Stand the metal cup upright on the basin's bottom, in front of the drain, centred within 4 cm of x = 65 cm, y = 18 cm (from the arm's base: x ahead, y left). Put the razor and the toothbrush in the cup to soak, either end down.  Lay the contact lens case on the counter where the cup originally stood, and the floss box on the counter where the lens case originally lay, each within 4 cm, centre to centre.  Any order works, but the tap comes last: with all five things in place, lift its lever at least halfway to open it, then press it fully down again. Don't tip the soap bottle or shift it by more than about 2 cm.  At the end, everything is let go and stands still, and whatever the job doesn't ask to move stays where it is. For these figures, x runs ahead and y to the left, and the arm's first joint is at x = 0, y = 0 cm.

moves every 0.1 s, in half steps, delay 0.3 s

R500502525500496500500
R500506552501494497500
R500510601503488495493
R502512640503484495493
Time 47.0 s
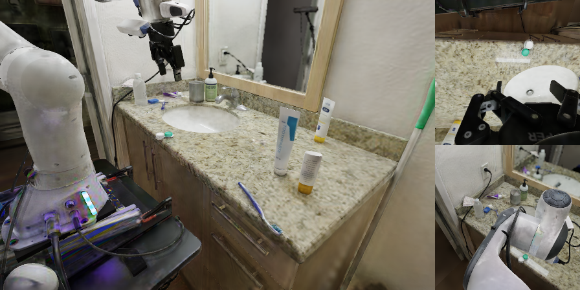C527 R458539436510598516436494576089e375453337

R501516671503482497490
R503520690503480497500
R506524699504480499491
R506526701504480499495
R507524703504480499491
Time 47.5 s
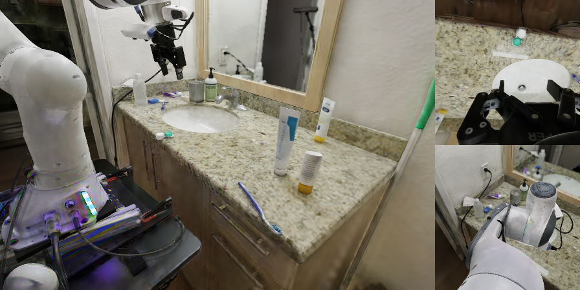C527 R457540453514597519428497569079e383448346

R509524703503480497495
R511522702503480495491
R511522702505480494495
R511520702505480496491
R511520702507480496495
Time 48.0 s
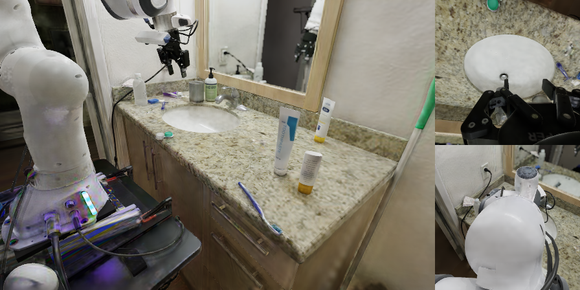C527 R456544487513596523419497558066e400442370

R511520704507480496492
R509520705507480496495
R509520703507482496490
R509520698507482496495
R511520675505484496493
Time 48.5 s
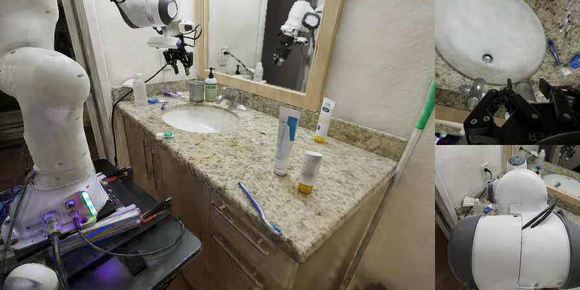C527 R456548520513595527411499545054e415448395

R512520653503486497500
R514518619501488497500
R515516596501490496500
R515514567499492496500
R514516546499494496500
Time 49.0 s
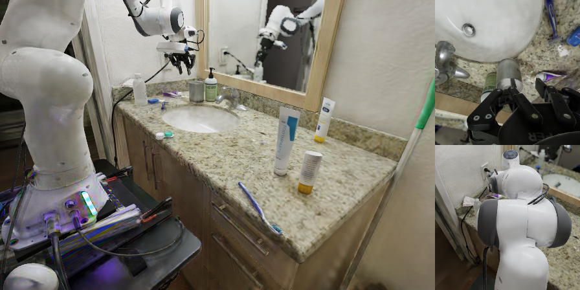C527 R456553550511594533406499535043e425461415

R513512529
R512510519
R510502512
R509496508
R508492506
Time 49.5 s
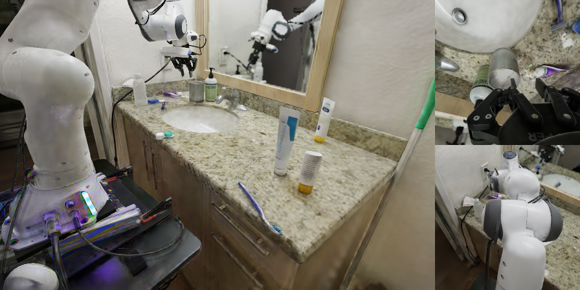C527 R457558560510593534406498533043e428470424

R508492504
R508492504
R507494502
R505496503
hold
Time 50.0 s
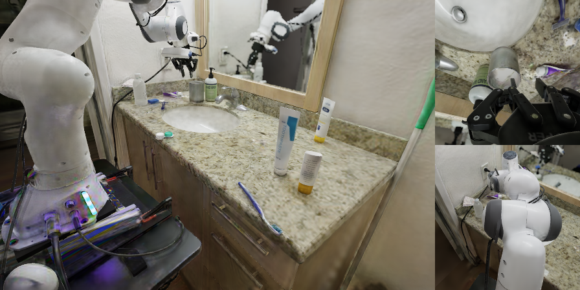C527 R458558561511593534405499532043e428471425

hold
hold
hold
hold
hold
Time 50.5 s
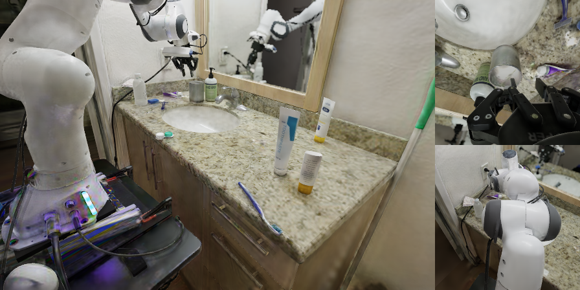C527 R458557561511593534405500531043e428472425

hold
R502518506
R504536513
R507552521
R506562527
R507556529
R508548531
R507534529506502500500
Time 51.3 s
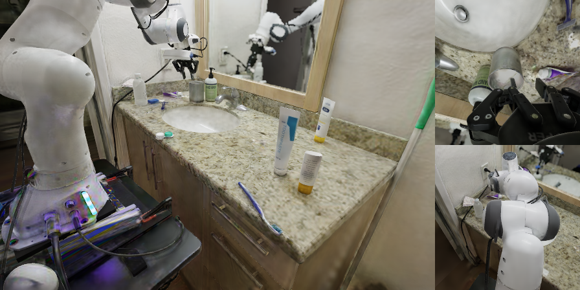C527 R459562562511594532405501531043e428474427

R506524527506502500500
R505514524506502500500
R504510520506502500500
R503506516506502500500
R502502514506502500500
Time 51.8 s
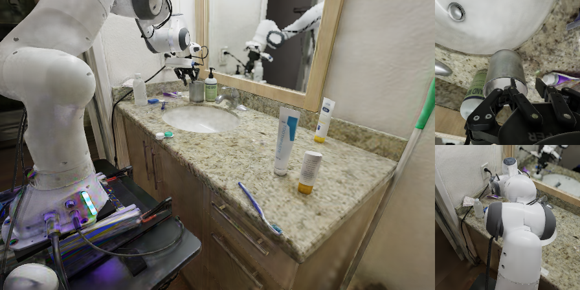C527 R460571564511594531405501531043e429480431

R502500512506502498500
R502498512506500498500
R501498510
R501500510506502500500
R502500508504502501460
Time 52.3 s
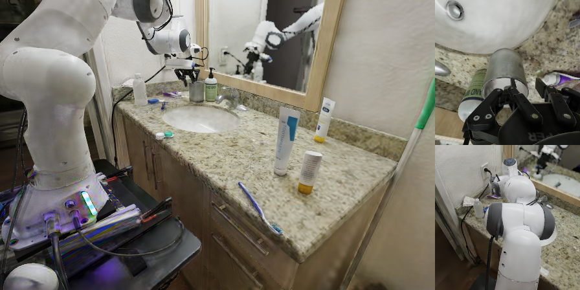C527 R460572565511594531405501531043e429482432

R501502504503502501460
R500502500503502501461
R500500500501502502471
R499500498501502502481
R499498498500502500491
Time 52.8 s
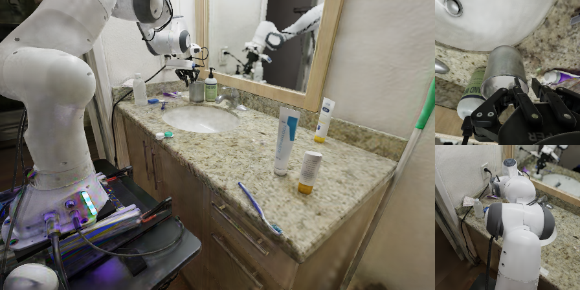C527 R460572567511594534405501531024e429482432

R499500496500502500494
R499500496500502500494
R499500496500500500494
hold
hold
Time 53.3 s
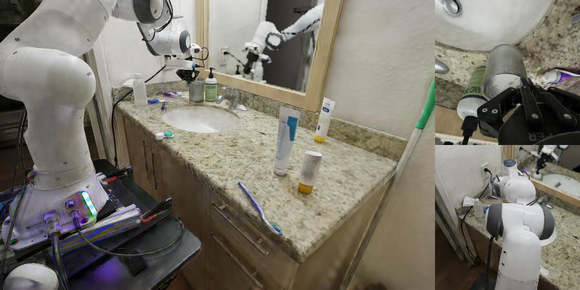C527 R460572567511593534405500531007e429482432

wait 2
R499482496
R499466496
R499456496
R499448496
R496450495
R496456493
R495468491
R495478489495500504494
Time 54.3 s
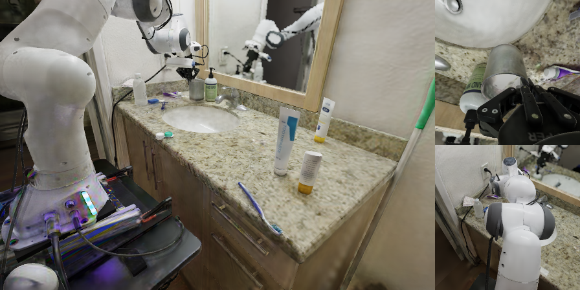C527 R461568568512593536405500532007e429481432

R495484489495500504494
R495486489495500504494
R495486491495500504494
R495484491495500504494
R496484493
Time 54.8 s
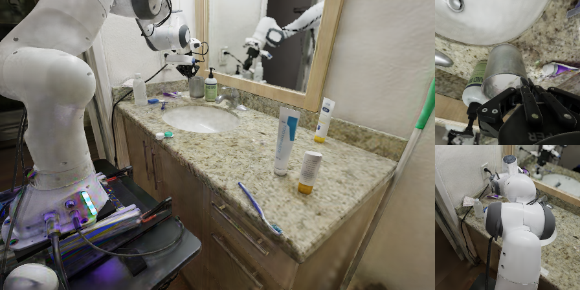C527 R461566568513593536405501532007e429480431

R497486497
R498492501
hold
R501504502
R501504504
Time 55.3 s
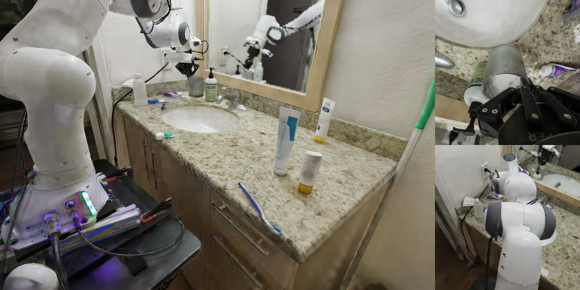C527 R460564566512593534405500532007e429479430

R501504504
R501504504
R501504504
R501504504
R501504504
R501504504
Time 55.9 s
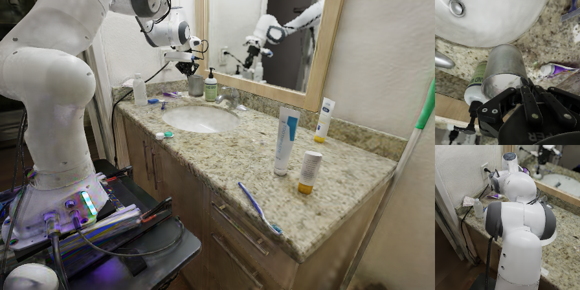C527 R460563566511594533405500532007e429479430

R501502504
R501502504
R501500504
hold
hold
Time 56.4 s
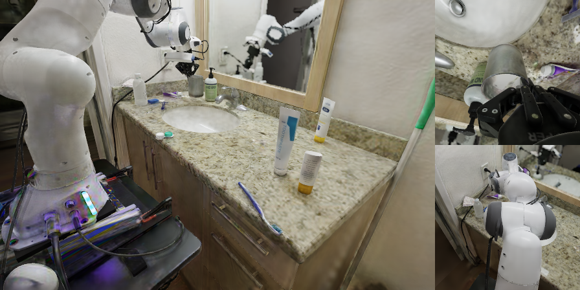C527 R460564566511594533405500532007e429479430

hold
R502486480500504500494
R506472460500508500494
R515448422496516501494
R520426383494522502494
R520414343491526505494
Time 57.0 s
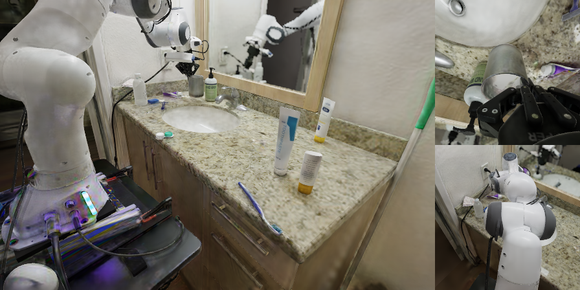C527 R460564567511594534405500532007e429478430

R517412314487530506494
R514434303485530507494
R510456302484530509494
R506506318486530509494
R507546334487530506494
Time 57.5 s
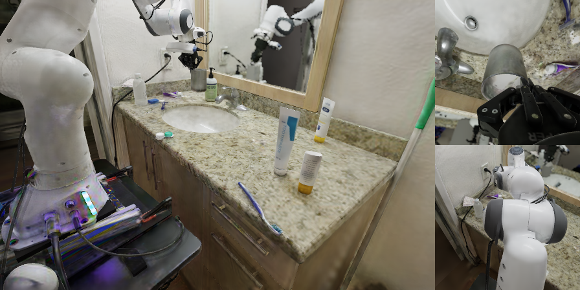C527 R466552552511594531409497541007e428467420

R508596359491530505494
R512626383495530504494
R516644409499528503494
R522648430500524500494
R527642460501518497494
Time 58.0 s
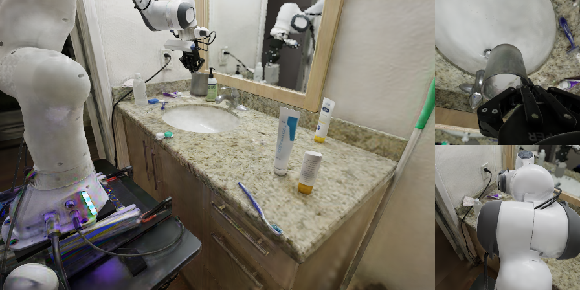C527 R470558525510597521416496555007e425456407

R534638483501514497494
R536628501501510497494
R536622514501508496494
R534606523503506495494
R534596529503506495494
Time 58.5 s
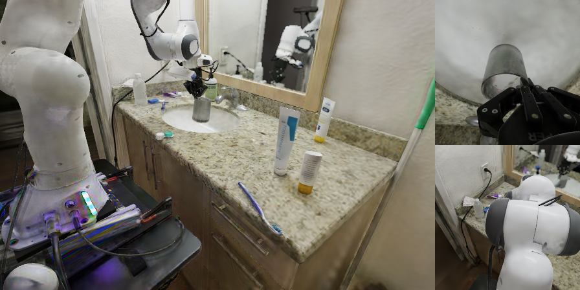C527 R474585517509598519421495562007e430461412

R528576529503506495494
R524562524503506495494
R519546519502506493494
R512534513502504493494
R509524508500504494494
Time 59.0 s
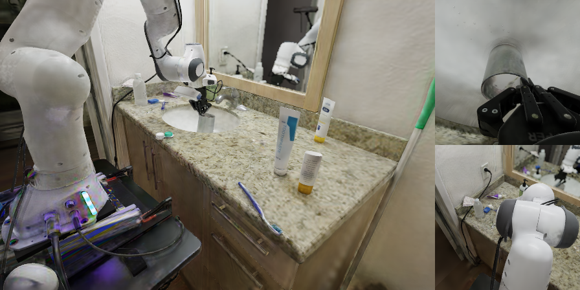C527 R478602519509598519422495562007e436471420

R508516504501504496494
R507508502501506496494
R508504500501506496494
R506500498501506496494
R505500496501506496494
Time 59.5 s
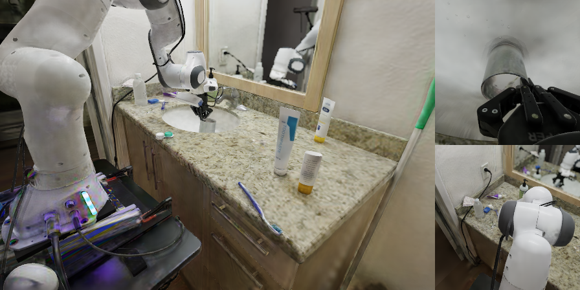C527 R479608522509598519422495562007e438476424

R505500496501506496494
R505500496501506496494
R503500497501504496494
hold
R499500496
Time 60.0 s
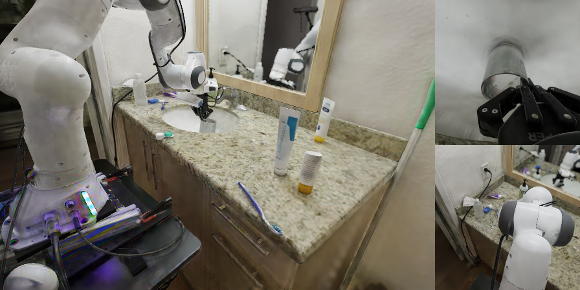C527 R480609522509598519422495563007e438476424

R498500494
R498500494
R498500494
R499498496
R499498496
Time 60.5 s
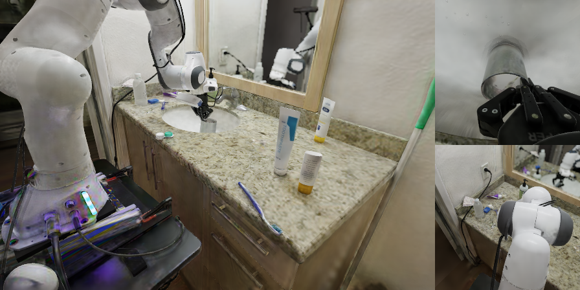C527 R480609522511597519423496564007e437476424

R499496498
R499496498
R499496498500500500527
R499496498500500500527
R499498496500500500525
R499498496500500500515
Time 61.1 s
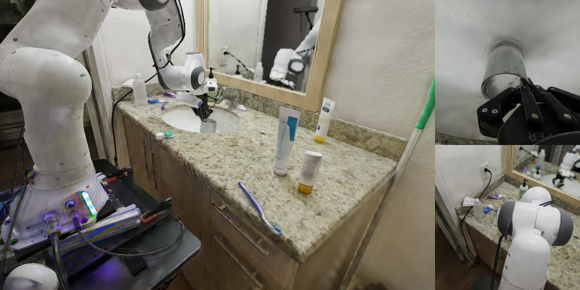C527 R480609522511597519423496564007e437476424

R499500496500500500505
R499500496
hold
hold
hold
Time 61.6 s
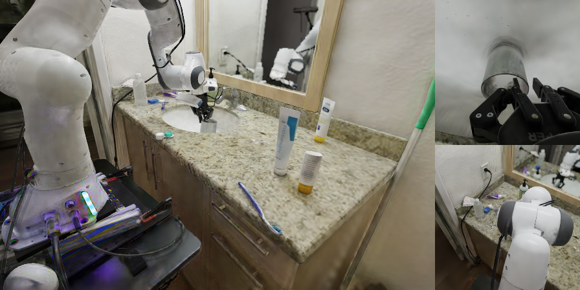C527 R480609522512597520423496564034e437476424

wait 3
R496474495
R493448490
R482410483500498500500
R471384475500496500500
R434386477501484497500
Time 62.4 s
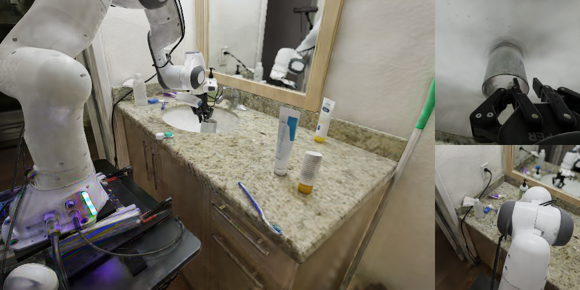C527 R480607522512597520423496564034e436473422

R403400478505474494500
R363426484511456488504
R337444494520440483500
R324452498532426482507
R324452498538418482505
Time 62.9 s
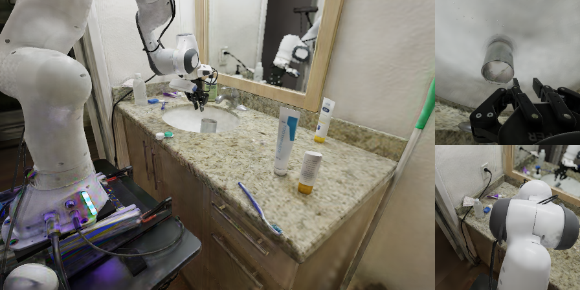C527 R473589521514596525419496558034e431464415

R351450494537422484507
R381446493536428487500
R420456498528442489500
R445466507524454490500
R473488513515470493500
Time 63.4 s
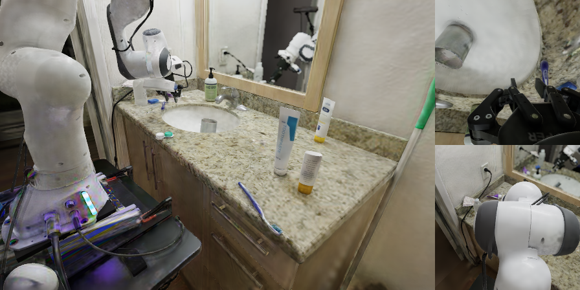C527 R438580523505586551401496516043e424456407

R486506521510482497500
R494514527506490498500
R499518530506492500500
R503514529504494501500
R506508527
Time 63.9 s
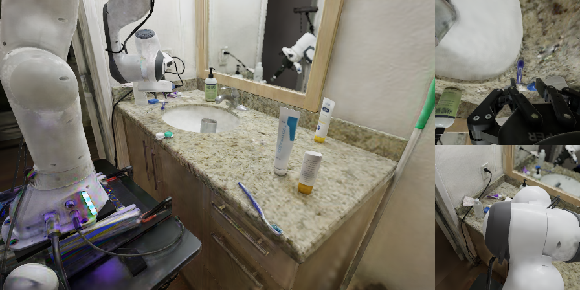C527 R428576521496580559400500494044e428455403

R509504529
R511500530
R511498530
R511498530
R510500526
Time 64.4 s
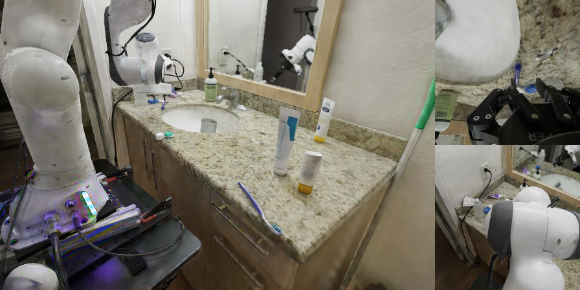C527 R427578521494580560400499492044e429456405

R508502518
R505504511
R503502503
hold
R499496496
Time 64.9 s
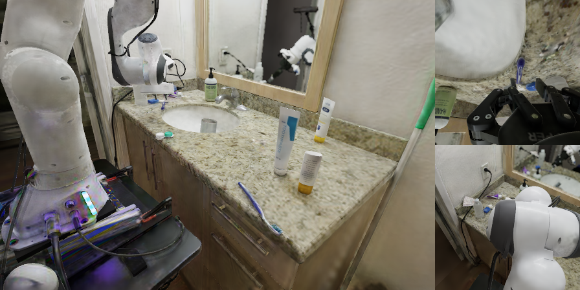C527 R428578525494579561400500490044e430457406

R499496496
R497496497
R497496497
R496496495
R496496495
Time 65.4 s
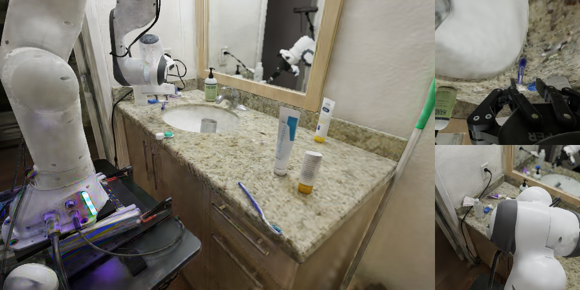C527 R429578526494579561400499490044e431458407

R498496494
R500498494
R502498493
R502498493
R502514499
R499530504499502498500
R499544511
R495554518500502500500
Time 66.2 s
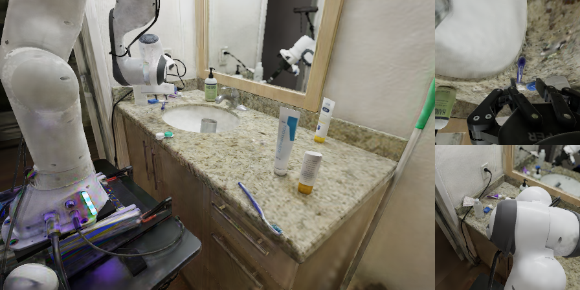C527 R428578526493579561400499490044e431458407

R492556521
R496558526
R499552530
R501548531
R501542529
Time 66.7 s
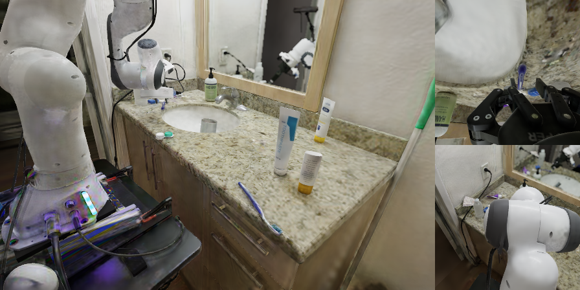C527 R428583525495579561400500492044e429459411

R500538527
R499530523
R500524521
R500520519
R500518519
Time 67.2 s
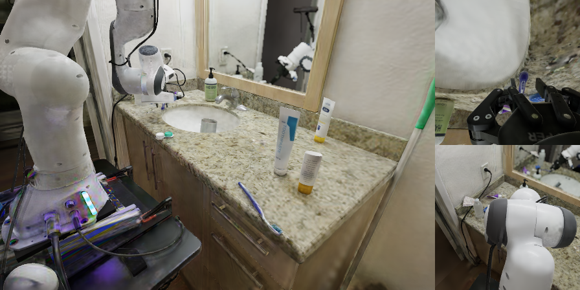C527 R428589527495579561400499492044e429463415

R500518519
R499518517
R498518515502500499460
R499514511502500499460
R500508506500500500460
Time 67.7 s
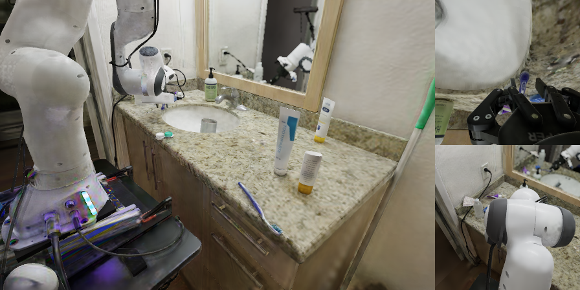C527 R428589528495579561400500492044e429464416

R501502504500500500470
R504500499498502501481
R503500495497500499483
R500500494497500499483
R500500494497500499483
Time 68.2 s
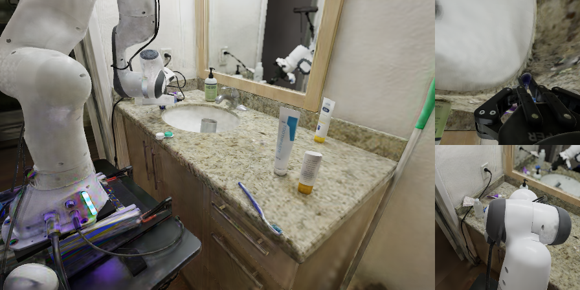C527 R428591530495578562400500492018e429466419

R500500494
R500500494
R500500494
R500500494
R500500494
R500500494
R500500494
R500500494
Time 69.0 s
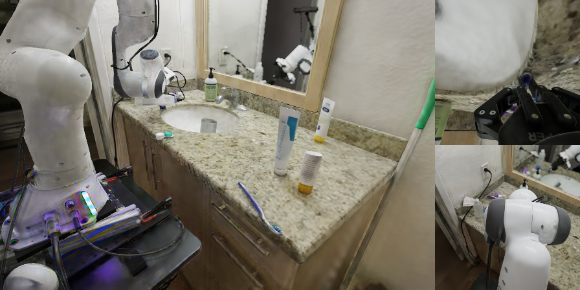C527 R428591530495578562400500492018e429466419

R500500494
R499500496
R499500496
R499500496
hold
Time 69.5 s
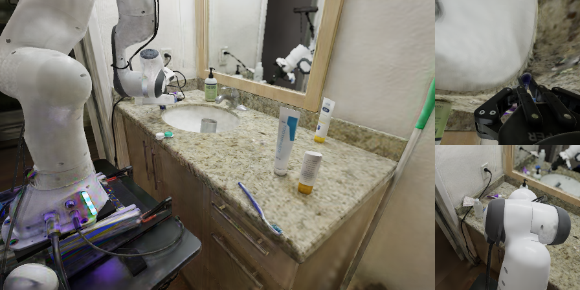C527 R428591530496579561400500492018e429465419

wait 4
R500476494
R500452485
R506426479496498501490
R512406477492496500490
R524404478481492500490
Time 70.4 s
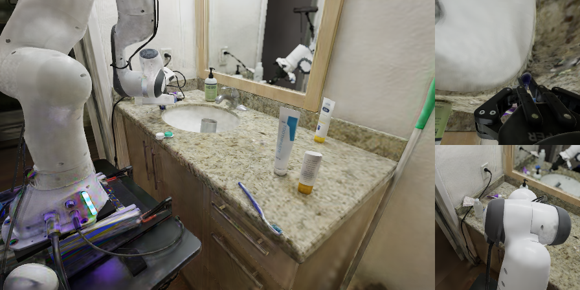C527 R428591528496580560400500492018e429464416

R533418484480492498490
R545420488472488498490
R558422499460478494490
R572414509448470493490
R593414523440462489490
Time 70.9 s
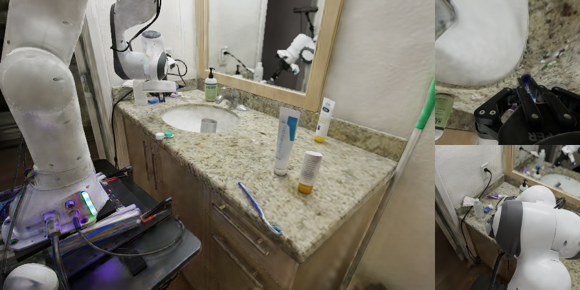C527 R430579522493588548401499487018e434457404

R597422537438456488490
R574444544456466495490
R590476554455462491490
R616506550448456483490
R643522550441448472490
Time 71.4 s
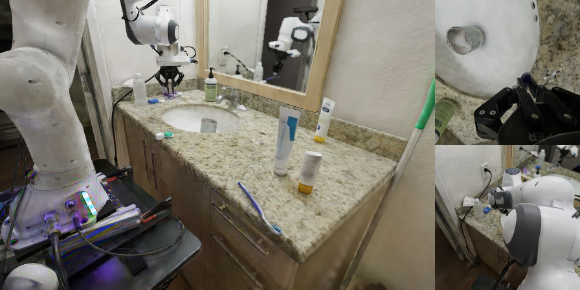C527 R442568516496600509406500467018e437458401

R657532552440444468490
R659532538442444462490
R658528524444446455490
R645520509452454454490
R634508498461460456490
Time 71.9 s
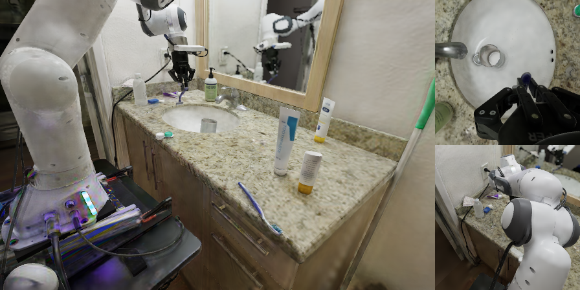C527 R461566517517594472423495437018e439472419

R609510501474470464490
R593514502482478470490
R568522510492486482490
R550528514498492488490
R537528518502496493490
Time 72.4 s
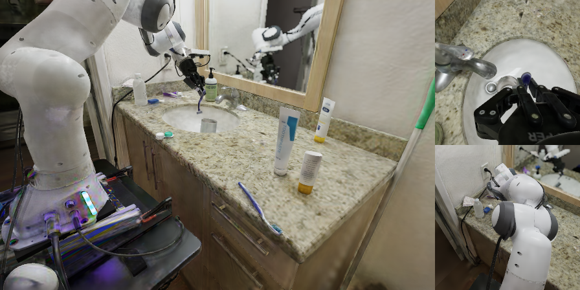C527 R481570515551574456443490418018e434484431

R532526521505498494490
R531520524506498494490
R529516525506498494490
R529512526507498496490
R527512527509498495490
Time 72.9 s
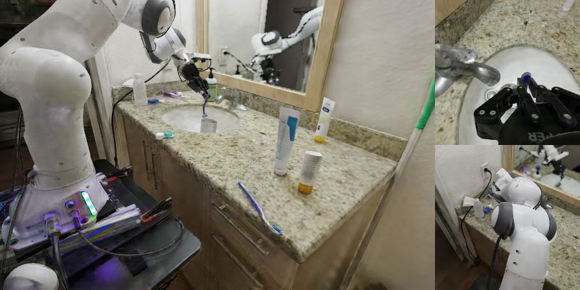C527 R485573513556569454446488417018e434486433

R529510526509498495490
R529510526509498495490
R524512522508500498490
R516512516
R509510510
R504504505
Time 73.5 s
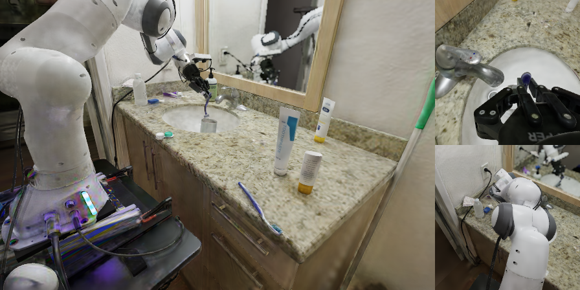C527 R488573515558568456447490416018e434487433

hold
hold
R497498499
R497498497
R495500497
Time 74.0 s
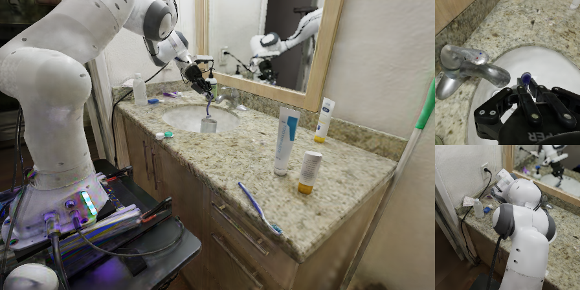C527 R490575517558569457446492416018e435489434

R495500497
R495500497
R497500497
R497500497
R499500496
R498500494
R498514494
R498528494
R496542495
R497554497
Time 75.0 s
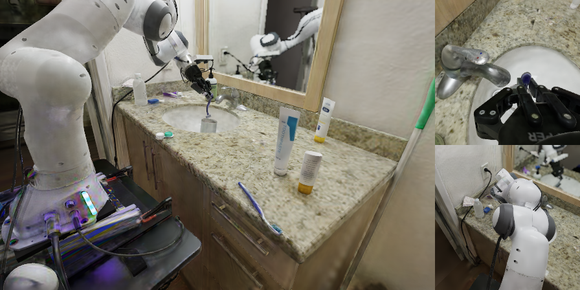C527 R489575517558569457446492416018e435490434

R499564498
R503568497
R507576496
R509580495
R510572497
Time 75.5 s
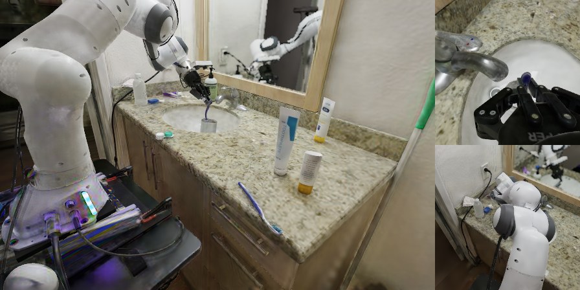C527 R487584516556570456446492416018e436492435

R510564497
R510548499
R509536501
R508524504
R508518504
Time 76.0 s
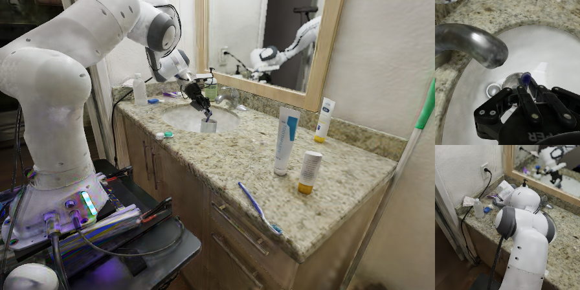C527 R488596514556570456445491417018e437497436

R508510506500498494490
R508504506500498494490
R508502506500498494490
R507500508
R506500506
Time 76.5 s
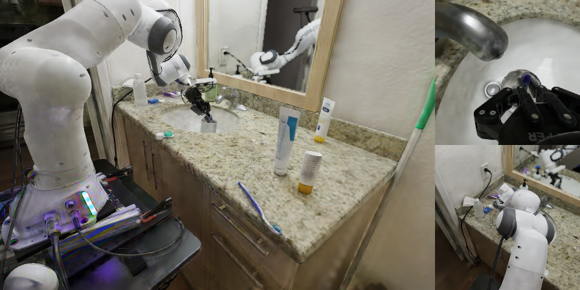C527 R488601513556570456445491417018e437499437

R506500506
R506500506
R504500505
R504500505
R503500503
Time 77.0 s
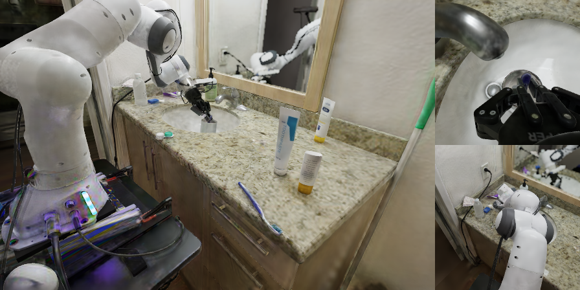C527 R488601514557569456446492416018e437499437

hold
hold
hold
hold
hold
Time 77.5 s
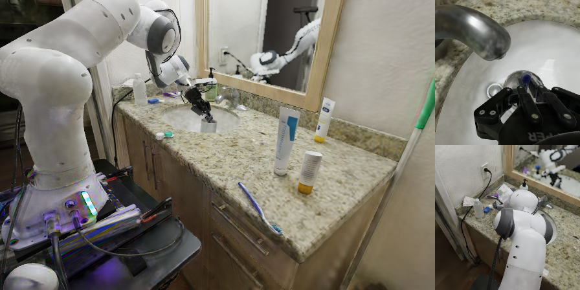C527 R489601514558569457446493416018e436499438

hold
hold
hold
hold
R498498501499498503514
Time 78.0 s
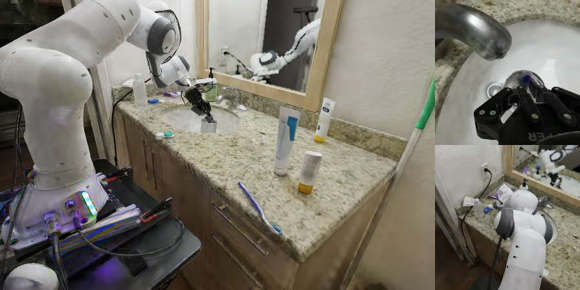C527 R489601514558569457446493416018e436500438

R498498501499498503512
R498498501499498503512
hold
hold
hold
hold
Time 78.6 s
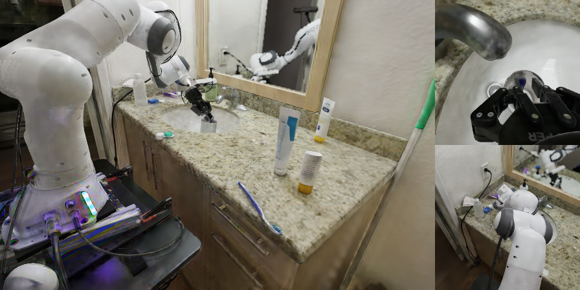C527 R489601514558569457446493416030e436500438

hold
hold
hold
hold
R489480505
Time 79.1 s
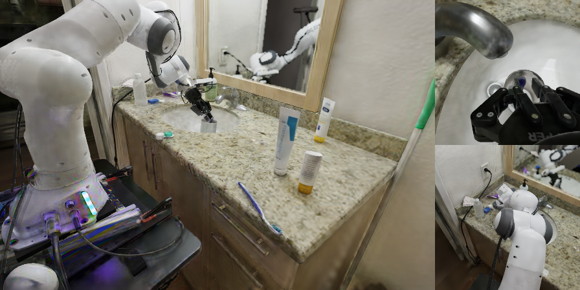C527 R489601515558569457447492416030e436500438

R477460513
R465436521503502503500
R457418522501502504500
R448412500503498510500
R443414480506494513500
R433422441508486518506
R427428408512478526506
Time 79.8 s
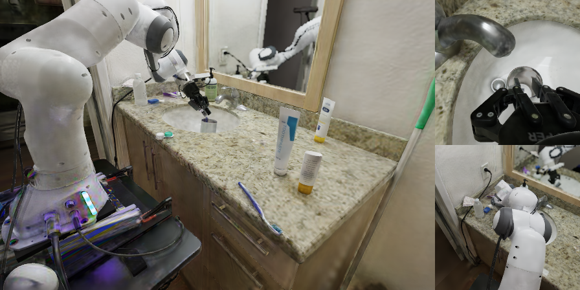C527 R485594519557572460448494415030e435496437

R425438375516470531509
R426442345516466533500
R430458316513462536508
R428480288507458536500
R430504268503456537508
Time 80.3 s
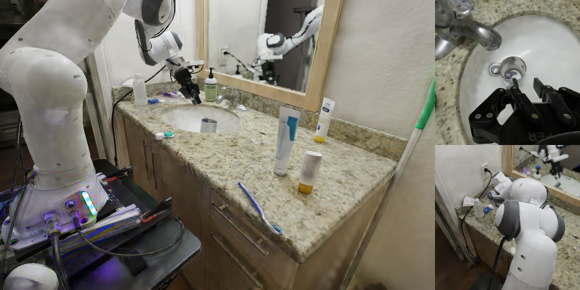C527 R473581518547584475459496409039e436477424

R434516261501454537505
R446512280501458535509
R473498326501468523506
R482488348502470520500
R485484385504476513500
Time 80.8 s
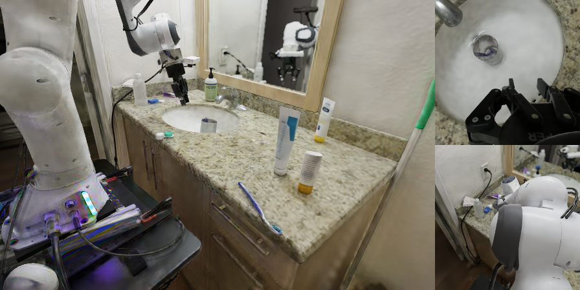C527 R460576492522597493487496401050e428452396

R478484381503472522506
R485484404503478518506
R474484384503470529500
R464484384498470534504
R454484385496470541500
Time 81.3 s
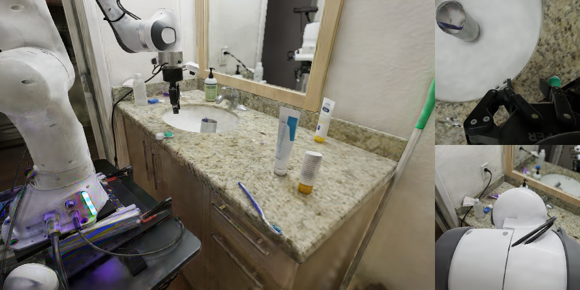C527 R455576468504600497508497400059e407444384

R456490407496476535506
R459500429496480528500
R465510454498488520500
R470518472498494513500
R476518484499498509500
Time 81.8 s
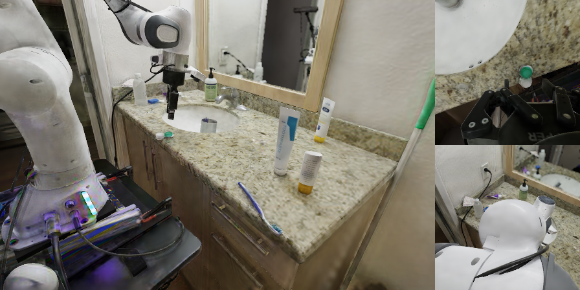C527 R451575450483598494526499403066e399443378

R478518490500500506500
R484514495
R487510498e515498493
R489508499e512498492
R491508499
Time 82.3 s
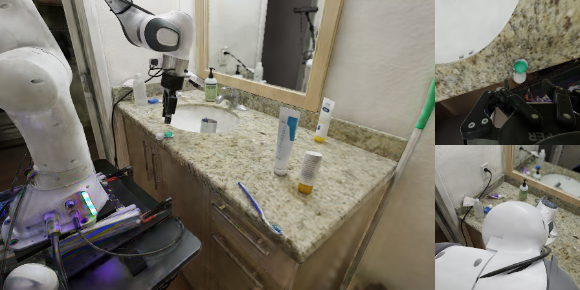C527 R448577445479597492530499405067e399442377

R495508497
R496508495
R497506497
R497504499
R500502500
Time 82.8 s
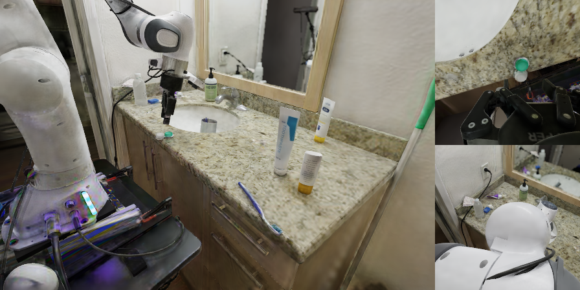C527 R447578446477597493530500405067e400442376

hold
hold
hold
R497522499
R496546499500504500500
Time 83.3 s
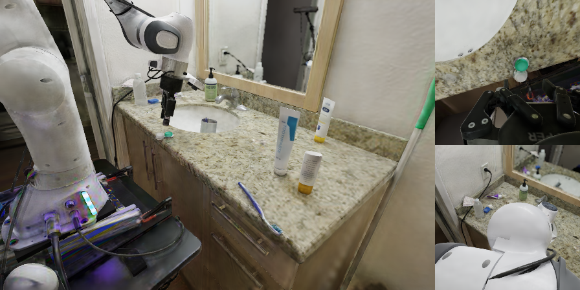C527 R447579445477597493530500405067e401442377

R493562498
R491568497
R490558501
R492546502
R495532504
R497522503
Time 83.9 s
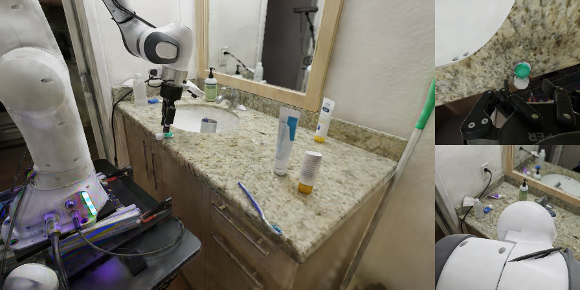C527 R446587444477597494529501404067e406443379

R499512503
R499506503
hold
hold
hold
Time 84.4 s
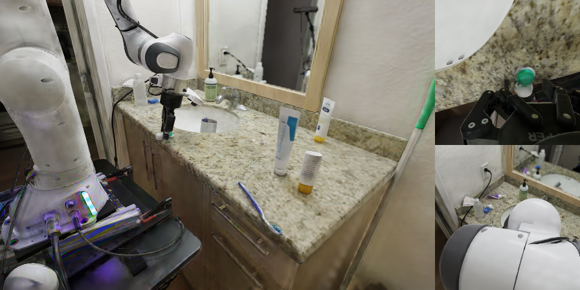C527 R446592445476597494528501404067e411444382

hold
R500498500497500499460
R500498500497502499460
R502498499500502500460
R504498499500500500460
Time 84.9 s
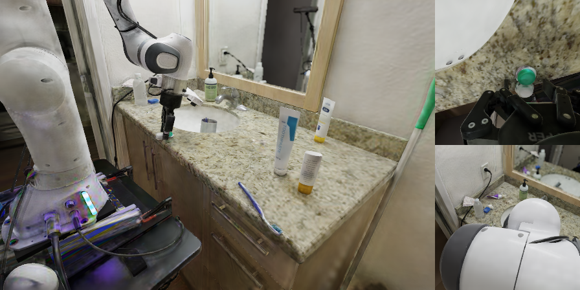C527 R445592445476597494528501404065e411444383

R504498499500500500460
R503498497500500500466
R502498499500500500466
R500498500500500500466
hold
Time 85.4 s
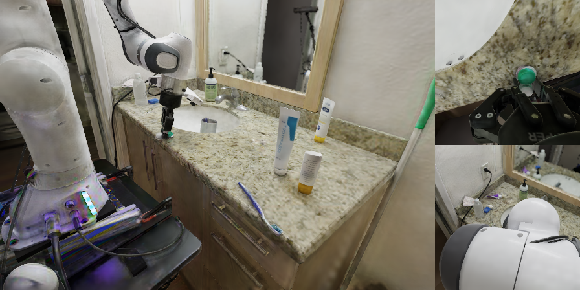C527 R445592445477597493528500404035e411444383

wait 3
R502482499
R504464501
R504452501
R504444499
R501448497
R501454496
R499464496
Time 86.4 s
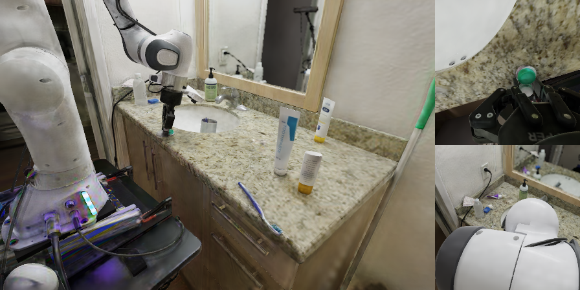C527 R446589445478597493528500404035e409443382

R497470497
R495480497e495498483
R496484499e500498487
R494488500
R491492499
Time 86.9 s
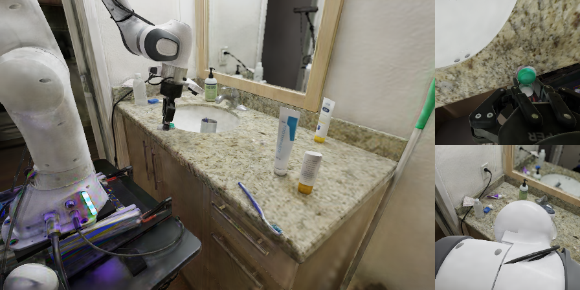C527 R447583445479598493528499404035e404443379

R491492499
R491492499
R496492499
R498494501
R498496501
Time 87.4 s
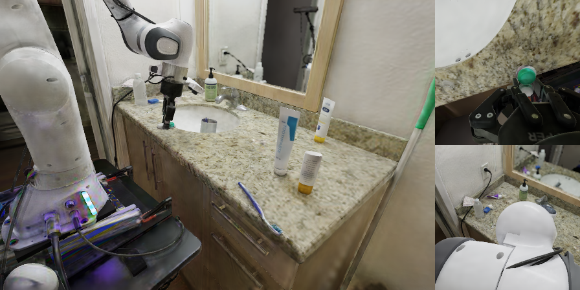C527 R447583445478597493528500404035e404442378

hold
hold
hold
hold
R504500526500514500490
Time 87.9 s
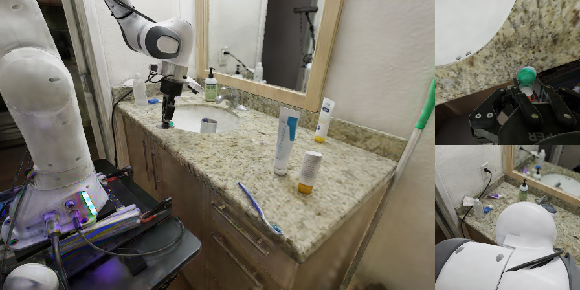C527 R447582445477597493528500404035e405442377

R507498550500526500490
R515498596501548502490
R521500634501564502490
R525506666501578504490
R529514686503586503490
R531518694504590505490
R532522697504592505490
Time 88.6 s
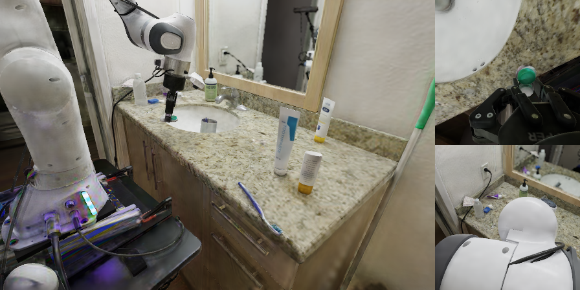C527 R450578459478598499499499400035e409443381

R534520697502594506490
R536520696501594504490
R540520695501592502490
R544522694501592502490
R546522693503592501490
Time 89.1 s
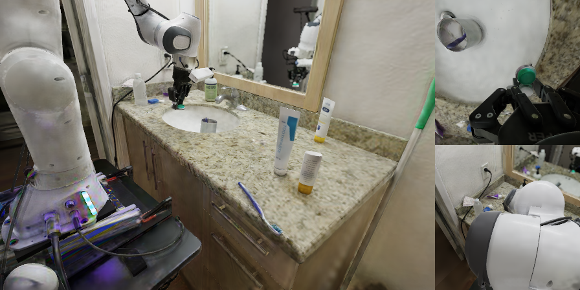C527 R454576488480597512450500414035e420448392

R546522693502594499490
R546524695502594499490
R546524695502592499490
R548526694502592499490
R549530690500590500490
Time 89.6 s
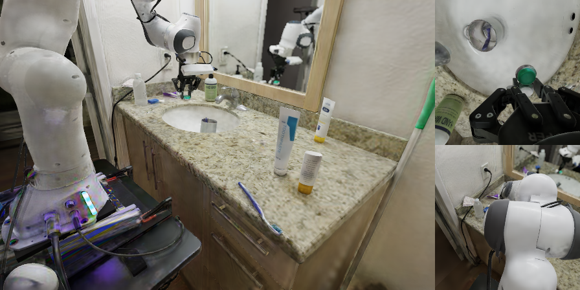C527 R459575520489597521410499457035e428458408

R548542674497582499490
R546554660497574499490
R539576620499554498490
R535592585499536496490
R530598549499520496490
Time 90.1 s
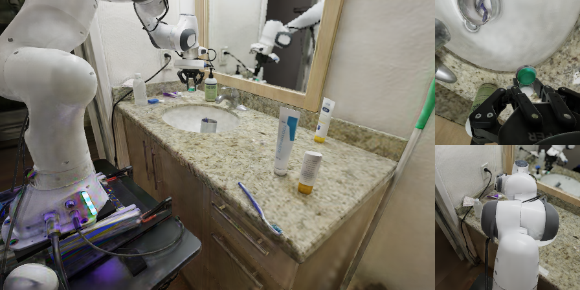C527 R464573552501597524401499511035e426474427

R527594527497512497490
R522578516499506496490
R518564511
R515552508
R515546508
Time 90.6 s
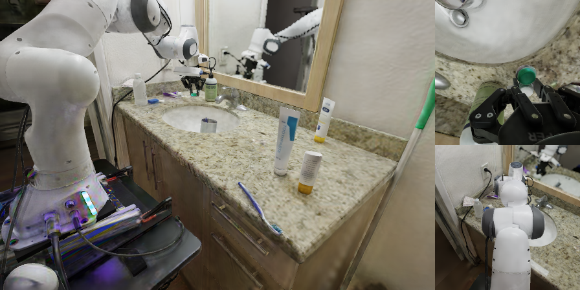C527 R467584564506597523404499529035e426491438

R515538508
R515534508
R514532506
R514532506
R513532507
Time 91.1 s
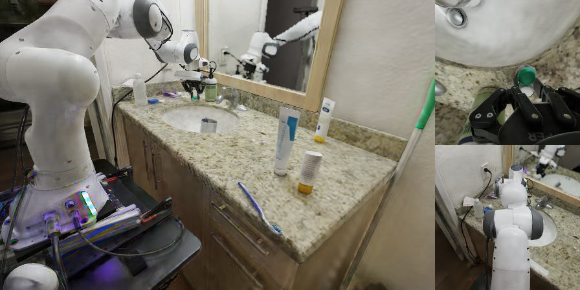C527 R467589564506597522405499530035e426495440

R512530505
R508522504
R505510503
hold
hold
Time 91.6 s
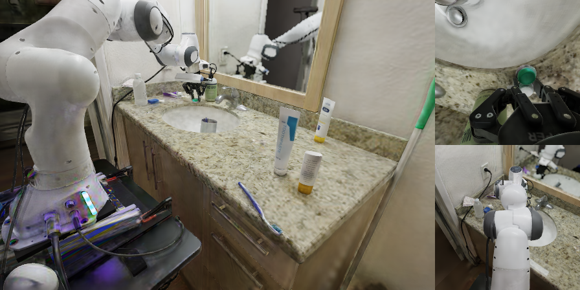C527 R468592565507597523405500531035e427497440

hold
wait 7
R501504497498500501519
R499504498498500501519
R499502498498500501519
R497502499499500503510
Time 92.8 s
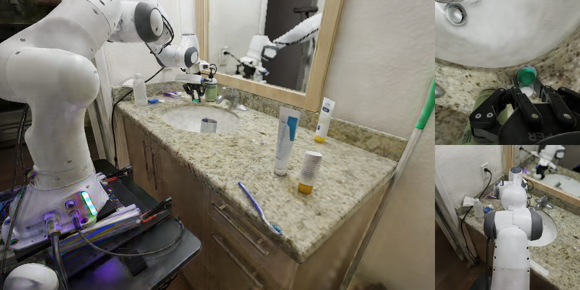C527 R469592565508597523405500531035e427498441

R490498503
R490498503
R490498501
R490498501
R492498500
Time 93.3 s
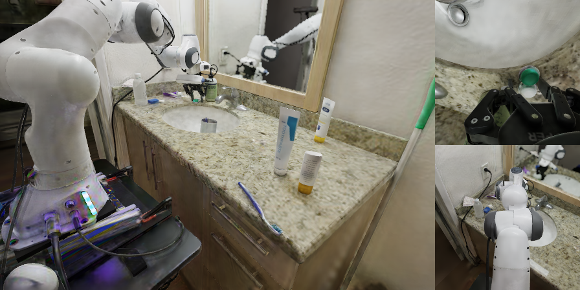C527 R470593565508597523405501531053e427498441

R494498500
R496498499
hold
R497474497
R496448493
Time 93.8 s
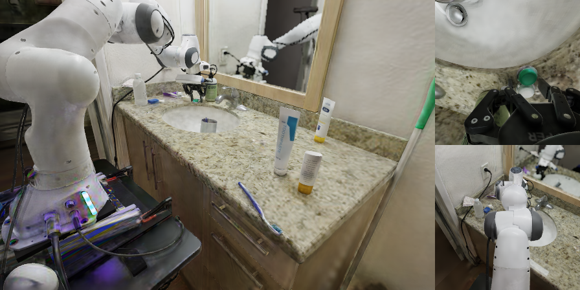C527 R469593565508597523405500531053e427498441

R484408488502490499500
R474372483504478499500
R447362472508450498500
R425368461510426499500
R409400451511410501507
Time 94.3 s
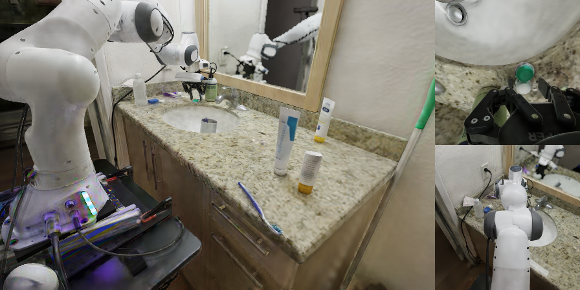C527 R468588566507597523404500530053e427496440

R404428448513402500507
R405464450515398500507
R404488455517396501500
R406506460518396503505
R407516464518396503500
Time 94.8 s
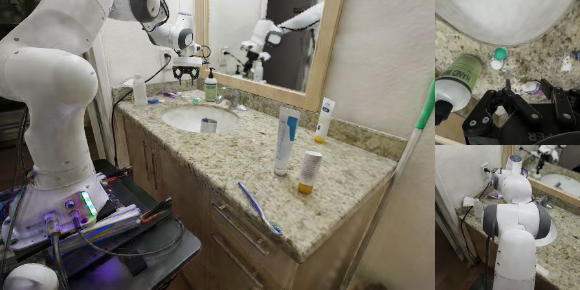C527 R451569564490595529403497477060e428482433

R408518466516396505506
R408518472515396508500
R409512478514398510505
R414506487512400513500
R427500495512412511500
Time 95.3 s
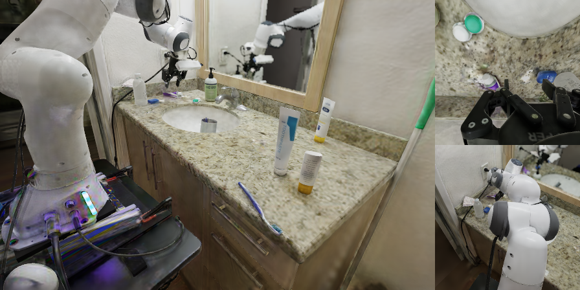C527 R433573559470592524432497426067e432480430

R440498504511422509500
R456506507510438505500
R466512511509448503500
R479518513509466501500
R490522514508478500500
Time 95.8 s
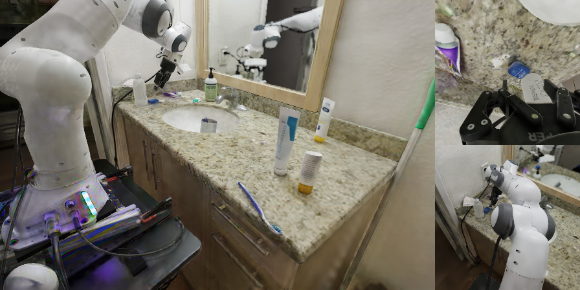C527 R416575554453588505483496402071e434488434

R500518513508488498500
R505514509505492496500
R507504508505494496500
R507498508507494496500
R506494506507494496500
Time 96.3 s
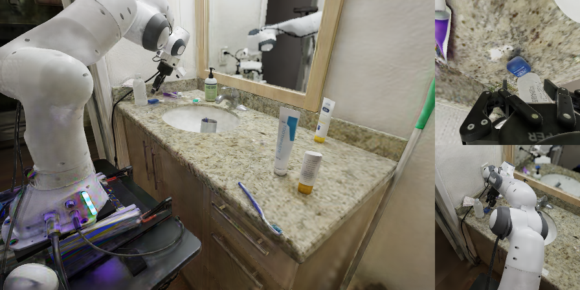C527 R411579554450586498499497400071e432496438

R506492506506494494500
R506492506506494494500
R506492506506494494500
R506494505505494496500
R503494503
R503496503
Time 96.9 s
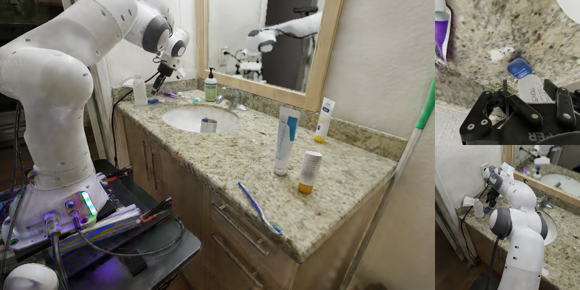C527 R411580555450587498500498400071e432497439

hold
hold
hold
hold
hold
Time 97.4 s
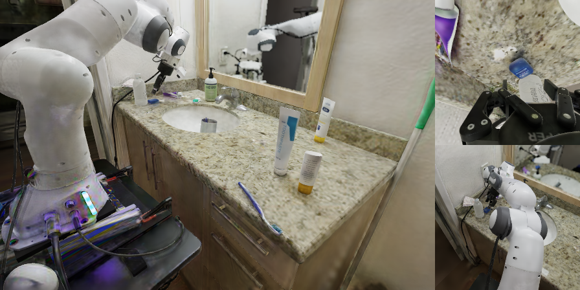C527 R412579555451587499502500400071e432497439

R497516499
R491532499500502500500
R487546498
R485558498499504503500
R485560500
R486558502
R488548502
R490540503
R492532502
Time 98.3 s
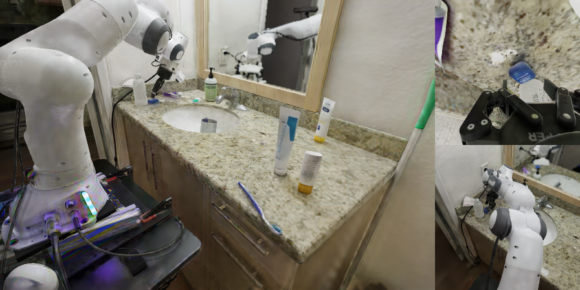C527 R410586555451587499502499400071e432499439

R494526502
R496520501
R498516501
R498514501
R498512501
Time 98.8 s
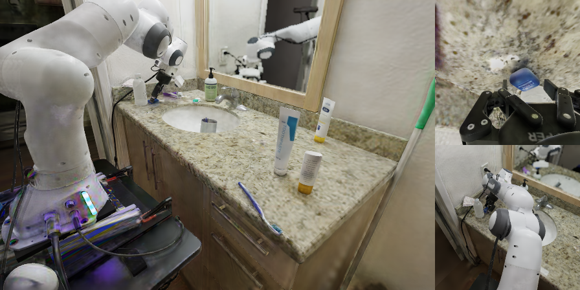C527 R408591555450587499501499400071e431501440

R498512501
R497508499
R498504501501502502460
R498500501501502502460
R497498499501500502460
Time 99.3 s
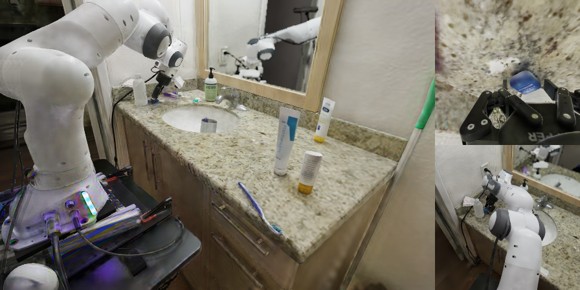C527 R408593555451587499501499400071e431501440

R499500496499500503460
R499500496499500503460
R499500496499500503460
R499500496
R499500496
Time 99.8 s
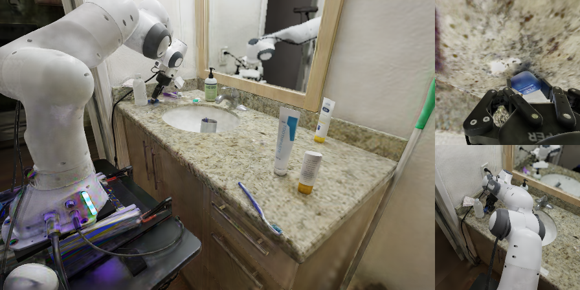C527 R408592556451587500500500400058e431501440

R499500496
R499500496
R503482497
R507466496
R511454496
R513442496
R511438496
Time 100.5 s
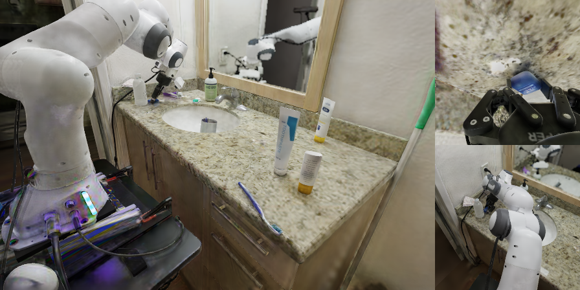C527 R408592556450587500500500400058e432501440

R508442498
R505450496
R503458497
R501466497
R501472497
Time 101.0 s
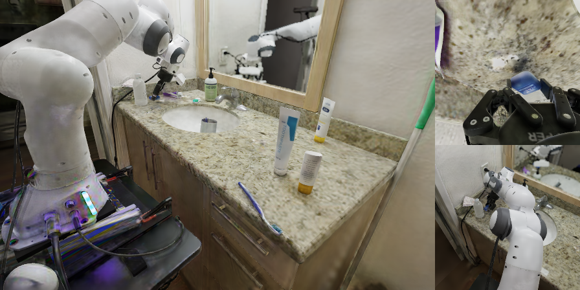C527 R410587556450587500500500400058e432499439

R499474498
R499474498
R499474498
R500478500
R502484499
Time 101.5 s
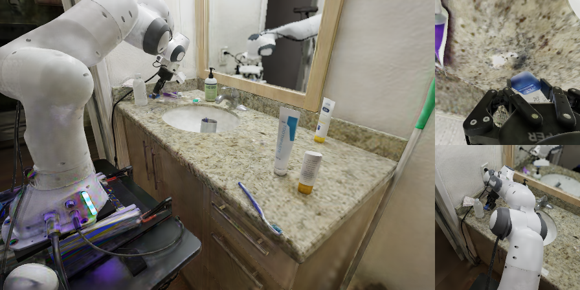C527 R411585555450587500500500400058e432498439

R500492500
hold
hold
R500504500
R500504500
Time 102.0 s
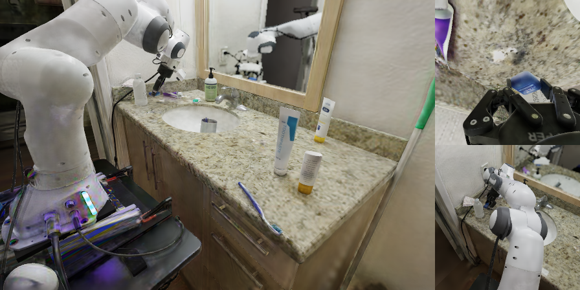C527 R411582555450586499501500400058e432497439

R500504500
R500504500
R500504500
R500504500
R500504500
R500504500
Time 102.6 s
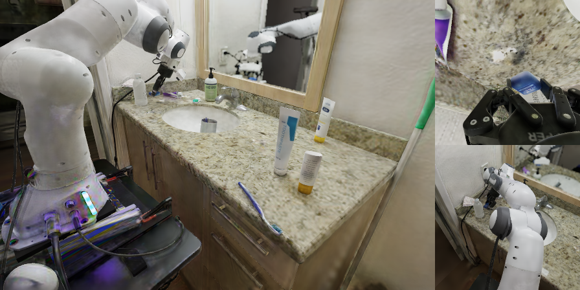C527 R411582555450586499500499400058e432497439

R520502483
R540500469501498497490
R576494441
R604484417503494495490
R617476390505492494490
R617472371505490494490
R593474349505490496490
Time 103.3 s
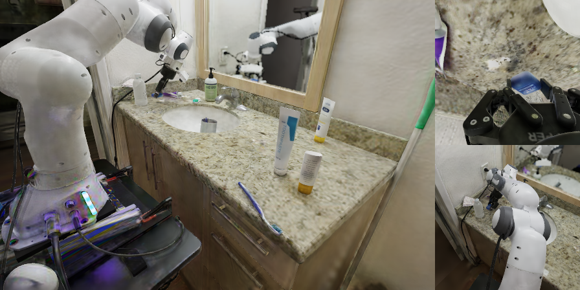C527 R419583550450586498499497400058e436494435

R570478334505490496490
R536484319505490496490
R513486307506490494490
R493488303506492494490
R481490298506492494490
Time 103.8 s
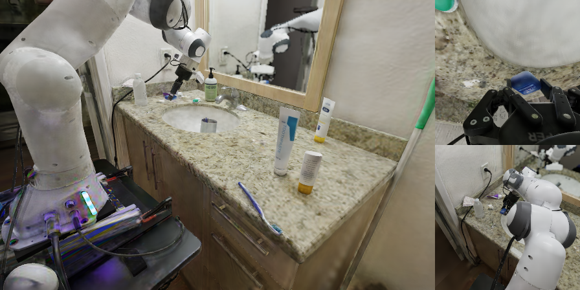C527 R438580529449586496502497400058e444480422

R483490298506494492490
R489490298506494492490
R501488303507494489490
R513488305507494489490
R528486315509494489490
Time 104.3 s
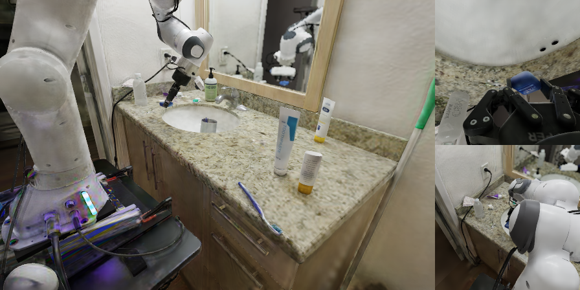C527 R437579496446584494506497400058e440460403

R538486320509492489490
R544494340507492489490
R543502355508492491490
R529520399506492494490
R519536433507494496490
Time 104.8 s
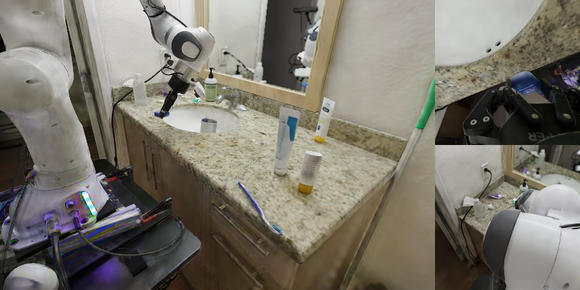C527 R440579462447585493508497400058e425448388

R509546470507494496490
R510552491507494496490
R509548503507492496490
R511544507507492496490
R513536508507492496490
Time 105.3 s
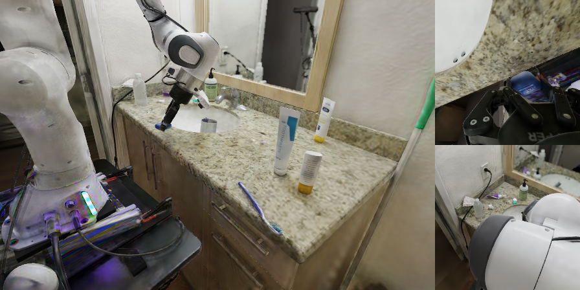C527 R444585444449586493508497400058e420445384

R513530508507492496490
R513520508505492496490
R514514506505492494490
R515508508505492494490
R517506507506492494490
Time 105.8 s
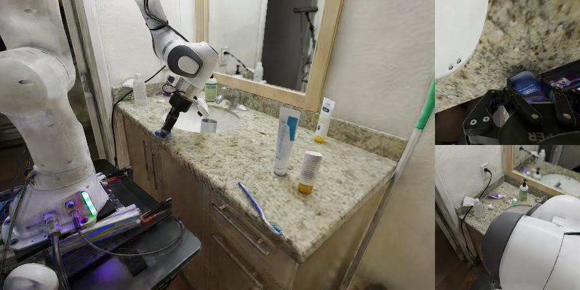C527 R443590444448585494507498400058e424447385

R515504508505492494490
R515504508505492494490
R513504507505492496490
R508502506503494497490
R506502505
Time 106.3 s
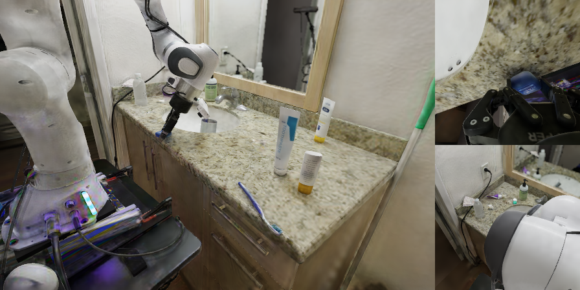C527 R444591444449586494508498400058e425447385

R503500503
hold
hold
hold
hold
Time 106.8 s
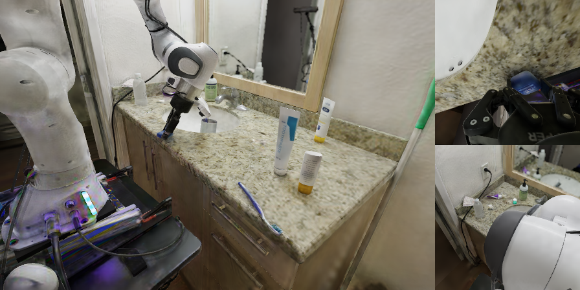C527 R445592445451587494511500401058e425447385

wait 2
R498500501501500502520
R498500501500500500520
R500500500500500500520
R500498500500500500512
hold
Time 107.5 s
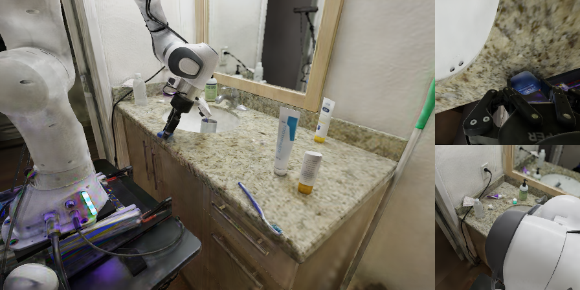C527 R445592445451587494511500401062e426447386

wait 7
R504474501
R513450500
R530426495501506497500
R546410488500510492500
R582418468500526479495
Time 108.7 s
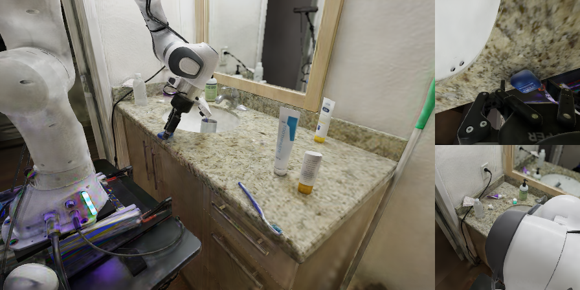C527 R446591446450587494512500401078e425447385

R608430451501540468495
R629452430497556457492
R638472413493566450495
R634486393487572443491
R628492378482574441495
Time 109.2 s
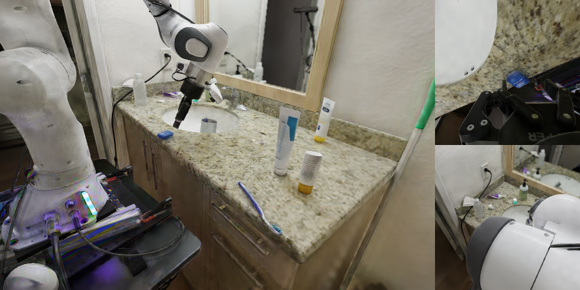C527 R460579443459591500501501400072e417444381

R615492366475576441491
R608490357471576440495
R598488350466578444491
R591488348464578444495
R580488345461576449491
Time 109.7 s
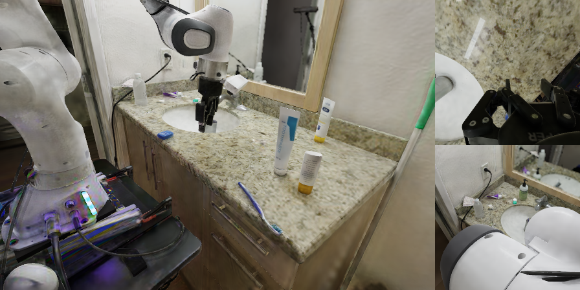C527 R488576425493600502459499409059e407442377

R572490341458576452495e507502517
R557492340458574459492e523502512
R545492341457570463500
R530498363462562472493
R525502385468554479500
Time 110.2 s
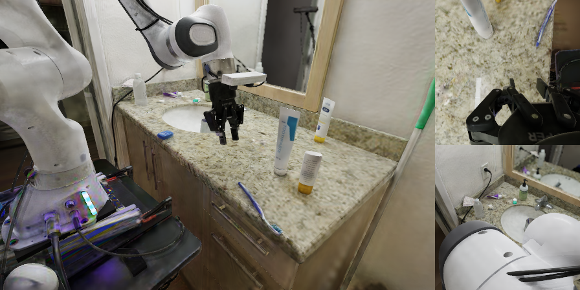C527 R505574394519594472422497437047e405443378

R521510418478542484500
R517516440484532488500
R514524464491522492500
R511530482496514495500
R508528493499510496500
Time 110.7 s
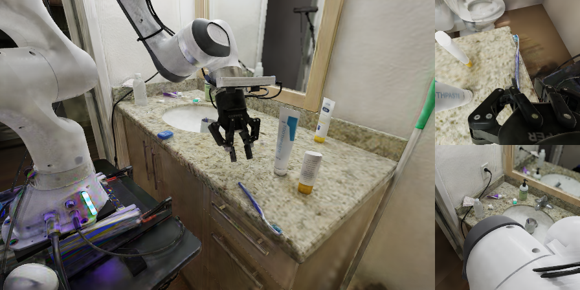C527 R510573369519581444406498466040e411443378

R506526498499508496500
R503518501501506496500
R503512503501506496500
R501506504
R504504505
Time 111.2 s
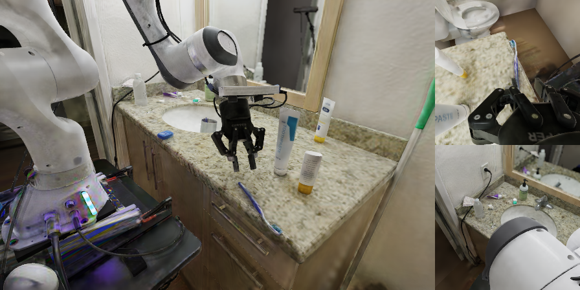C527 R512577364516579441404498471040e418444375

R503504503
R501504504
R501504502
hold
hold
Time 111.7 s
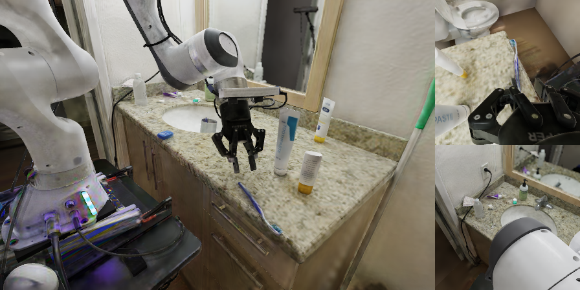C527 R512577364517579441404499472040e420444374

hold
hold
hold
hold
hold
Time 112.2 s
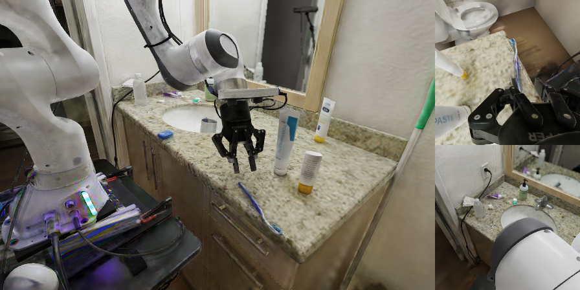C527 R512578365516579441403500474040e421444374

R505522496500496500500
R512544492500492500500
R511560488501492502500
R509572489503496503500
R508564491506498505500
R506554494505500503500
R507540496
R505530496
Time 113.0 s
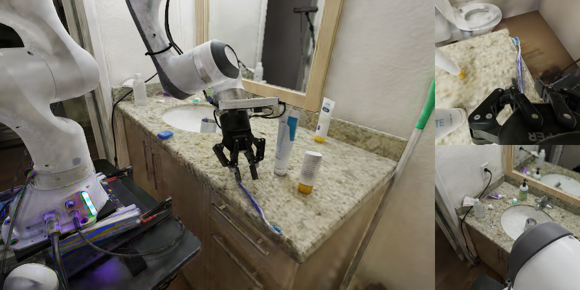C527 R513584362519577440405500470040e427445370

R503518497
R501510497
R499504498
hold
R499502496
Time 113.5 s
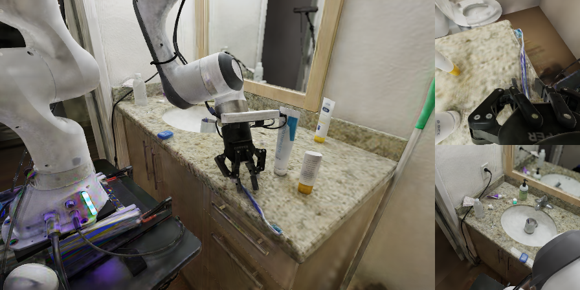C527 R514591362519579441405500470040e434448366

R497502497
R497502499500500500461
R499502503500500500461
R497502505500500500464
R499500503500500500475
R498500501500500500485
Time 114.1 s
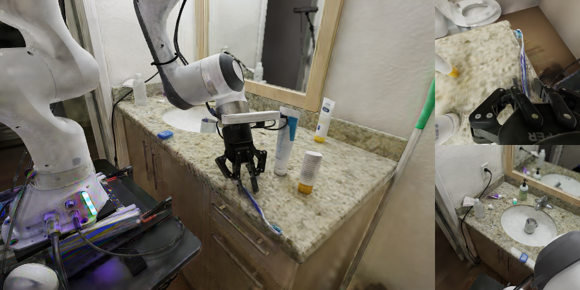C527 R514591361518578441404500470031e435448365

R498500501500500500491
R499500498500500500491
R499500498500500500491
R498500501
R498500501
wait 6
R496474508
R494450514
R489422537505500503491
R486400557507498502491
R481396592514498504491
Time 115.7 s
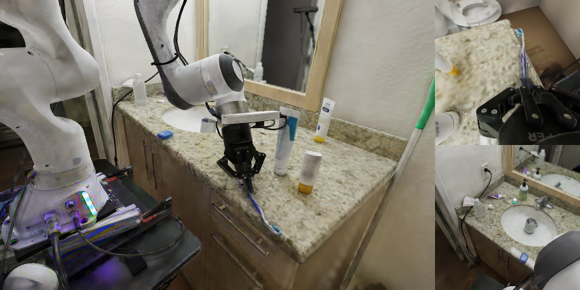C527 R514591362518579441404500471009e434448367

R474404617520498504491
R468420640527498506491
R467432651531498507491
R470440658537498510491
R473444661537500511491
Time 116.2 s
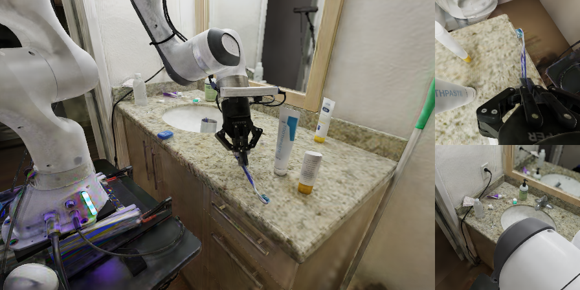C527 R511578378513585448403500475009e421444375

R473444663537500511491
R474444665537500511491
R473446670540500513491
R473446670540500513491
R474444672540500513491
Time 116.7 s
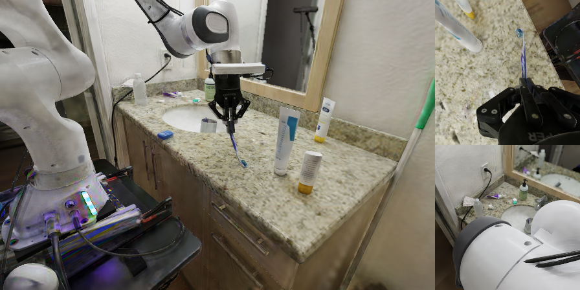C527 R505569409508595469402501478009e410443380

R473446674542500512491
R472450678542500512491
R472454680544500513491
R476462684544500513491
R479468687545502511491
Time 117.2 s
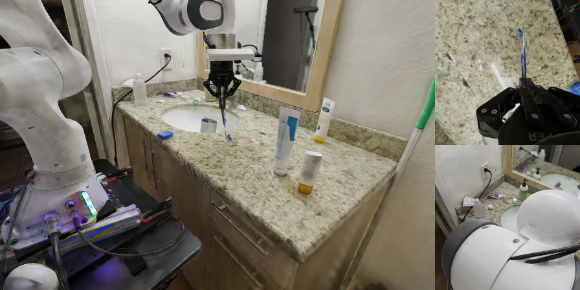C527 R499560441503600493402502482009e409443381

R482478692547504510491
R481486694549506510491
R480498697550506512491
R480506697550508512491
R482518690547508510491e615542533
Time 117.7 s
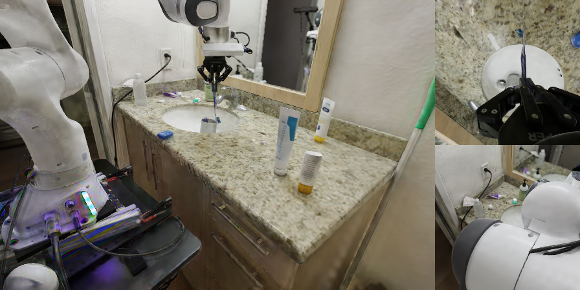C527 R492554473499598518401502484009e415444383

R484526685545506511491e617552545
R492530664541506510491
R499532645536506508491
R510530612529506506491
R517528587523504505491
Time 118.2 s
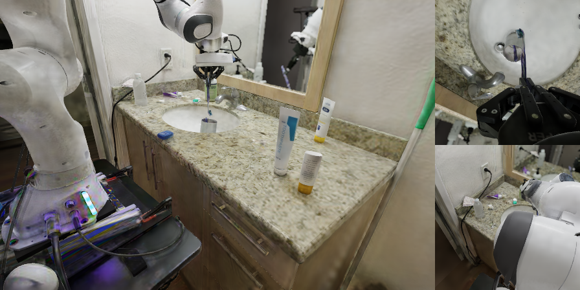C527 R485557505496590544401502488009e431449387

R523522560516504503491
R530518541511502501491
R530512528508502498491
R527508521505500496491
R524500518505500494491
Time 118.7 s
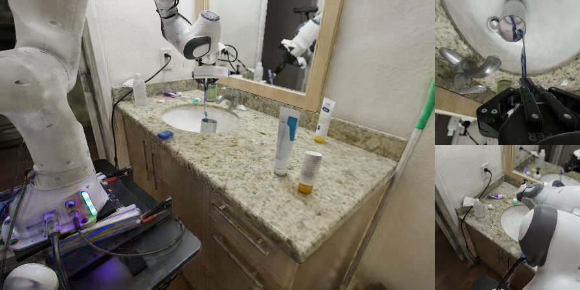C527 R483565522493583555400498490009e444458394

R523496514505500494491
R521492512505500494491
R520490511505500494491
R522490510505500494491
R522490510505500494491
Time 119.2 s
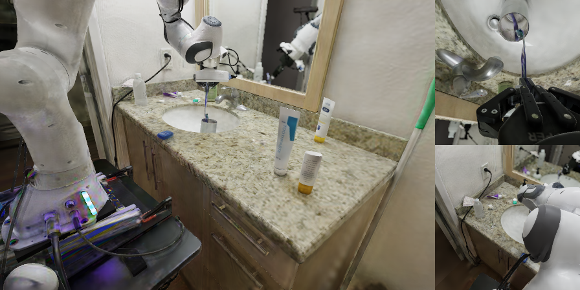C527 R484567523493583556400497491009e446460395

R518492509
R511496507
R506500505
hold
hold
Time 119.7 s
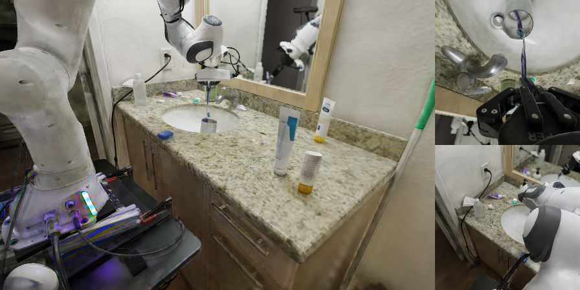C527 R486566524495582557400499491009e446460396

hold
hold
hold
hold
R497514497
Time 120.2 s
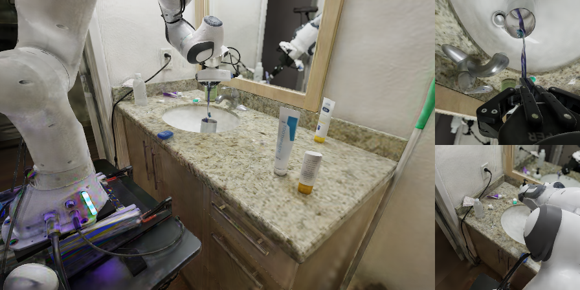C527 R486566525495582557400500491009e447461396

R496530493
R495544491
R492554488
R489564485
R488570483
R485578478
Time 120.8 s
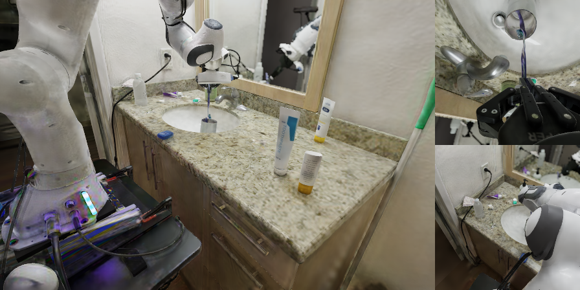C527 R486569525495582557400500491009e448462397

R483584474
R483576472
R485568473
R487550479
R490538482
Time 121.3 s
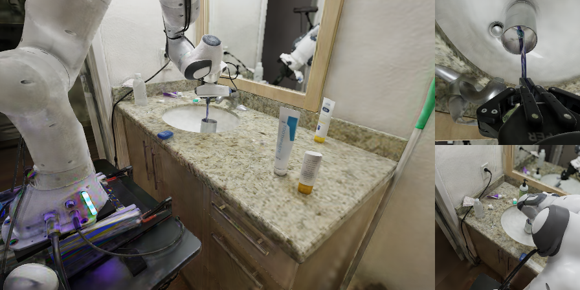C527 R485582522495582557400500491009e453467399

R491526484
R493518485
R494510487
R494504487
R495502489
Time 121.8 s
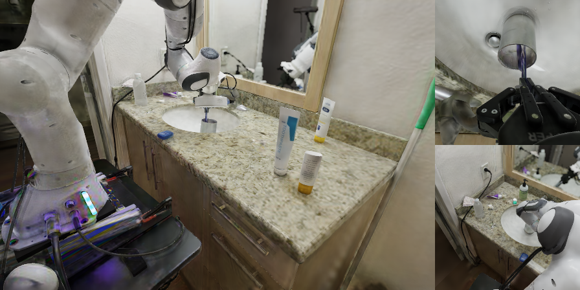C527 R483592520495582557400500491009e457472400

R495500489
R495500489
R495500489
R495500489
R497498490
R498496492
R499494496
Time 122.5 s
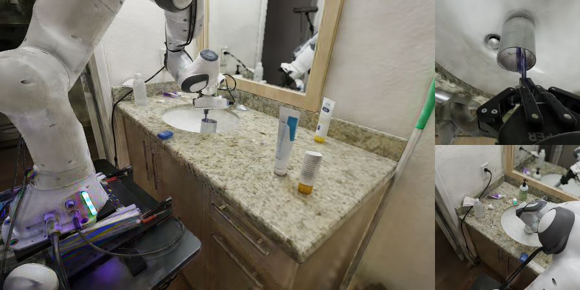C527 R483593519495582557400500490009e458472400

R499492498
R497492499
R497494499
R497496499
hold
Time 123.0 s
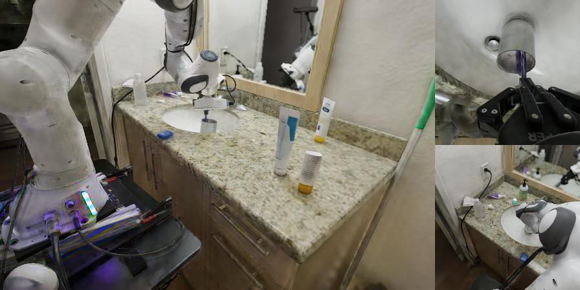C527 R483593518495582557400500491009e458472399

hold
hold
hold
hold
R500500500501500502516
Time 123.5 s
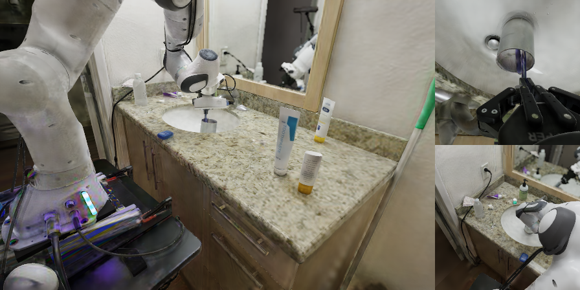C527 R483593518495582557400501490009e458472399

R500500500501500502516
R500500500501500502515
R500502500501500502505
hold
hold
hold
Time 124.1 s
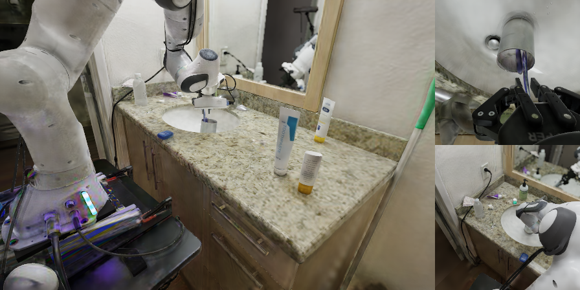C527 R483592518495582558400501491025e458472399

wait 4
R501482491
R502460479
R504422459
R506392439
R524368428491514497500
R536358422482530495500
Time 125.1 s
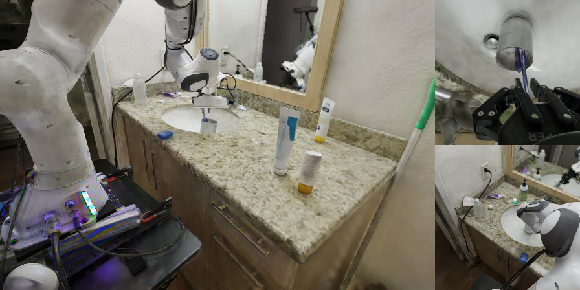C527 R483590518494581559400499491024e457470396

R548358439475554495510
R550360459475570495510
R537390476482558495507
R528400502492558494506
R522428510497546497506
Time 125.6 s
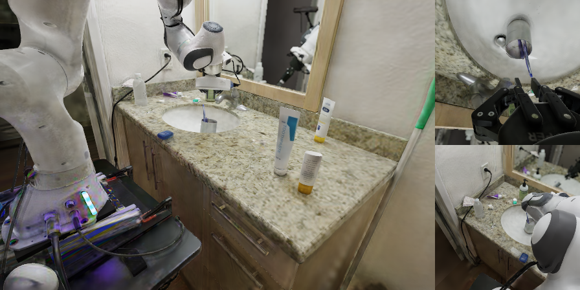C527 R490569509500584554400496506031e446457388

R526438521499552498500
R524450524502544499500
R517460534502548499500
R510470532502542499500
R502476541500548500500
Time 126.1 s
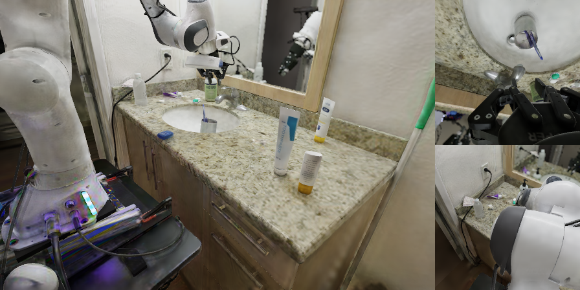C527 R494555509519587546408500539041e429450391

R501480537502540499500
R500492546501544497507
R498506553502546499507
R502520554502542499506
R505526555502534499500
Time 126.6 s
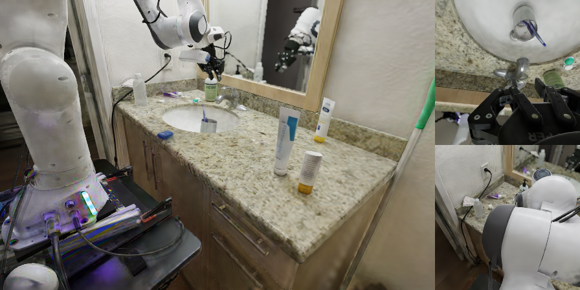C527 R495552513531587538423500563042e426450395

R512526546502522499500
R518524538501512497500
R520518529501506497500
R518512526
R512504524
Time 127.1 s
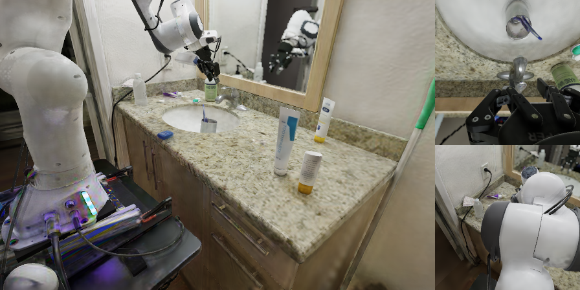C527 R493556519538587530438500579048e426453401

R507498523
R505494522
R502494520
R502494518
R501496516
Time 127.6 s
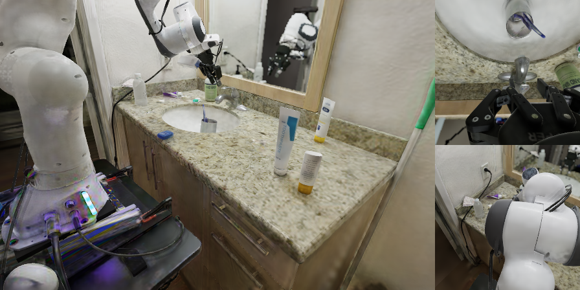C527 R496559520539587529440500580048e428455404

R501500510
R502500506
hold
hold
hold
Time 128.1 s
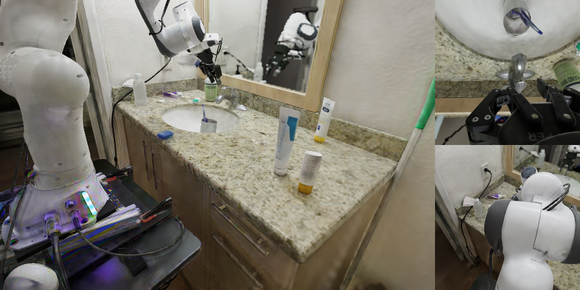C527 R496558523540587530440500580048e428456405

hold
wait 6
R504516505500500500460
R510534513500500500460
R519550519500500500460
R525562526500500500466
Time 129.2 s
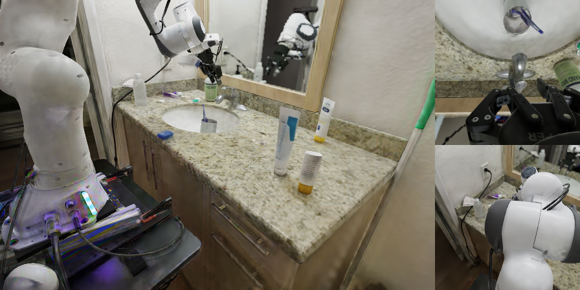C527 R496558523540587530440500580047e428456406

R528560529503500501476
R527554532504500501486
R522542531
R520532529
R514516525
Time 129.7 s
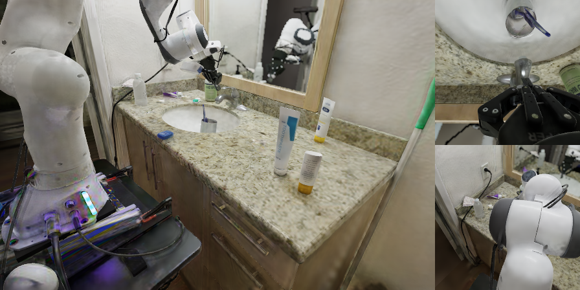C527 R499566523540587527441502581002e431460410

R512504524
R513490523
R516480524
R520474525
R524472524
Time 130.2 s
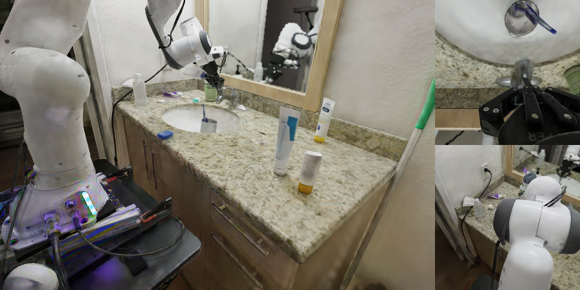C527 R502570526540587528441502581000e433463413

R527472527
R532468530
R533472532
R532476530501494502500
R527484525501494502500
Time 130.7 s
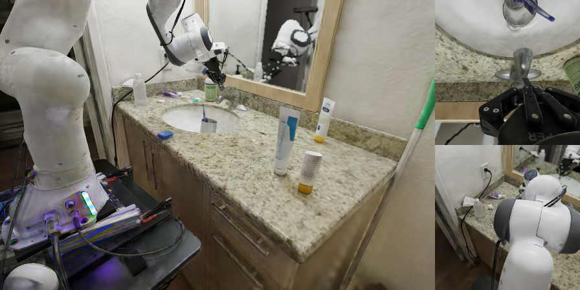C527 R504566529542586528442501581000e434464413

R521492521501494504500
R508488512501494504500
R497482503501494504500
R486468496501496504500
R477452488
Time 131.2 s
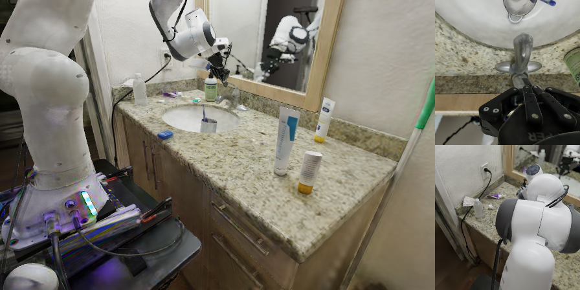C527 R508562531542586528442502581000e435465414

R503444503
R531444518
R543464524501494502500
R546490527501494502500
R531510526499494504500
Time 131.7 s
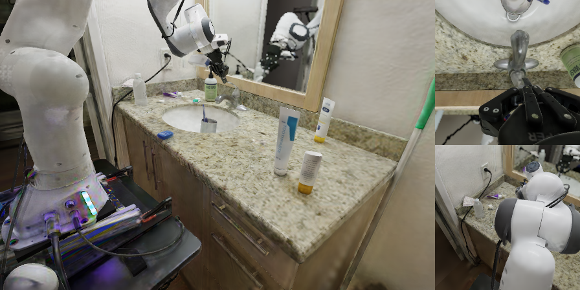C527 R507557532542586529442501582000e434464413

R515520522500494506500
R505516517500494506500
R502510512500494506500
R500506508501494504500
R500504506501494504500
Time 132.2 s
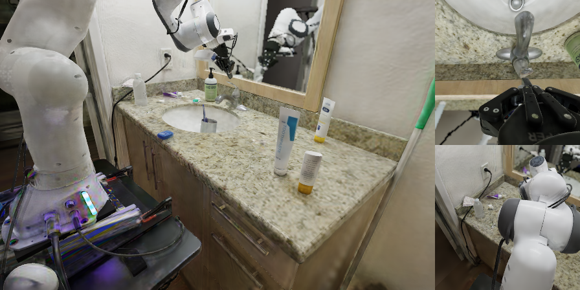C527 R513553535543586528442502582000e436466414

R499504504
R499504504
R501502504
R501502504
hold
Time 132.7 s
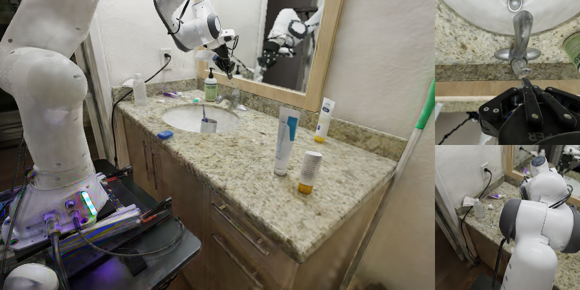C527 R513554536540587529440501580000e437467415

hold
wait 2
R498508501
R497518499
R492530494
R488536489
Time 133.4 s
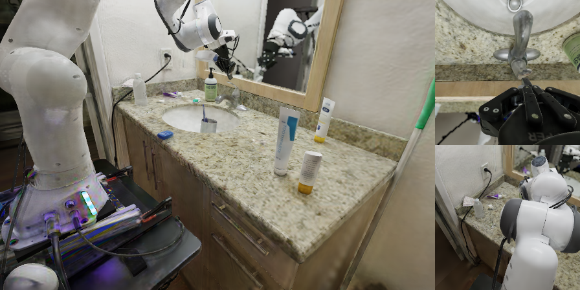C527 R513554536540587530440500580000e438467415

R484536484
R480534477
R477540472
R473544467496504499500
R472544463496506499500
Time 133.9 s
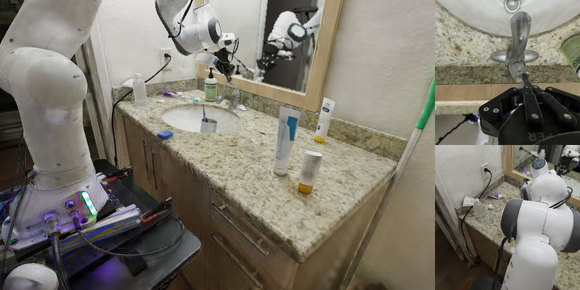C527 R513557537539586532438499579000e438468416

R473540460496506499500
R475534462496506499500
R480530462496506499500
R485522465497506499500
R485520465497506499500
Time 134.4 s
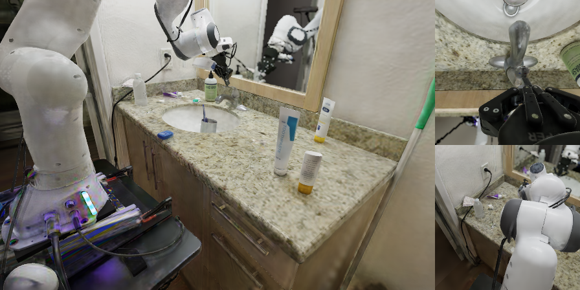C527 R510562536538587532438499578000e438468416

R487520464496506499500
R487520466496506499500
R487520466496506499500
R487520466496506499500
R487520466494506500500
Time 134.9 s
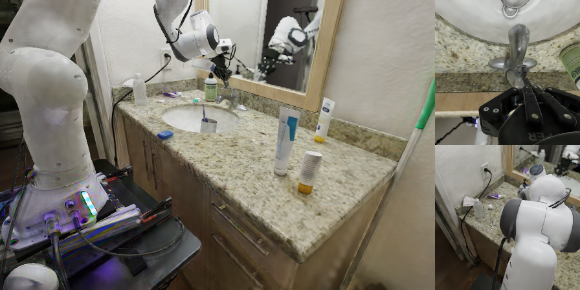C527 R509563536538586533438498578000e438468416

R486520469494506500500
R489520472494504502500
R490520476494504502500
R491520478494504502500
R492520482494504502500
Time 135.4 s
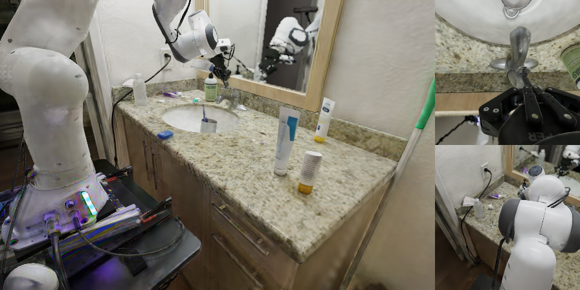C527 R509563535540586533439499579000e437467415

R493520483494504502500
R493520483494502502500
R493520483494502502500
R493520483494502502500
R493520483494502502500
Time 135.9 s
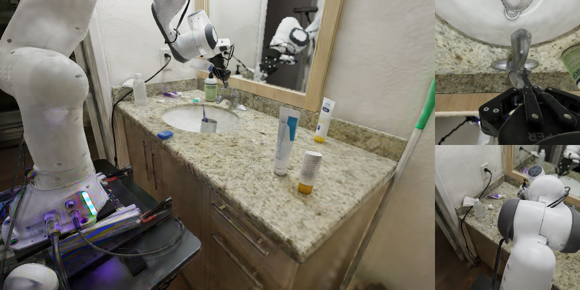C527 R509563534540586532439499579000e436466415

R493520485494502502500
R493520485494502502500
R493520485494502502500
R493520485494502502500
R493520485494502502500
R483496478494502502514
R474472470494502502500
R452434454493502504525
R434398443492502507515
R421378435491502511540
R412376427488500514535
R422398430488498514540
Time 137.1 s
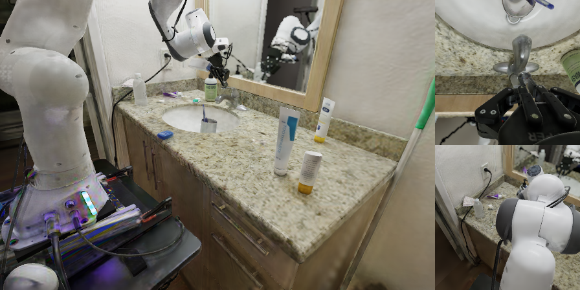C527 R506561530540587530440500580019e434463412

R435422439489496512534
R452446454493494511533
R466462466494494508522
R476470478496494508518
R481472485497496505508
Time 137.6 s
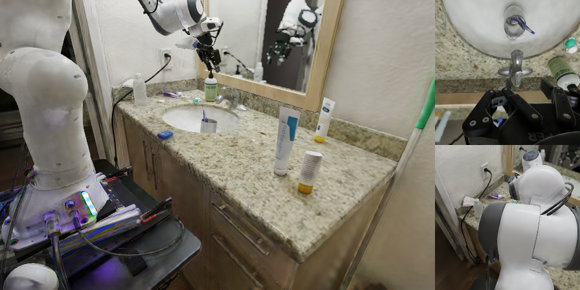C527 R492543520534591524442501581066e425452401

R486474494499496504505
R489476499499496504500
R492478500
R494478502499494503500
R495478504501494502500
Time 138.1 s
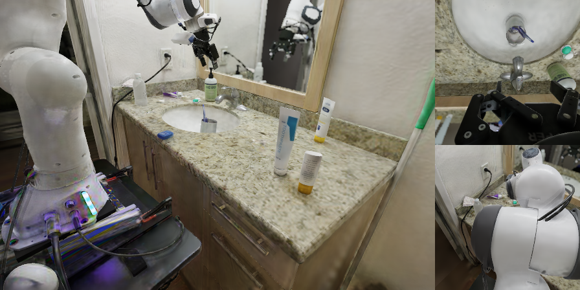C527 R489541516531592522442501582089e422450397

R495478504
R497480503
R499484503
R501492504
R501498504
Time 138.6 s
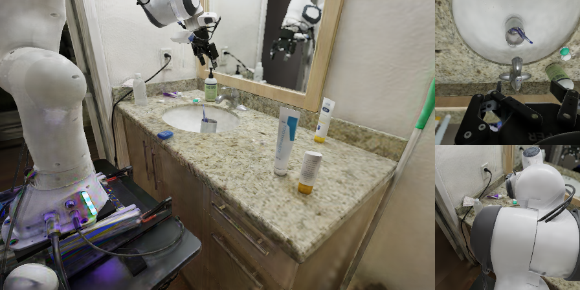C527 R488540516530593522441500581089e422449396

R502502506
R502502506
R502502506
R504502505
R504502505
R502504506
R502504506
R501504504
R501504504
hold
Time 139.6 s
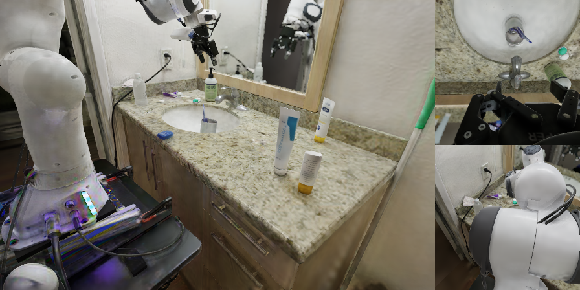C527 R488538516530593522440500580089e421449396

hold
hold
hold
hold
hold
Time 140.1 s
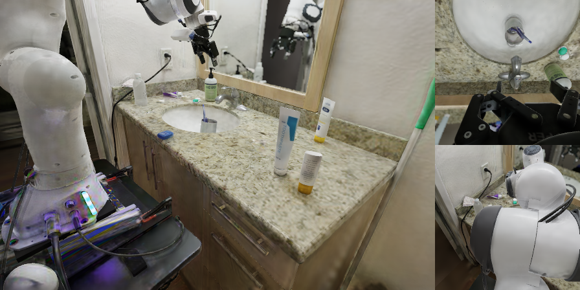C527 R488539516530593522440500580089e422449396

hold
hold
hold
hold
hold
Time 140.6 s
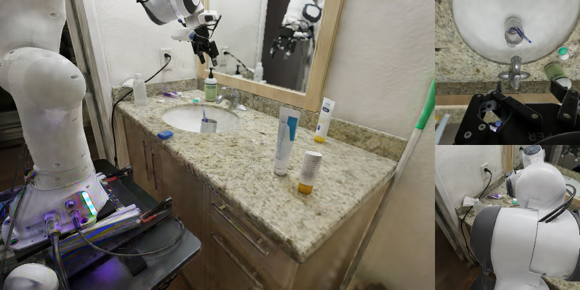C527 R488539516530593522440500580089e422449396

hold
hold
hold
hold
hold
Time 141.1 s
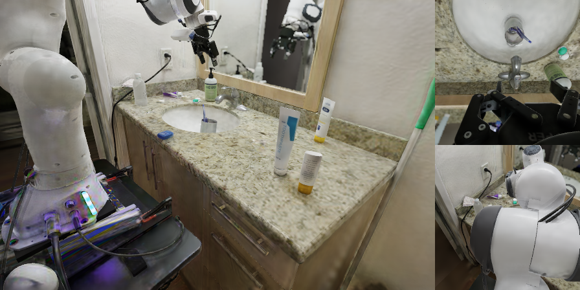C527 R488539516530593522440500580089e422449396

done
